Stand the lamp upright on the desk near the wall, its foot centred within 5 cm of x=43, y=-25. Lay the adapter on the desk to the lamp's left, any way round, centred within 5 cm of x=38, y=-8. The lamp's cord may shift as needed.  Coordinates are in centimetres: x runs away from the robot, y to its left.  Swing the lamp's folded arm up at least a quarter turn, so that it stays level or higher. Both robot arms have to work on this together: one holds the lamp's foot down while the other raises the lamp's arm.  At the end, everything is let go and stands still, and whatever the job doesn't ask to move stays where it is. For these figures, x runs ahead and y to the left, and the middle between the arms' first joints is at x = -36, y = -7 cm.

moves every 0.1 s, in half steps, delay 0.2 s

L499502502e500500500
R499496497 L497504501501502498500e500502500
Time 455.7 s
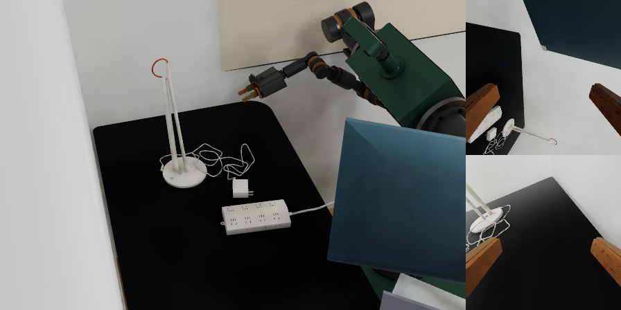C541 R507802677412538471483532593072e631821711 L585720458411535472468406485072e678740423

R499496497 L494508504501504498500e500506500
L491512510501508496500e502510501
R499496497 L489516513501510496500e504514501
R499496497 L489520515503510497500e506520502
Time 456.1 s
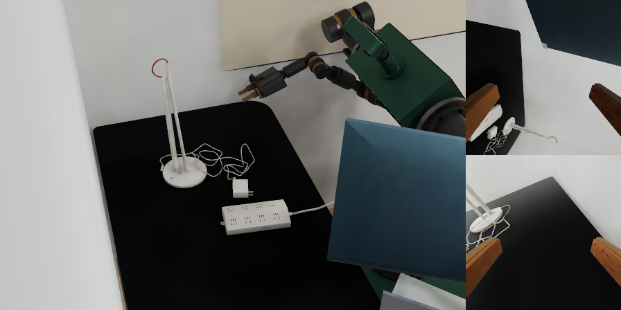C541 R507802677412538471483532593072e631821711 L585721459410535474468406486072e679741423

L488526517504514495500e508522503
L487528519504516495500e509526503
L487528521506516496500e513526506
L486528523508516496500e516526508
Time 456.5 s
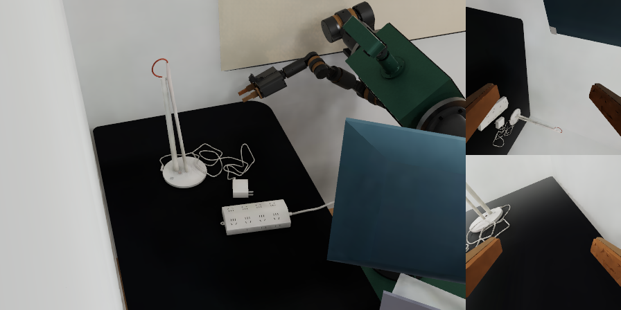C541 R507802677412538471484532593072e631821711 L582726463409538484464408487072e680745423

L488530523508516496500e520528509
L490530524507516498500e525530513
L492528523506516500500e531532514
L494528519506516500500e536530518
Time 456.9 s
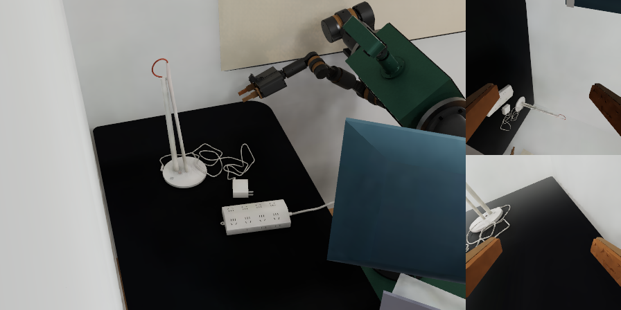C541 R507802677412538471483532593072e631821711 L579731469408539498462408488072e683751425

L496524518508516501500e542526520
L499520515508514503500e547522524
L501518509507512504500e552516528
L503514505506510506500e556510529
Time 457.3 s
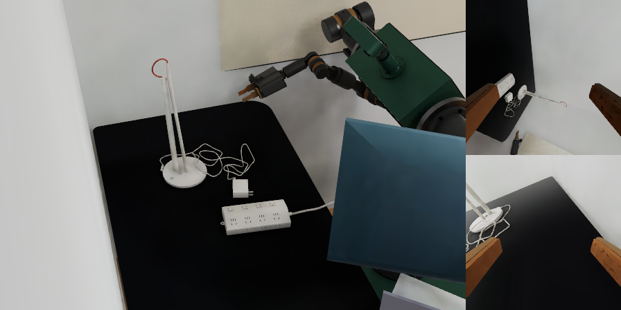C541 R507802677412538471483532593072e631821711 L578735474408536511462408488072e691757429

L504510501506508506500e557500531
L506508496504504506500e561490533
L506504489502502507500e562480535
L507500485499502508500e563470538
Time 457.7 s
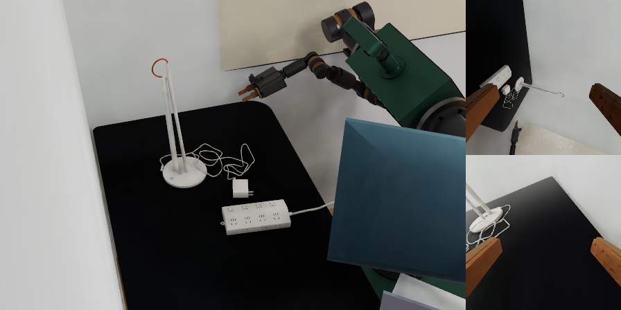C541 R507802677412538471483532593072e631821711 L579736476407530520468406487072e703759435

L508496482497500509500e563460540
L507494479493496508500e558448540
L506490477491494508500e553436538
L504488476489496507500e546426538
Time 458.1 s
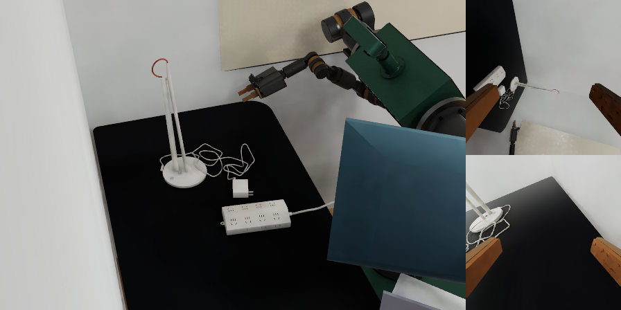C541 R507802677412538471483532593072e631821711 L580734473404522520476404489072e716752443

L502484475487494506500e538418538
L498482474483494507500e530408535
L495480477479496506500e518400533
L490480480480494504500e507394530
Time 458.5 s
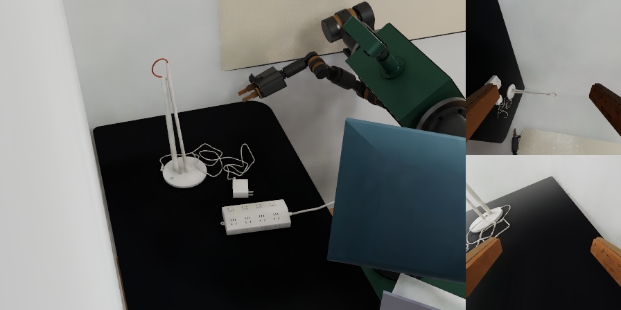C541 R507802677412538471483532593072e631821711 L581729469402515515484401498072e725736451

L484478484478494503500e495390528
L478478491475498504500e482388523
L470478494473500504500e468388519
L464480501474500502500e456386519
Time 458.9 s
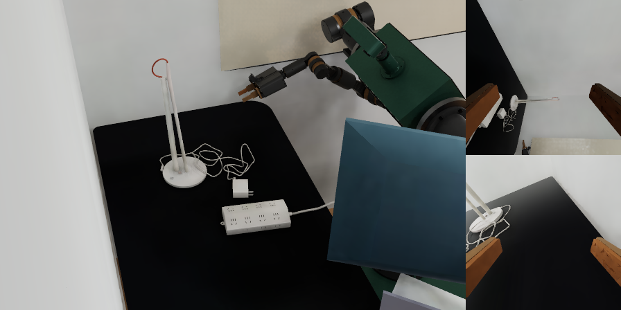C541 R507802677412538471483532593072e631821711 L579722465401511509490402515072e726715458

L458486507474502502500e442390515
L452488512474504502500e432398509
L448494518474504502500e424406507
L446498524476506503500e414414505
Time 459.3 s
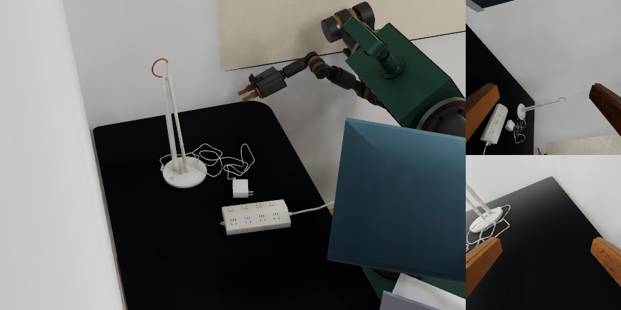C541 R507802677412538471483532593072e631821711 L571716466401508509495406535072e717692462

L442504529478508501500e406422503
L441508533480510502500e401432499
L439512537482510503500e398442496
L441518539482510503500e394452495
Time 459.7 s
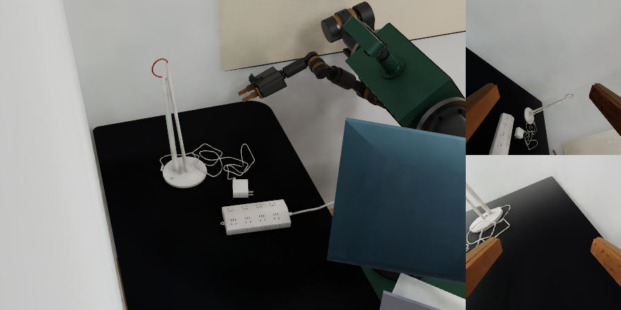C541 R507802677412538471483532593072e631821711 L560714473401506513501414551072e699675463

L442522542484510503500e392462494
L444526543489510503500e393472492
L448528544491510503500e398482491
L452530543492508504500e399488492
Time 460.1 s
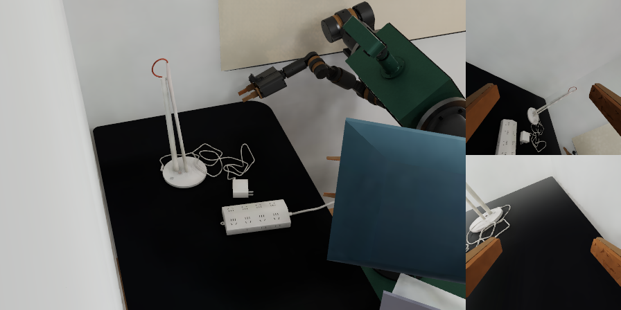C541 R507802677412538471483532593072e631821711 L548716482402504520509421561072e678665463

L455532540492508504500e403496493
L460532539494508504500e410502491
L463530534497506503500e418506492
L468530532497504501500e426510494
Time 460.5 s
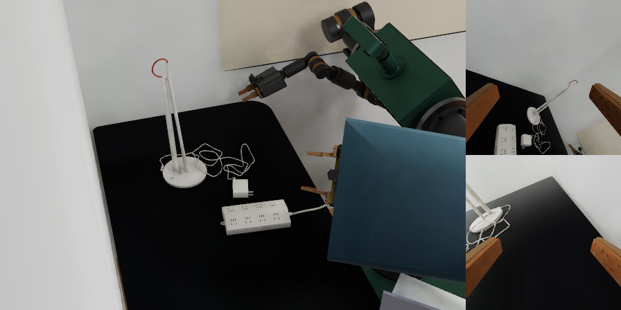C541 R507802677412538471483532593072e631821711 L538721491403501526517426565072e658663462

L474528529499504502500e434512495
L477526526499504502500e439514494
L479522520499502502500e449514496
L484518516499502502500e458514494
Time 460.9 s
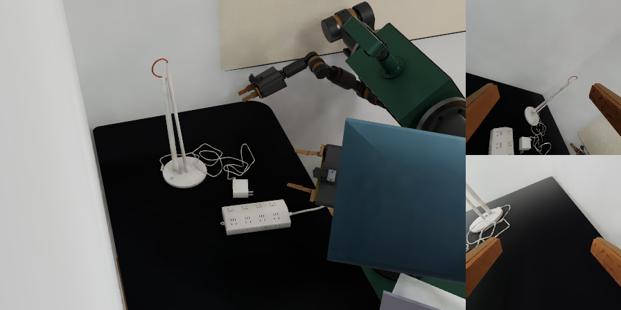C541 R507802677412538471483532593072e631821711 L532726499405499530521427565072e643664461

L487516513e468512496
L489512507e476510496
L493508502499500502500e484506497
L497504497e492504497
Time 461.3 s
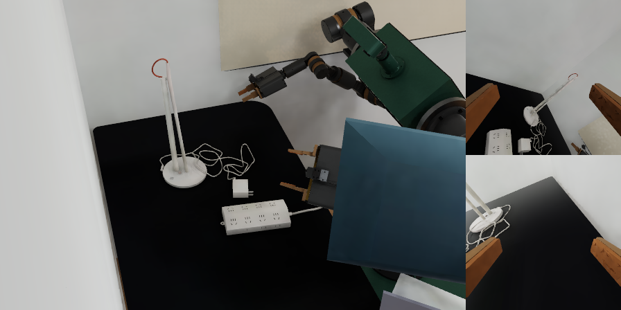C541 R507802677412538471483532593072e631821711 L529729502405498531523428565072e635667460

L499502496
L499500496
L499500496
L499502496
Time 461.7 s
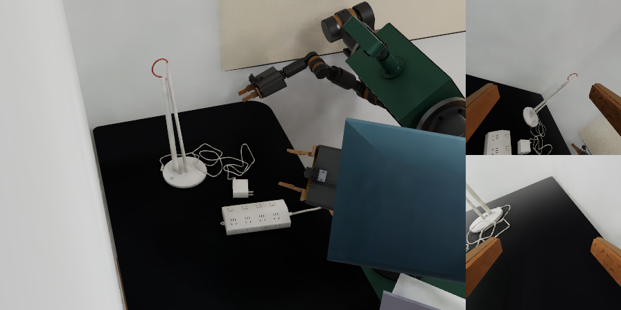C541 R507802677412538471483532593072e630822711 L528729503405497532524428565072e634667460

hold
R495506490e493504496
R476518458503496499500e467516485
R453534419505490497500e430530470
R435538386507486498500e402534459
R421534362511484499500e378532449
R412524351516484503500e363524442
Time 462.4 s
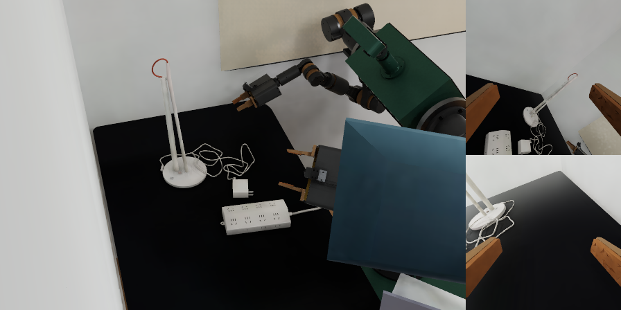C541 R500807665414540468479530593072e620825707 L528729503405497532524428565072e634667460

R408510352521486507500e356510438
R408496364524490510500e356496438
R414484383523492512500e367484443
R426478406522494511500e387478452
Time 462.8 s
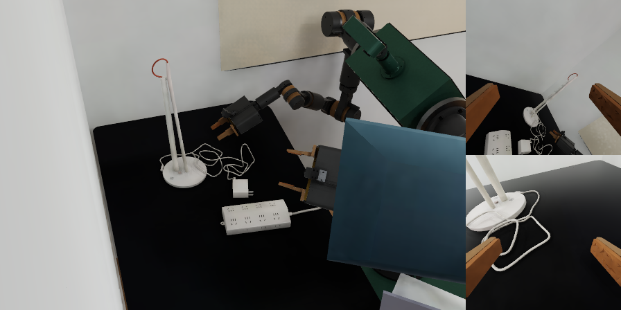C541 R482813634417542465469517594072e593829695 L528729503405497532524428565072e634667460

R442476434518498510500e414476461
R464482463511500506500e449484477
R486492485e480492491
R497498497
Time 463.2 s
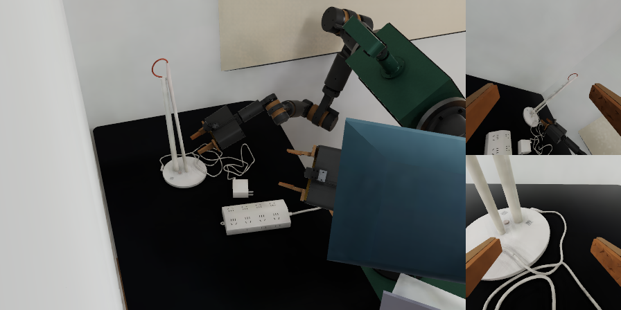C541 R467809617415541468466501594072e572826686 L528729503405497532524428565072e634667460

hold
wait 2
L494502500e495500503
L479512499494500498500e480500510
L459528497486502498500e460502518
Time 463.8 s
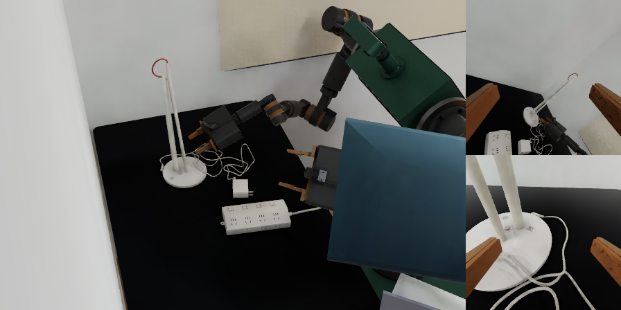C541 R466808616414541469466500594072e570825685 L528729503405497531524428565072e633667461

L441540500478504497500e439506531
L425552505474506496500e424512540
L411558515470508496500e410520550
L402568529467510498500e398530559
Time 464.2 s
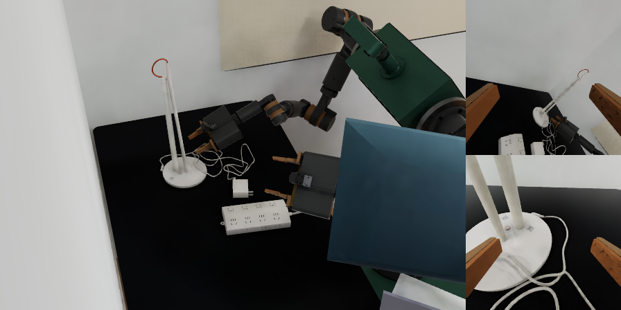C541 R466808616414541469466500594072e570825685 L518735502406502533524436573072e623669465

L394574545465514499500e393540568
L393578564464518501500e393552574
L395578588468520502500e395562581
L400580610470522503500e402572588
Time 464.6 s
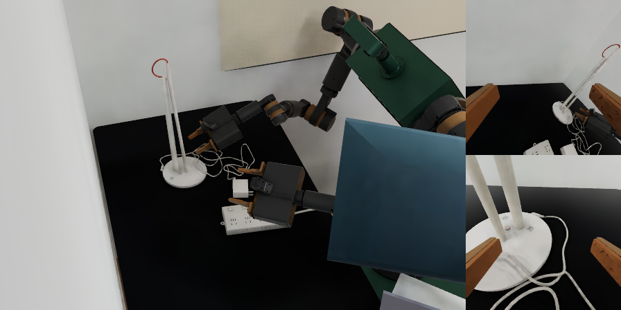C541 R466808616414541469466500594072e570825685 L497749508409512539530456585072e603675478

L410578632473524506500e411578591
L421574649477526507500e423584593
L438568663480526508500e438584593
L453556668486526510500e452582589
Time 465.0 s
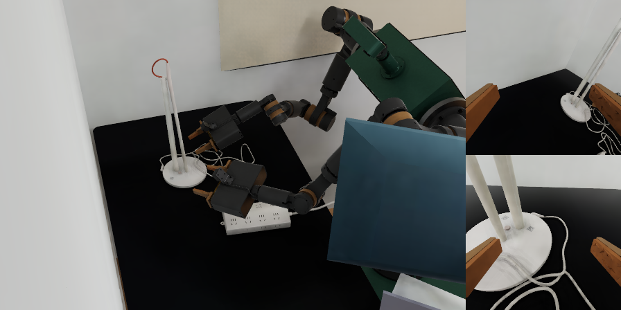C541 R466808616414541469466500594072e570825685 L476764532415518550546477586072e584690496

L468546666491524510500e464578585
L482536656495520509500e475568576
L493524641497518509500e484558566
L501516618497514508500e491546554
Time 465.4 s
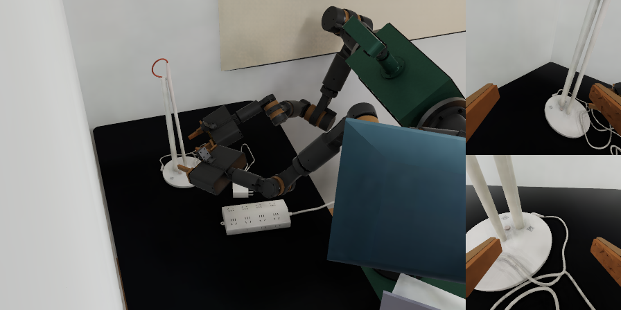C541 R466808616414541469466500594072e570825685 L466774566424517562561489578072e574706514

L503510587501510504500e496534539
L503506549501506503500e497522522
L503504518e499508508
hold
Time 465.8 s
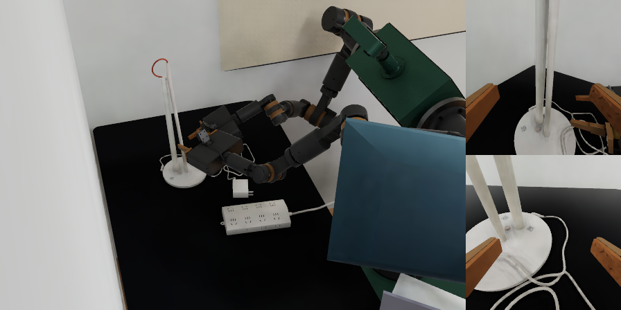C541 R466808616414541469466500594072e570825685 L466777588429514569569493572072e572714524

hold
hold
hold
R493508496500500500460 L491502508500500500468
R484514491500500500460 L485504514500500500468
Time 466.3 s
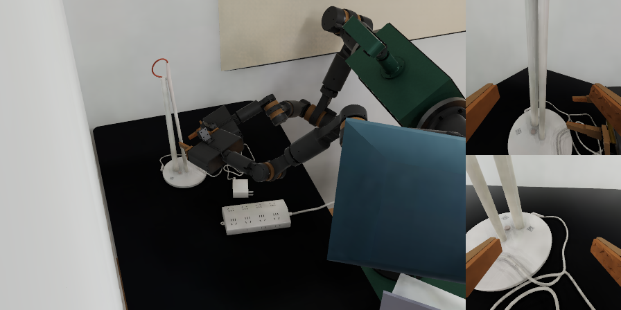C541 R466808616414541469466500594072e570825685 L466777590430514570570493572072e572715525

R482518490500500500460 L484504516500500500477
R483516488500500500460e508500482 L484506516500500500488
R483516488500500500460e511500478 L484506516500500500495
R487516489500500500471 L487506515
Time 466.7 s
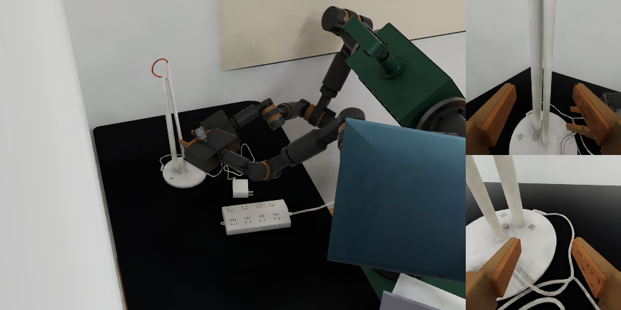C541 R464811614415541468465500594034e569825685 L463777591429514569569494572044e571718526

R488514492500500500483 L487504513
R487512494500500500494 L490504511
R489510494 L491504510
R491508495e508500482 L491502508
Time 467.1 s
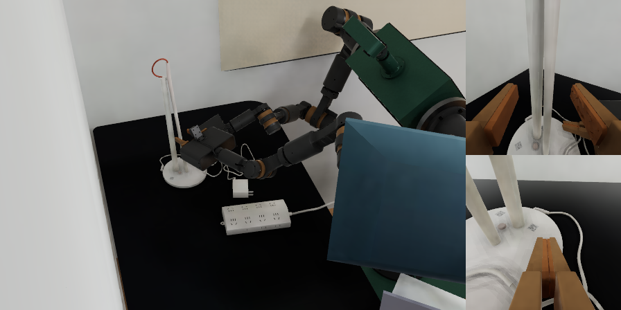C541 R461815612415541468465500594000e570824682 L460778594429514569569494572042e571723527

R493508496e513500481 L491502508503498499489
R495510496 L493502508502498501489
R494508498 L495504509500500500495
R494508498 L493502508
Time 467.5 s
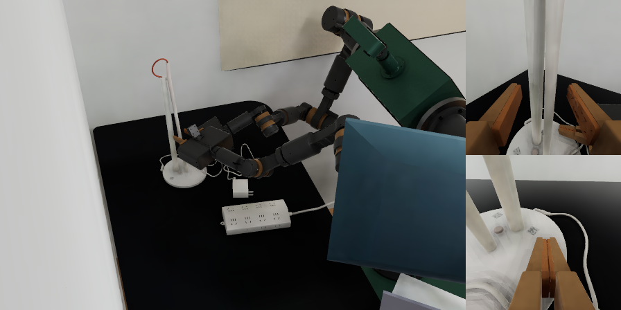C541 R459816611414541468465500594000e571824680 L458779596429514569569494572034e570725528

R494506498 L494502506
R496506499 L494502506
R496506499e508500490 L494500504
R496506499e508500488 L496502505
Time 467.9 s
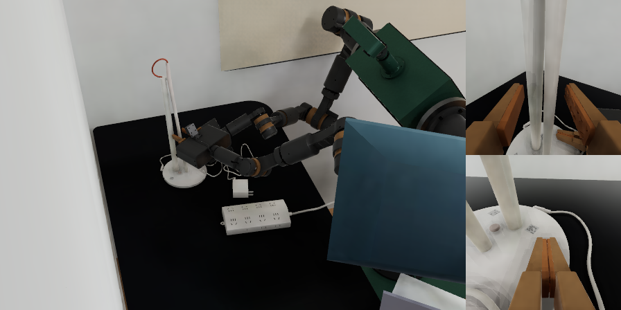C541 R458817610414541468465500594000e571824679 L457779597429514569569494572032e570728529

R499506497 L499502504500500500477
R501506498 L499500502500500500477
R502506501 L500500500500500500485
R501506503
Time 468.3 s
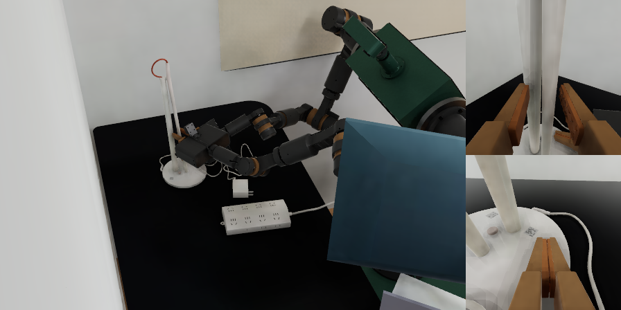C541 R457817610414540468466500594000e572824678 L456779598429514569569494572018e570729529

R500506500
R500508500
R500508500
R502508501
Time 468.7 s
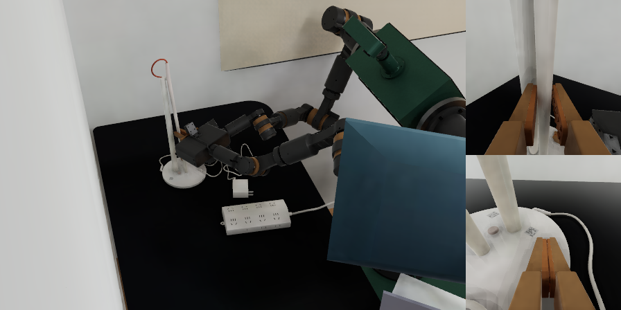C541 R457817610414539468465500594000e572824678 L456779599429514569569494572011e570729530

R502510501
R500510500
R502512501
R502510501
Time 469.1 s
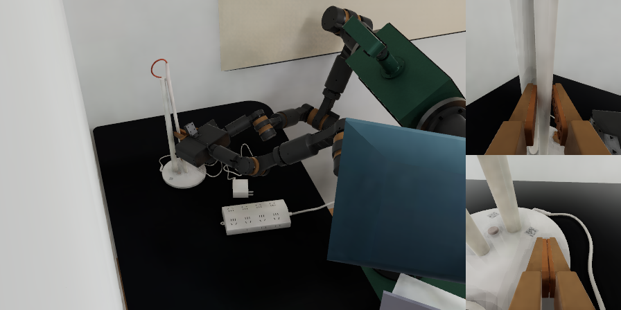C541 R457817610413538468465500594000e572824678 L456779598429514569569494572011e570729530

R501508503
R501508503e509500492
R502508501e509500492
R502508501
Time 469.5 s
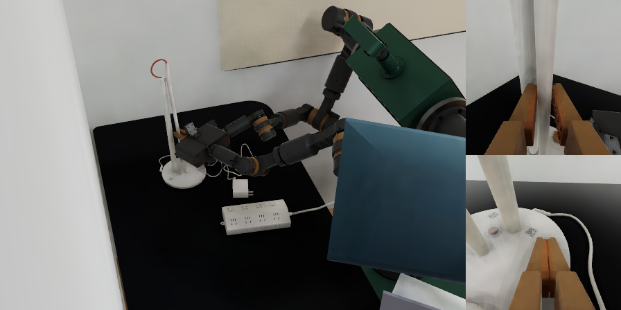C541 R457817610413538468465500594000e572824678 L456779598429514569569494572011e570729530

R502508501
R502508501
R501508503
R502508501
R502508501 L511498497505500497500
R502508501 L523496495508502496500
R502508501 L527494494508502494500
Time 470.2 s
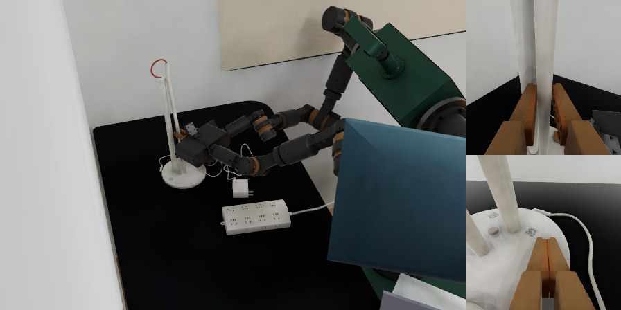C541 R457817610413538468465500594000e573824677 L456779598429514569569494572011e570728529

R502508501 L527494494508502494500
R502508501 L523494495508502496500
R501508503 L523494495508502496500
R501508503 L525492496510502495500
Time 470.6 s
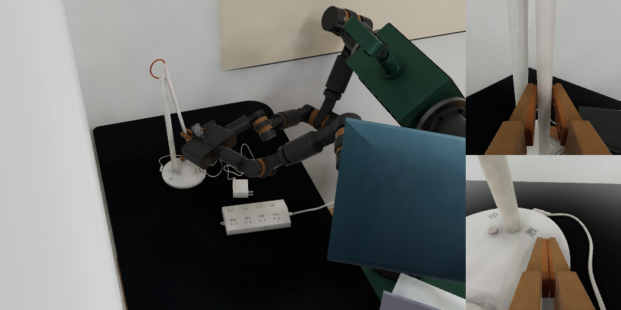C541 R457817610413538468465500594000e573824677 L462778597430512571570487571011e570723528

R502508501 L525490494510502495500
R502508501 L525490494510502495500
R502508501 L525490494510500495500
R502508501 L525490496509502492500
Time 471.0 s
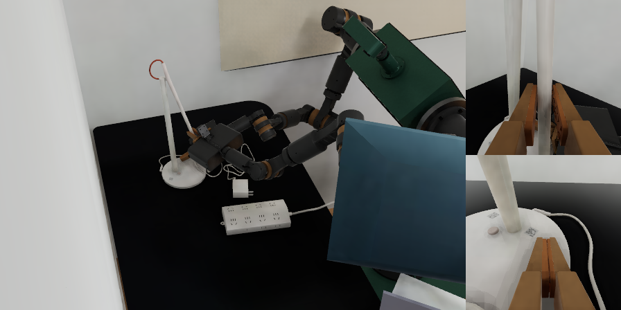C541 R457817610413538468465500594000e573824677 L467776596432509573570480568011e571719526

R501508503 L525490496508502494500
R501508503 L543476491519502487500
R502508501 L563462487528506480500
R502508501 L561456487530506478500
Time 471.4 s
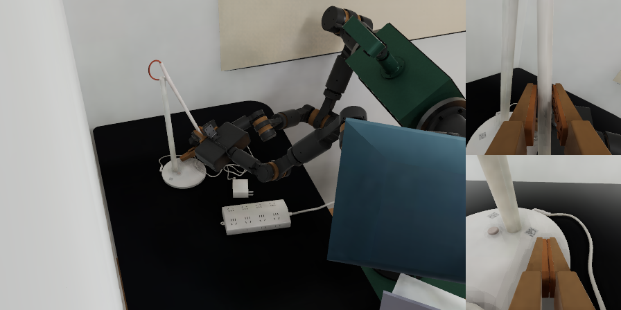C541 R457817610413538468465500594000e573824677 L473774595433506574570471565011e572714523

R502508501 L552454488530504478500
R502508501 L546454490531504477500
R501508503 L541454490530504474500
R501508503 L535454490530504474500
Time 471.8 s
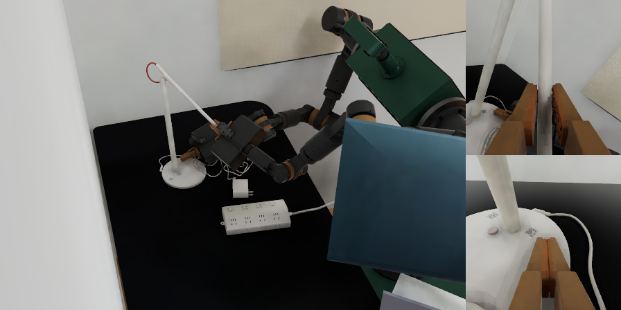C541 R457817610413538468465500594000e573824677 L486765592437500577566447554011e574705516

R502508501 L530454493530502474500
R502508501 L525456494528502473500
R502508501 L523456495528504473500
R501508503 L521456494530504474500
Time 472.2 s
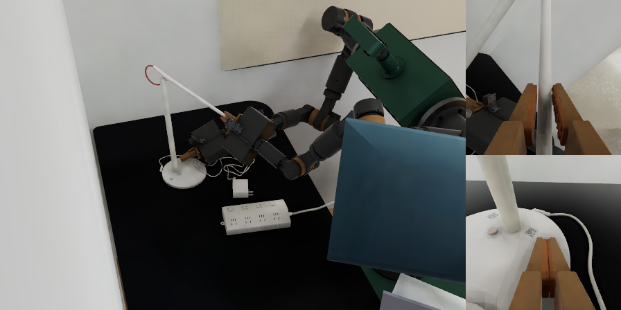C541 R457817609413538468465500594000e573824677 L493756591438495578554425538011e576699508

R501508503 L518456496530504474500
R502508501 L514458496528504473500
R502508501 L512460496528502473500
R501508503 L511460497528502473500
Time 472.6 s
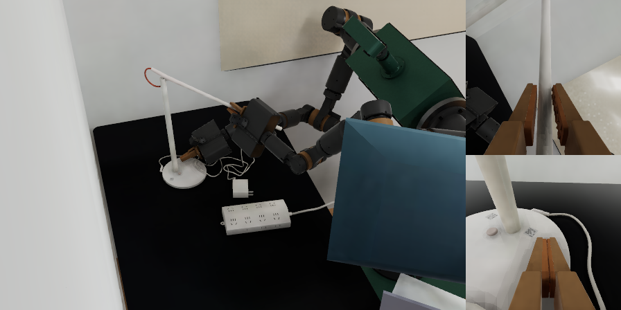C541 R457817609413538468465500594000e573824677 L497747590439491579539410520011e579695501

R501508503 L509460497528504473500
R502508501 L507460498528504473500
R502508501 L505460497528504471500
R501508503 L503460497528504471500
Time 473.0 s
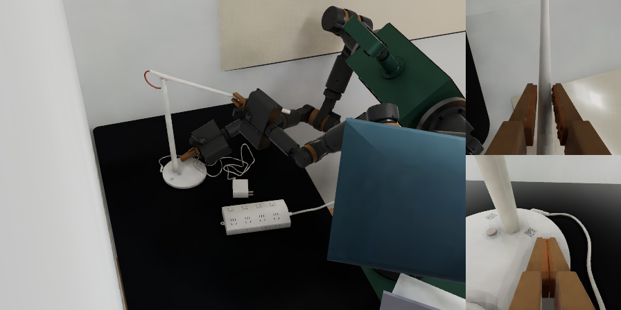C541 R457817609413538468465500594000e573824677 L500739590439487578520402500011e580693495

R501508503 L503460499528504473500
R502508501 L501460498528504473500
R502508501 L499460497528504473500
R501508503 L498458499530504474500
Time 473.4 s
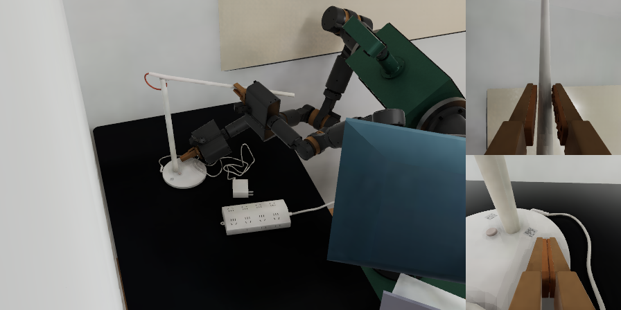C541 R457817609413538468465500594000e573824677 L501730590439484577500402480011e582692490

R501508503 L496458501530504474500
R502508501 L494458500530504474500
R502508501 L494456500529504476500
R501508503 L491460501526504479500
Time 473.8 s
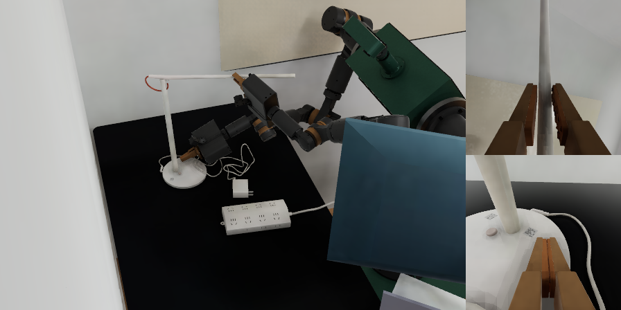C541 R457817609413538468465500594000e573824677 L500722590437480575481410460011e583692486

R501508503 L491464501523504482500
R502508501 L493472502517502487500
R502508501 L494478500513502487500e505486510
R502508501 L496488501506502494500e505486510
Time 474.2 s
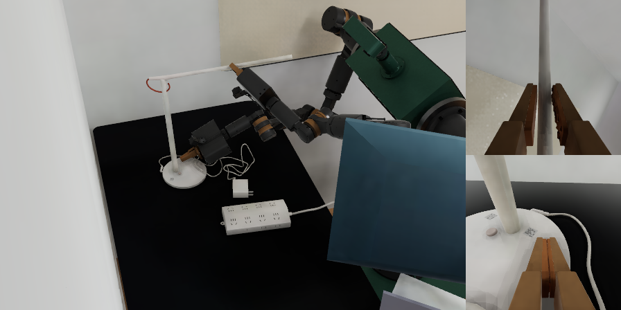C541 R457817609413538468465500594000e573824677 L498714590436477573467422446011e583693483

R502508501 L499494502
R501508503
R501508503
R501508503
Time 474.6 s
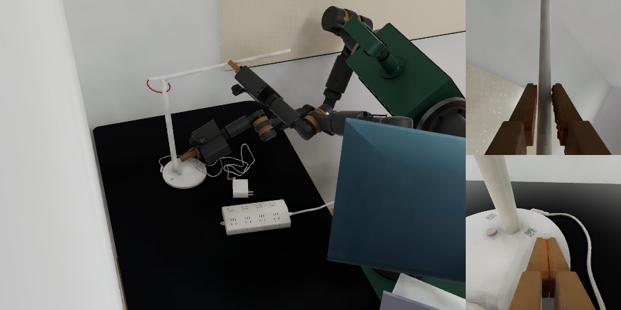C541 R457817609413538468465500594000e573824677 L498712590435476573463426443011e584691484

R502508501
R502508501
R501508503
R504496501
R506484502
R508478503
R506476500
R514482496499500502540 Le504488512
R523490493499500502540 Le506486515
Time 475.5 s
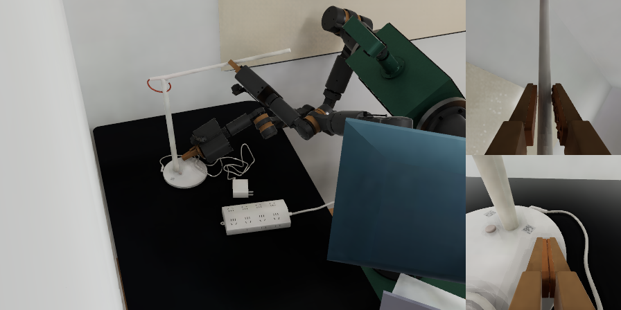C541 R458817611414541469466500594000e573824677 L498712590436476573463426443011e584691484

R528494492499500502532
R528494492499500502521
R526496492499500502510
R526494492
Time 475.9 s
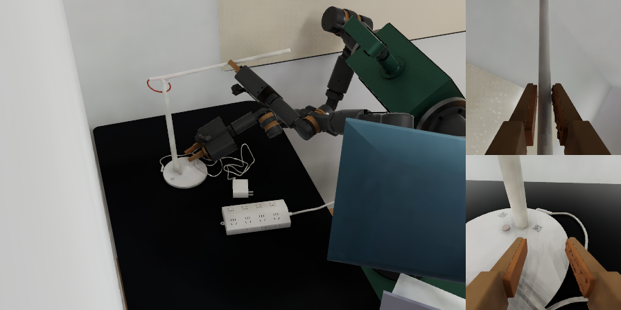C541 R463814610414540469466500594035e576825676 L498712590436476573463426443011e584690485

R528494492
R523496493499500502500
R523500493
R526502492499502502500
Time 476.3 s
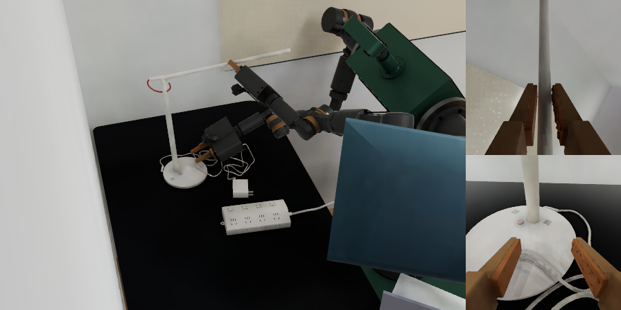C541 R468813608413539469466500594040e580825675 L498712590436476573463426443011e584690486

R528502490
R528504490499500502500 Le503492509
R526504492 Le503492509
R528504492499500502500
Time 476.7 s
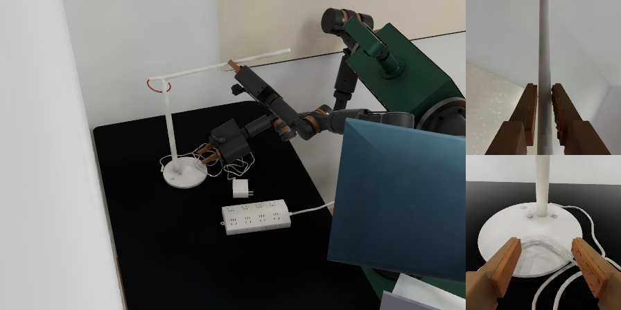C541 R473813606412537470467499594040e586826674 L498712590436476573463426443011e584690486

R528504490
R521504492
R509514497
R502524501
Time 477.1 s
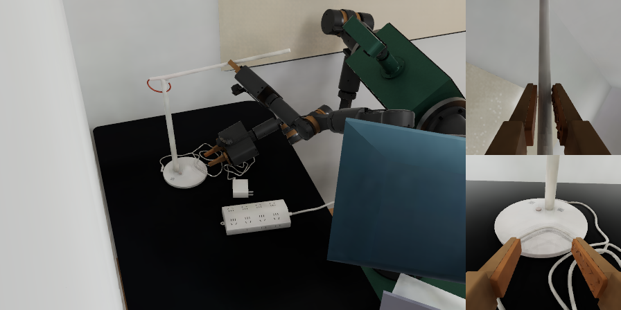C541 R479814605412536470467499594040e591826674 L498712590436476573463426443011e585689487

R500528500
R494522498
R489518496
R481510494
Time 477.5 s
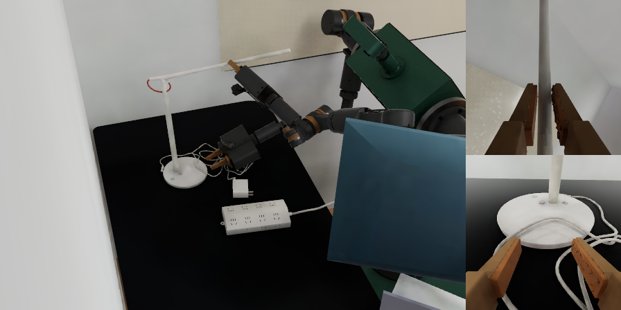C541 R480817604412536469467500594040e592827675 L498712590436476573463426443011e585689487

R477502492
R475500492e487496487 L489500494
R473500491e488496485 L478500491
R473500491 L473500491
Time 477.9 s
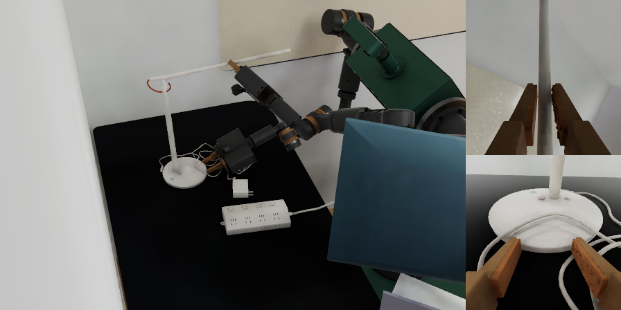C541 R476820603412536469467500594040e590826674 L497712590435476573463426443011e585689487

R473500491 L473500491
R473500491 L473500491
R473502491 L474500489
R473500491 L476500490
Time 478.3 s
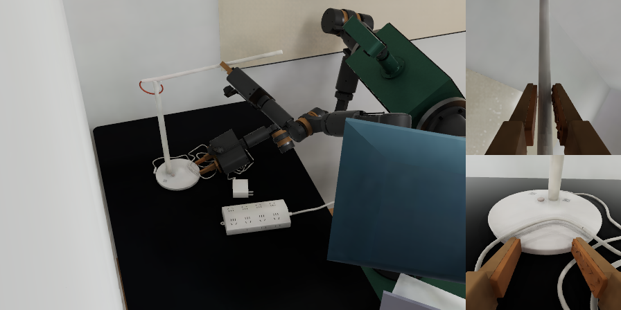C541 R470819601412535469467500594040e586825672 L492712588435476572463426443011e583691486

R473500491 L475502492
R473500491e489492482 L473502491
R473500491e492492480 L473500491
R473500491 L473500491e495506509
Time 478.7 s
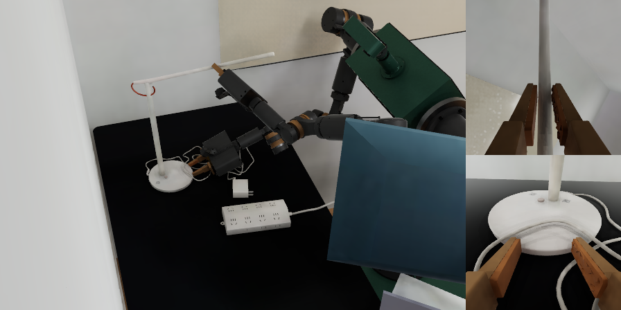C541 R465819599412535469467500594040e581824670 L486712586435476572464426443011e582694486

R473500491 L474500489e494506511
R475500492 L475500492
R477500492 L477502492
R485500495 L485502495
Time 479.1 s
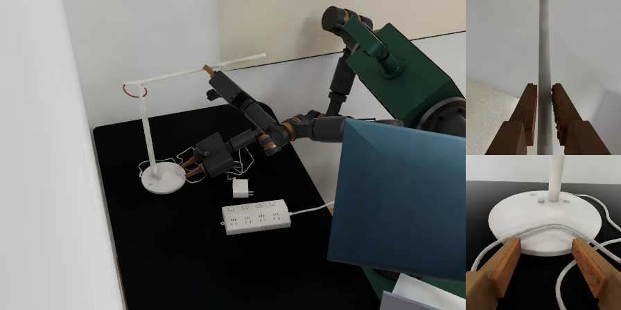C541 R459819597412535469467499594040e577822667 L480712584435476572463426443011e580695487

R485500495e498496487 L487500496
R483500494e499494485 L485500495
R485502495 L485500495
R487502496 L487500496
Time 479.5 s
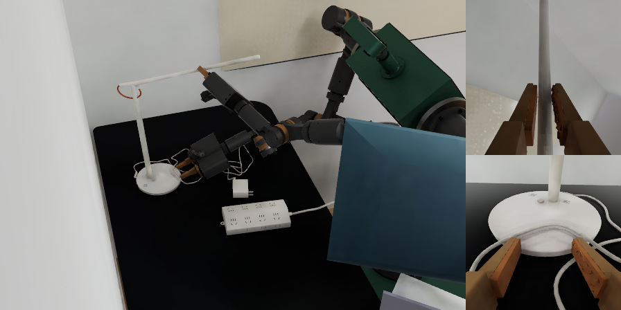C541 R455819595412535469467500594040e575821665 L477712582435476572463426443011e579698487

R487500496 L487500496
R489500496 L489500496e498500512
R489500496 L491502497e498498512
R491502497 L492502499
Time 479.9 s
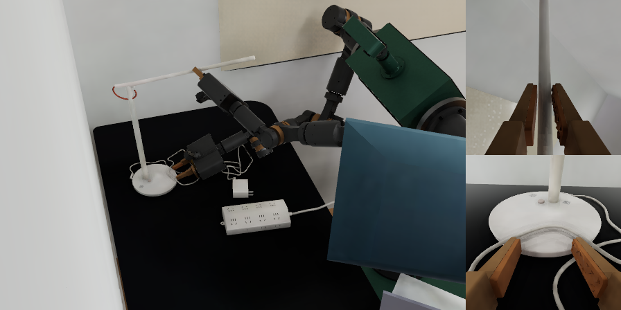C541 R452819594412535469467499594040e572820663 L474712581435476572463426443011e578699488

R491500497e504496489 L492500497
R492500497e504496489 L492500497
R494502498 L492500497
R494500498 L494500498
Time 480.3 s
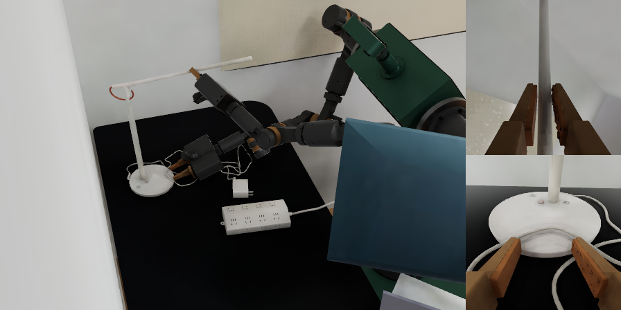C541 R450819594412535469467500594040e571819662 L472712581435476572463426443011e578699489

R494500500 L494500498
R494502498 L496500501
R494502498 L496502499
R494500498 L496502499
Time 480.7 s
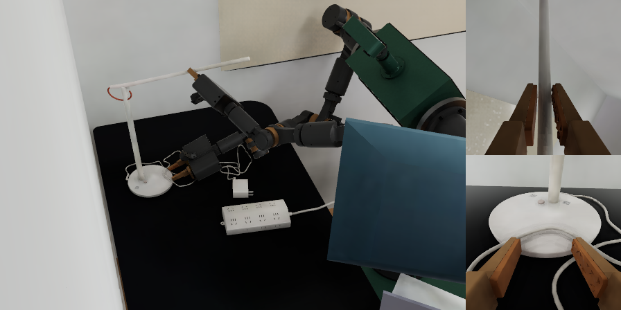C541 R449818593412535469467500594040e571818661 L470712580435476572463426443011e577700489

R496500499 L496500499
R496500499 L496500501
R496500499 L496500499
R494500498e505498491 L496500499
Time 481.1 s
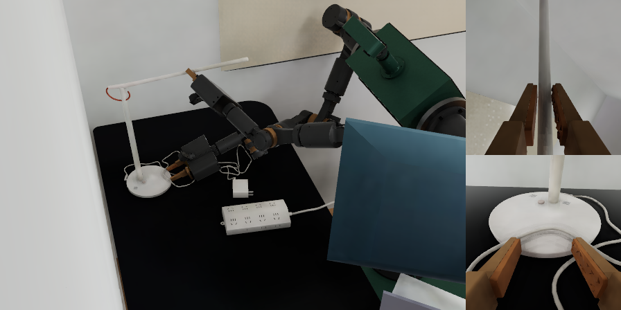C541 R448818593412535469467499594040e570818661 L470712580435476572464426443011e577700489

R494502500e505498491 L496500499
R496502499 L496500499
R496500499 L496500501
L496500499
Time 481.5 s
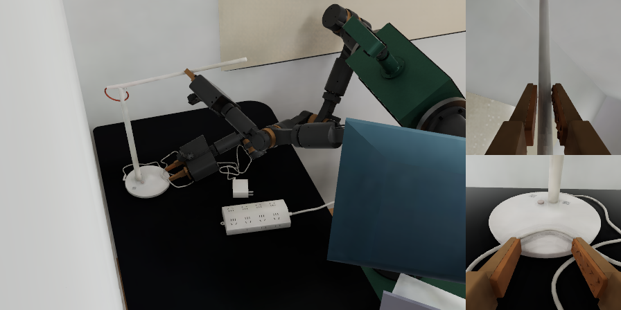C541 R447818592412535469467500594040e570817659 L469712579435476572464426443011e577701490

hold
hold
hold
hold
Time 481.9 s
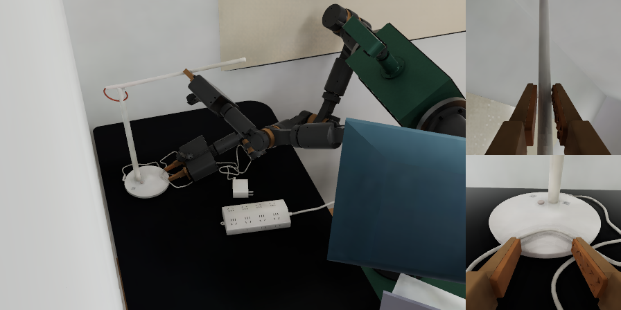C541 R446818592412535469467500594040e570817659 L468712579435476572463426443011e576701490

R520486509
R541472518
R548454545499500502532
R553442568499500502532
R554438579497500501523
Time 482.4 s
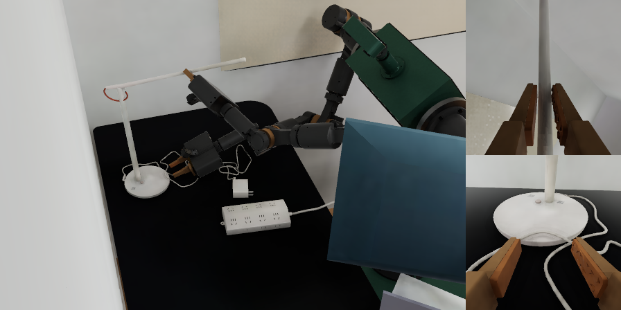C541 R452815596412536470467499594044e573819661 L468712579435476572463426443011e576701490

R552438578498500499511e506522559
R529466545e489514545
R506488513
hold
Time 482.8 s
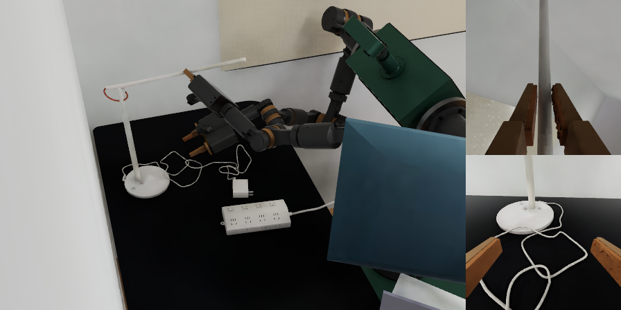C541 R462803611412536469467500594072e578823668 L468712579435476572463426443011e576701490

hold
L500500500500500500540
L499500502500500500540
L500500500500500500540
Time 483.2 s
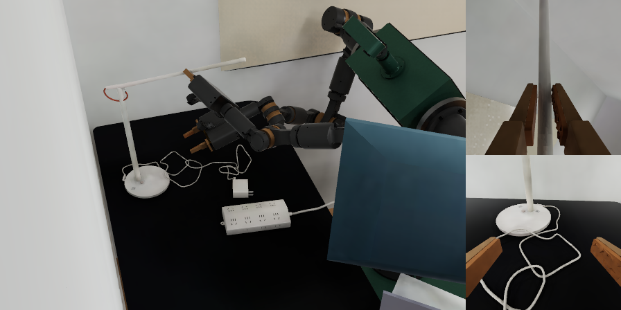C541 R463802612412535469467499594072e577823670 L468712579435476572463426443015e576701490

L500502500500500500540
L500500500500500500530
L500500500500500500519
L500500500500500500507
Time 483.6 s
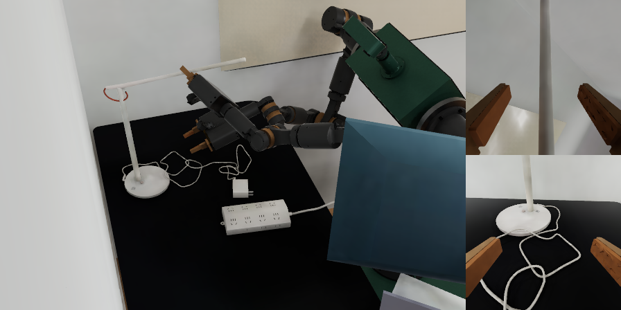C541 R463802612412535469467499594072e577823670 L468712580435476572463426443059e576701490

hold
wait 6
L512516470e507500473
L539546414e523500425
L545552401e528500415
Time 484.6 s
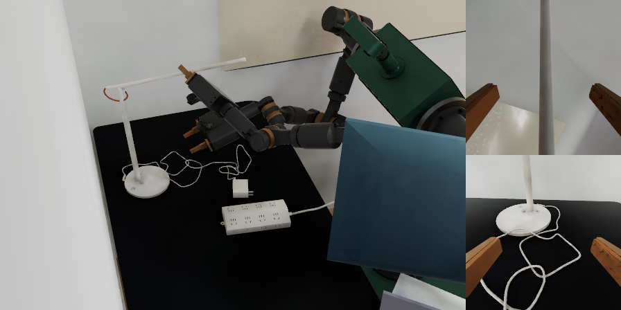C541 R463802612412535469467500594072e577823670 L469712579436476573463426443072e577702488

L522526446e517500455
L503504484
hold
hold
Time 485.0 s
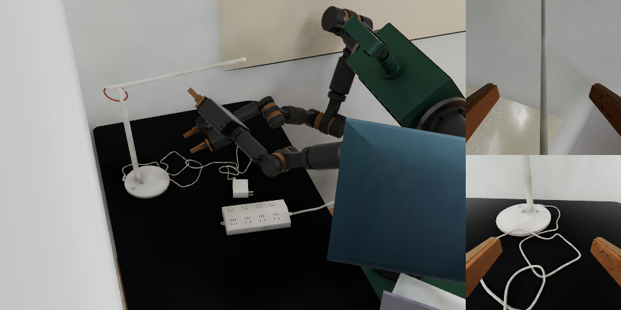C541 R463802612412535469467500594072e577823670 L475720565435476572463427443072e580702477

hold
L501504503497500503500e499500502
L502514507489500509500e497502508
L503528516477500518500e494504513
L505542523466502527500e490506518
L508556526457504534500e488508523
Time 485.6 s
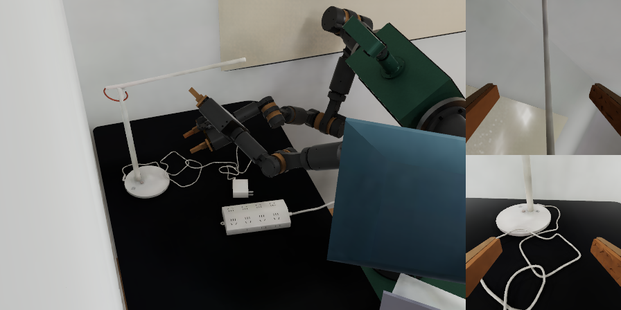C541 R463802612412535469467500594072e577823670 L475721566437477574467421448072e580702478

L513568530449508540500e487510527
L518580535443512546500e486512531
L523592537438516553500e484514535
L530604535435520556500e485516539
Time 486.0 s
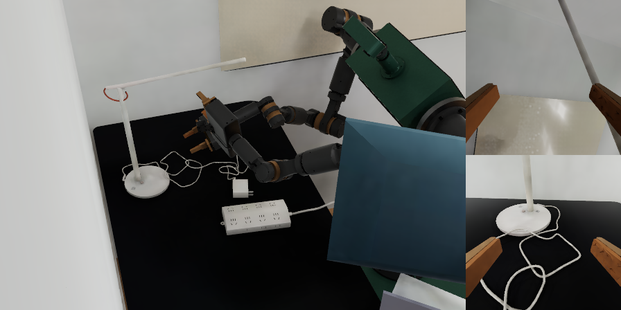C541 R463802612412535469467500594072e577823670 L478733572445488583491402480072e577704483

L536610531434526558500e485516539
L540616526434532560500e486518542
L542620518435538563500e486518542
L546620509438542560500e488518542
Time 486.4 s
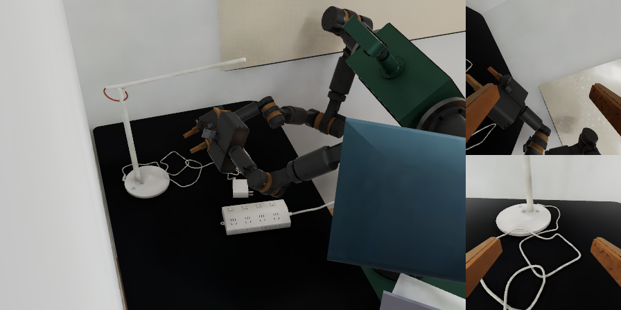C541 R463802612412535469467500594072e577823670 L485756579461510592536410525072e574707491

L547620499441546556500e491518541
L546614488444550553500e492518537
L542604480449550546500e492516535
L538594475455548542500e496514532
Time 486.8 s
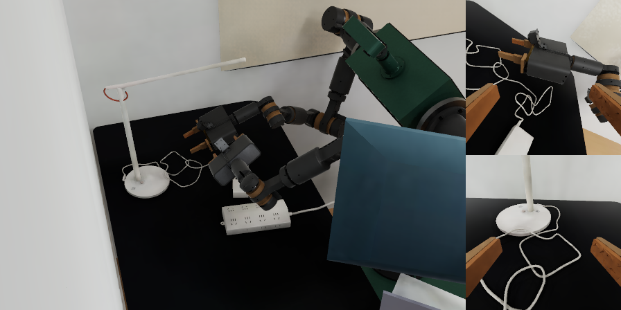C541 R463802612412535469467500594072e577823670 L494781580481539590580453538072e572711500

L533582471461546536500e497512528
L529566470468540527500e496512524
L521552473474534521500e498508520
L514536477480526515500e499506515
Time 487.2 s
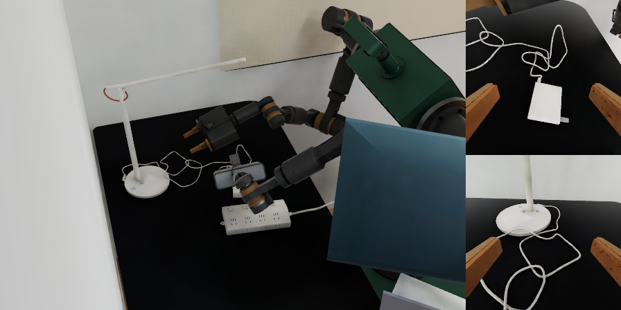C541 R463802612412535469467500594072e577823670 L502800574496563577598489515072e571714506

L508520488489514509500e499502508
L503508497497504503500e501498503
hold
hold
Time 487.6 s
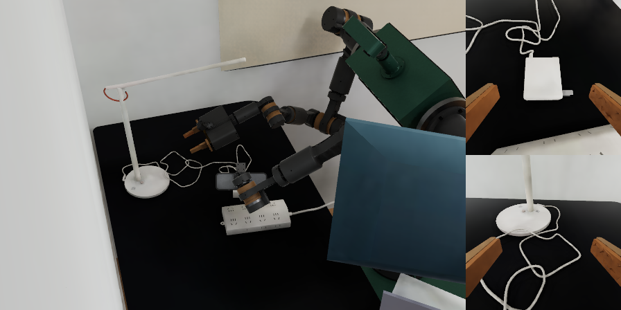C541 R463802612412535469467500594072e577823670 L505807570501572570600499500072e570715509

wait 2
L499508508
L498516518
L499518521
L499518523500498500500
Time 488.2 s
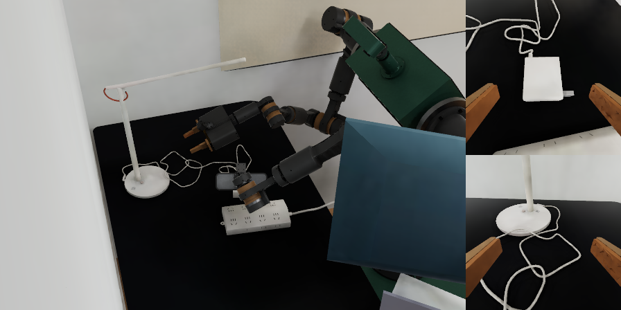C541 R463802612412535469467500594072e577823670 L505808571501572569600500499072e570716510

L499518523
L499518523
L499514515500498500500
L501518509
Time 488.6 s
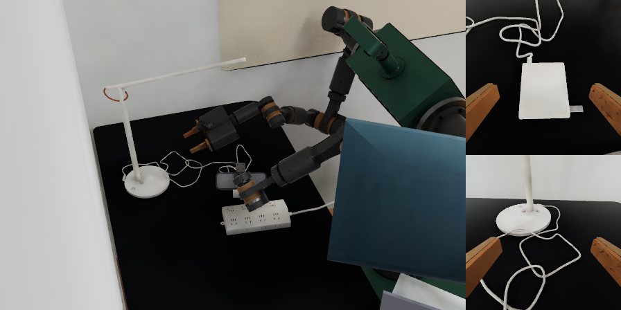C541 R463802612412535469467500594072e577823670 L505812576500572569600500500072e570719512

L501522509
L503526511
L501520509
L501516504
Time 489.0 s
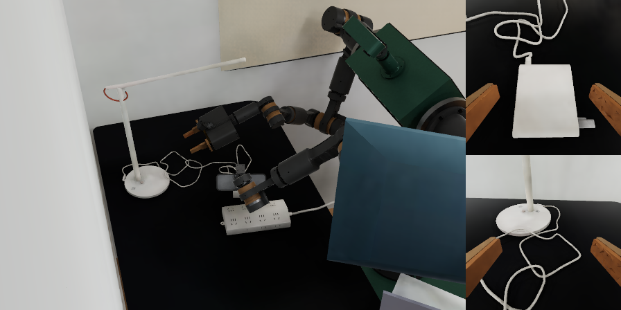C541 R463802612412535469467500594072e577823670 L505816578499572569600500501072e569722513

L500512500
L500508500500500500469
L500502500500500500469
L500500500500500500478
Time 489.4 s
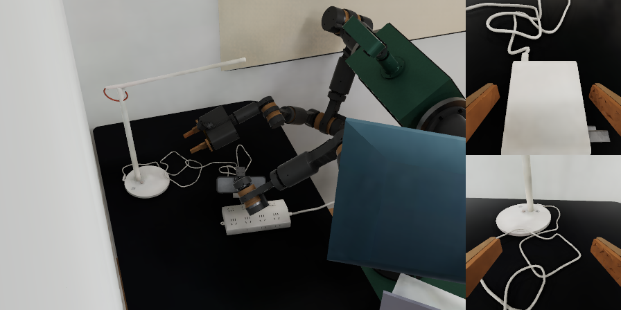C541 R463802612412535469467500594072e577823670 L505819579500572569600500501068e569724514

L500500500500500500489
L500500500500500500494
L500500500500500500494
L500500500500500500494
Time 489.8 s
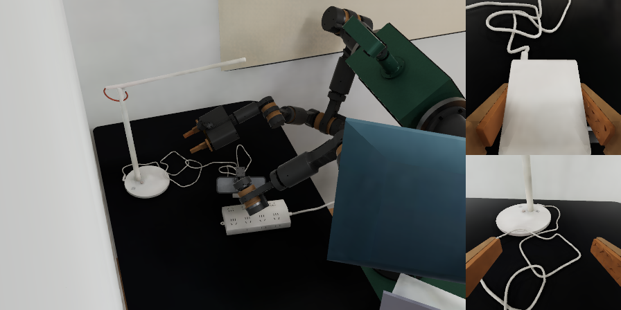C541 R463802612412535469467500594072e577823670 L505819579499572569600500501048e569724514

L500478500500500500504
L500456500
L479426487500484500500
L456404475500468500500
L470438482499480502500
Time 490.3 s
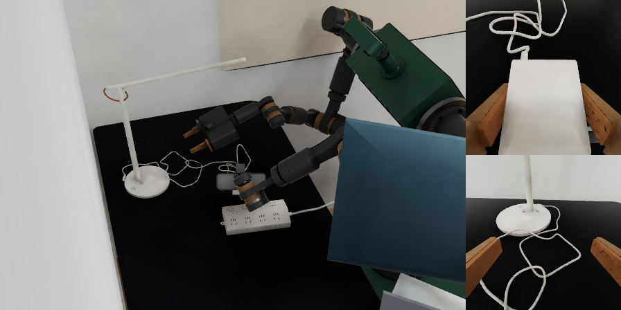C541 R463802612412535469467500594072e577823670 L504813578498572569600499503048e570720514

L491480495
hold
hold
L496502499499496497500e499500502
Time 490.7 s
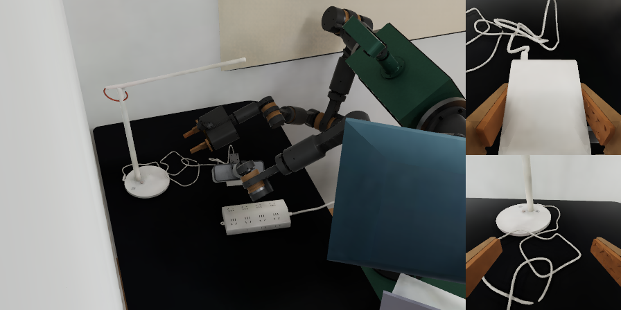C541 R463802612412535469467500594072e577823670 L499803576489572568599501515048e572711513

L484512491497488497500e499504504
L466522480493476496500e499508510
L453530470489466494500e498512514
L440534463489460494500e496518518
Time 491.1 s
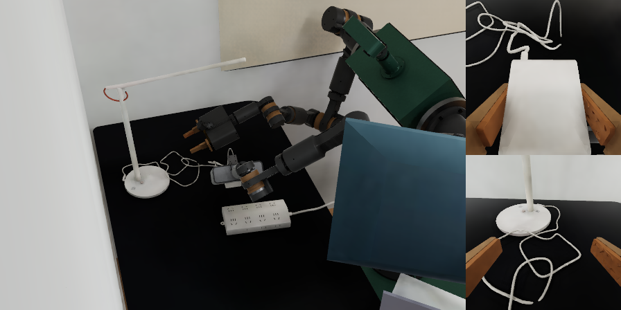C541 R463802612412535469467500594072e577823670 L497804574486574566598499521048e572711514

L432536457489452494500e496524520
L427534453491446497500e497524522
L424524450494446500500e497524522
L423516451495446503500e498526525
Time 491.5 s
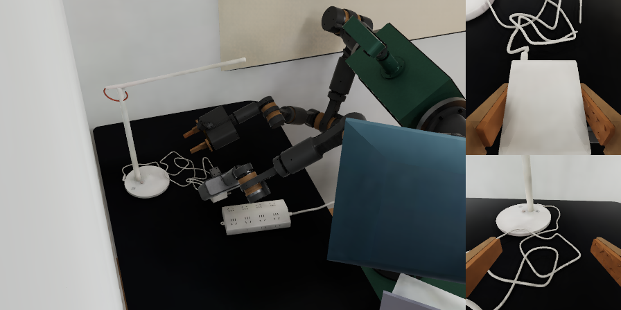C541 R463802612412535469467500594072e577823670 L483812565469579552585498553048e571715517

L425508454498446506500e498524525
L432500458503450509500e499522523
L440494463505454510500e500520519
L448488472505460510500e501518517
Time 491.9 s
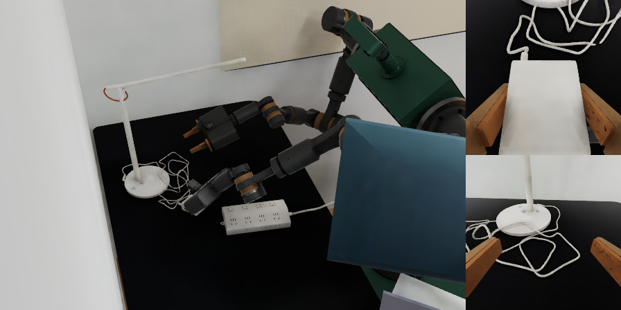C541 R463802612412535469467500594072e577823670 L466814554449579533556501583048e571720522

L458486480505470510500e499516515
L469488486506478508500e501512511
L484494492504488506500e500508506
L494498498e499502502
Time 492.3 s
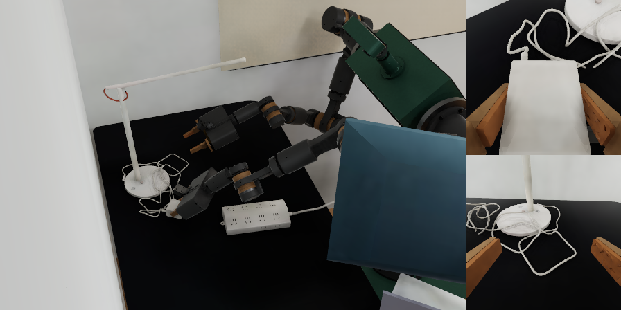C541 R463802612412535469467500594072e577823670 L456812548436574520531501595048e571723525

hold
hold
hold
hold
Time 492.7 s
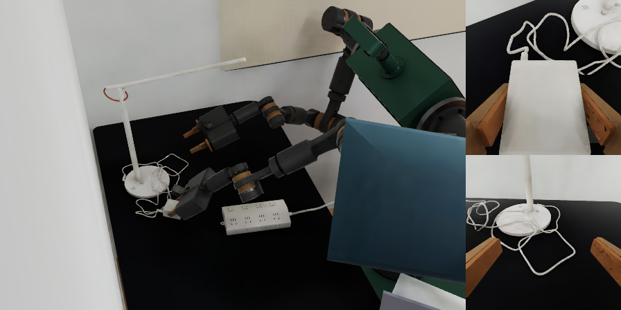C541 R463802612412535469467500594072e577823670 L454811548434572519528500596048e571724526

L498506499
L498512499
L498514499
L499512502
L499512502
L498510499
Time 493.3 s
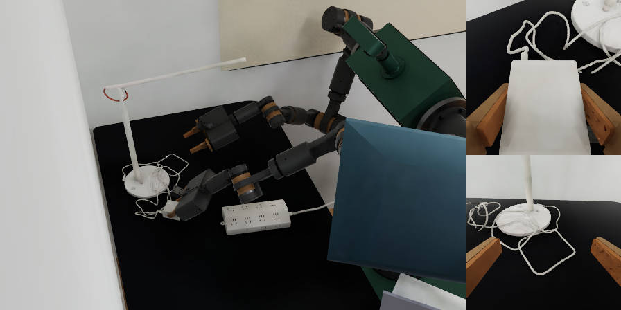C541 R463802612412535469467500594072e577823670 L454813548434572519528500596048e571726526

L498510499
L498508499
L500508500
L500506500
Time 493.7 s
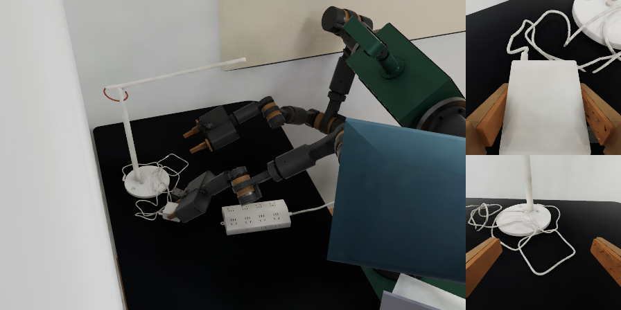C541 R463802612412535469467500594072e577823670 L454815549433572520528500596048e570728526

L500506500
L498506499
L498506499
L500504500
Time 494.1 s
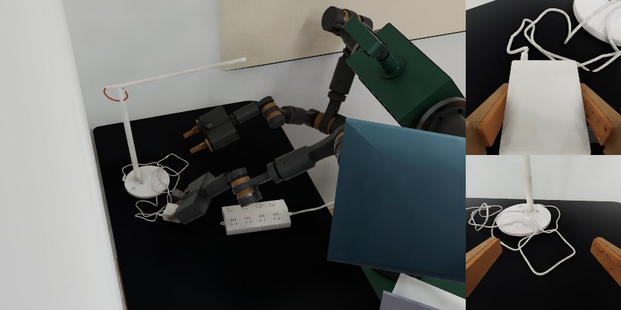C541 R463802612412535469467500594072e577823670 L454817549434572520528500596048e570729526

L500504500
L500504500
L500506500
L498506499
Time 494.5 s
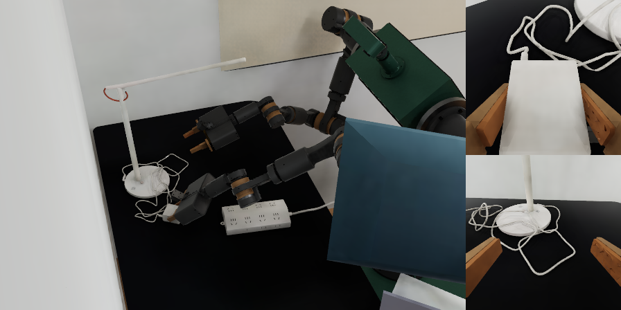C541 R463802612412535469467500594072e577823670 L454818549434572520528500596048e570730525

L498504499
L500504500
L500504500
L500504500
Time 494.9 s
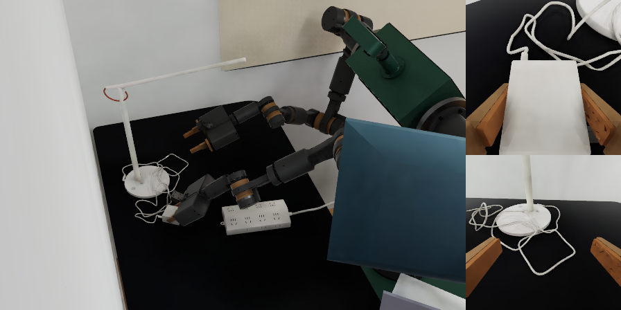C541 R463802612412535469467500594072e577823670 L453818549433572519528500596048e570731525

hold
hold
hold
hold
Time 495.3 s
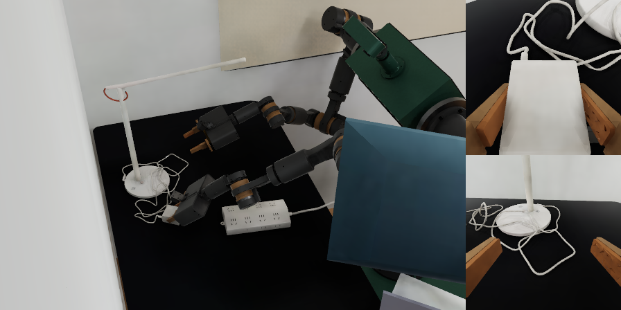C541 R463802612412535469467500594072e577823670 L453819549433572520528500596048e570732525

L500500500498498499525
L498500499498498499525
L500500500500500500518
L500500500500500500506
hold
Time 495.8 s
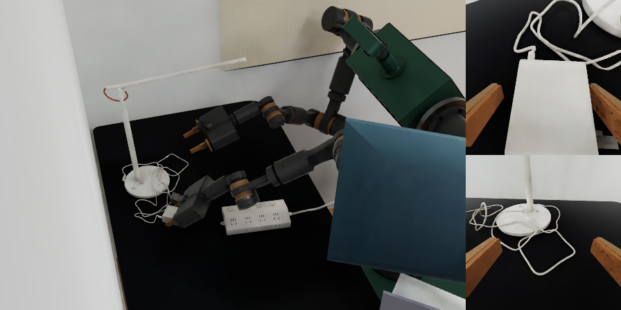C541 R463802612412535469467500594072e577823670 L453819548433572518527501596069e570732525

hold
hold
L500470500
L500440500
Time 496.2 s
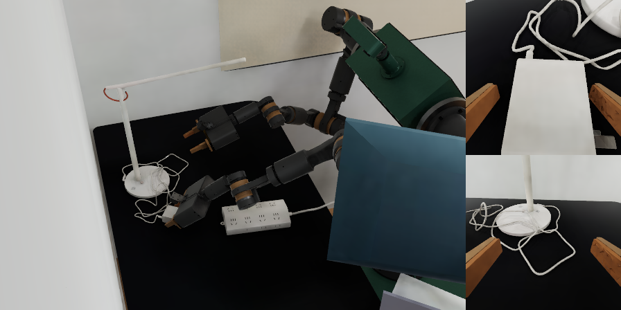C541 R463802612412535469467500594072e577823670 L453819548433572518527501596072e570731525

L523414493
L549404487
L548418488
L542440487
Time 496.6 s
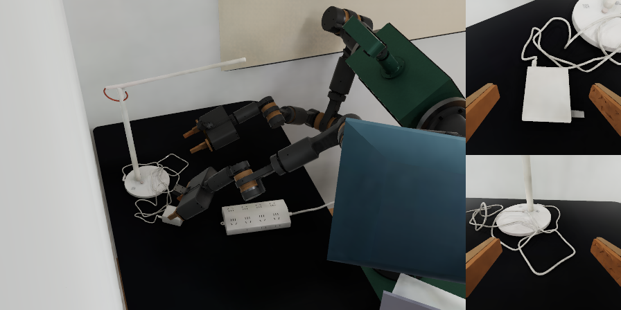C541 R463802612412535469467500594072e577823670 L457808547434573518528501596072e572719526

L544454487
L542452487
L521470492
L503490497
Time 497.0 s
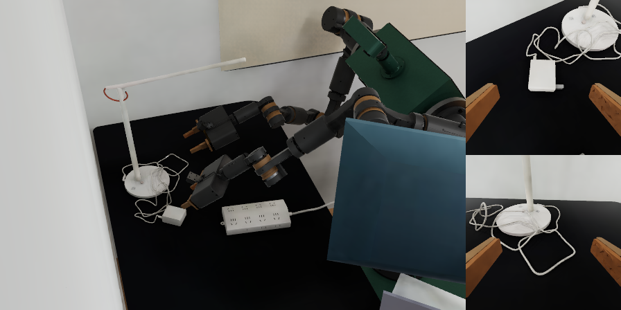C541 R463802612412535469467500594072e577823670 L467796545434573518528501596072e578700524

hold
hold
hold
hold
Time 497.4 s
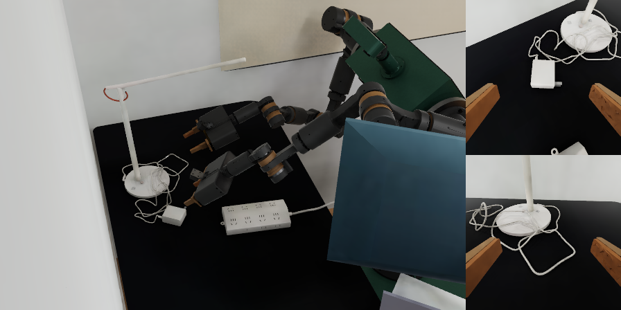C541 R463802612412535469467500594072e577823670 L469793544433572518527501596072e580696523

hold
hold
hold
hold
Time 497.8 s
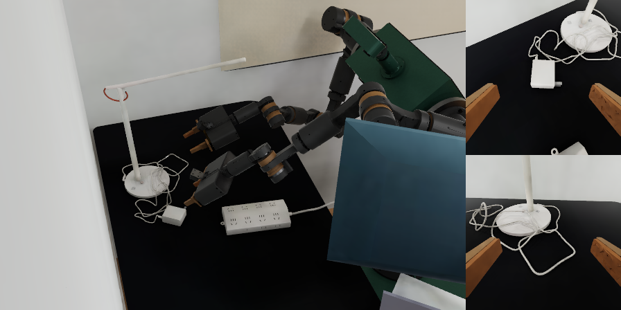C541 R463802612412535469467500594072e577823670 L469793544433572518527501596072e580696523

hold
hold
hold
hold
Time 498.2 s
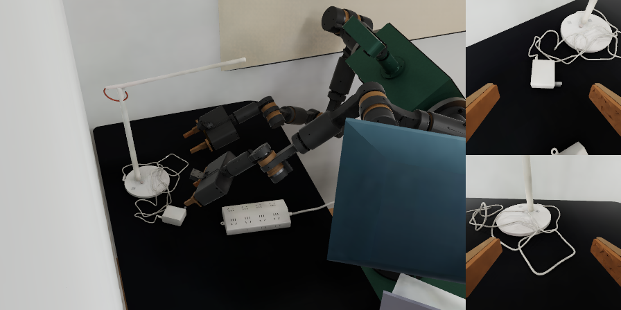C541 R463802612412535469467500594072e577823670 L469793544433572518527501596072e580696523

hold
hold
hold
hold
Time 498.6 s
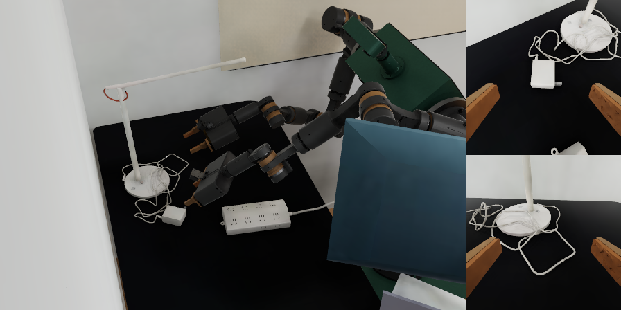C541 R463802612412535469467500594072e577823670 L469793544433572518527501596072e580696523

done
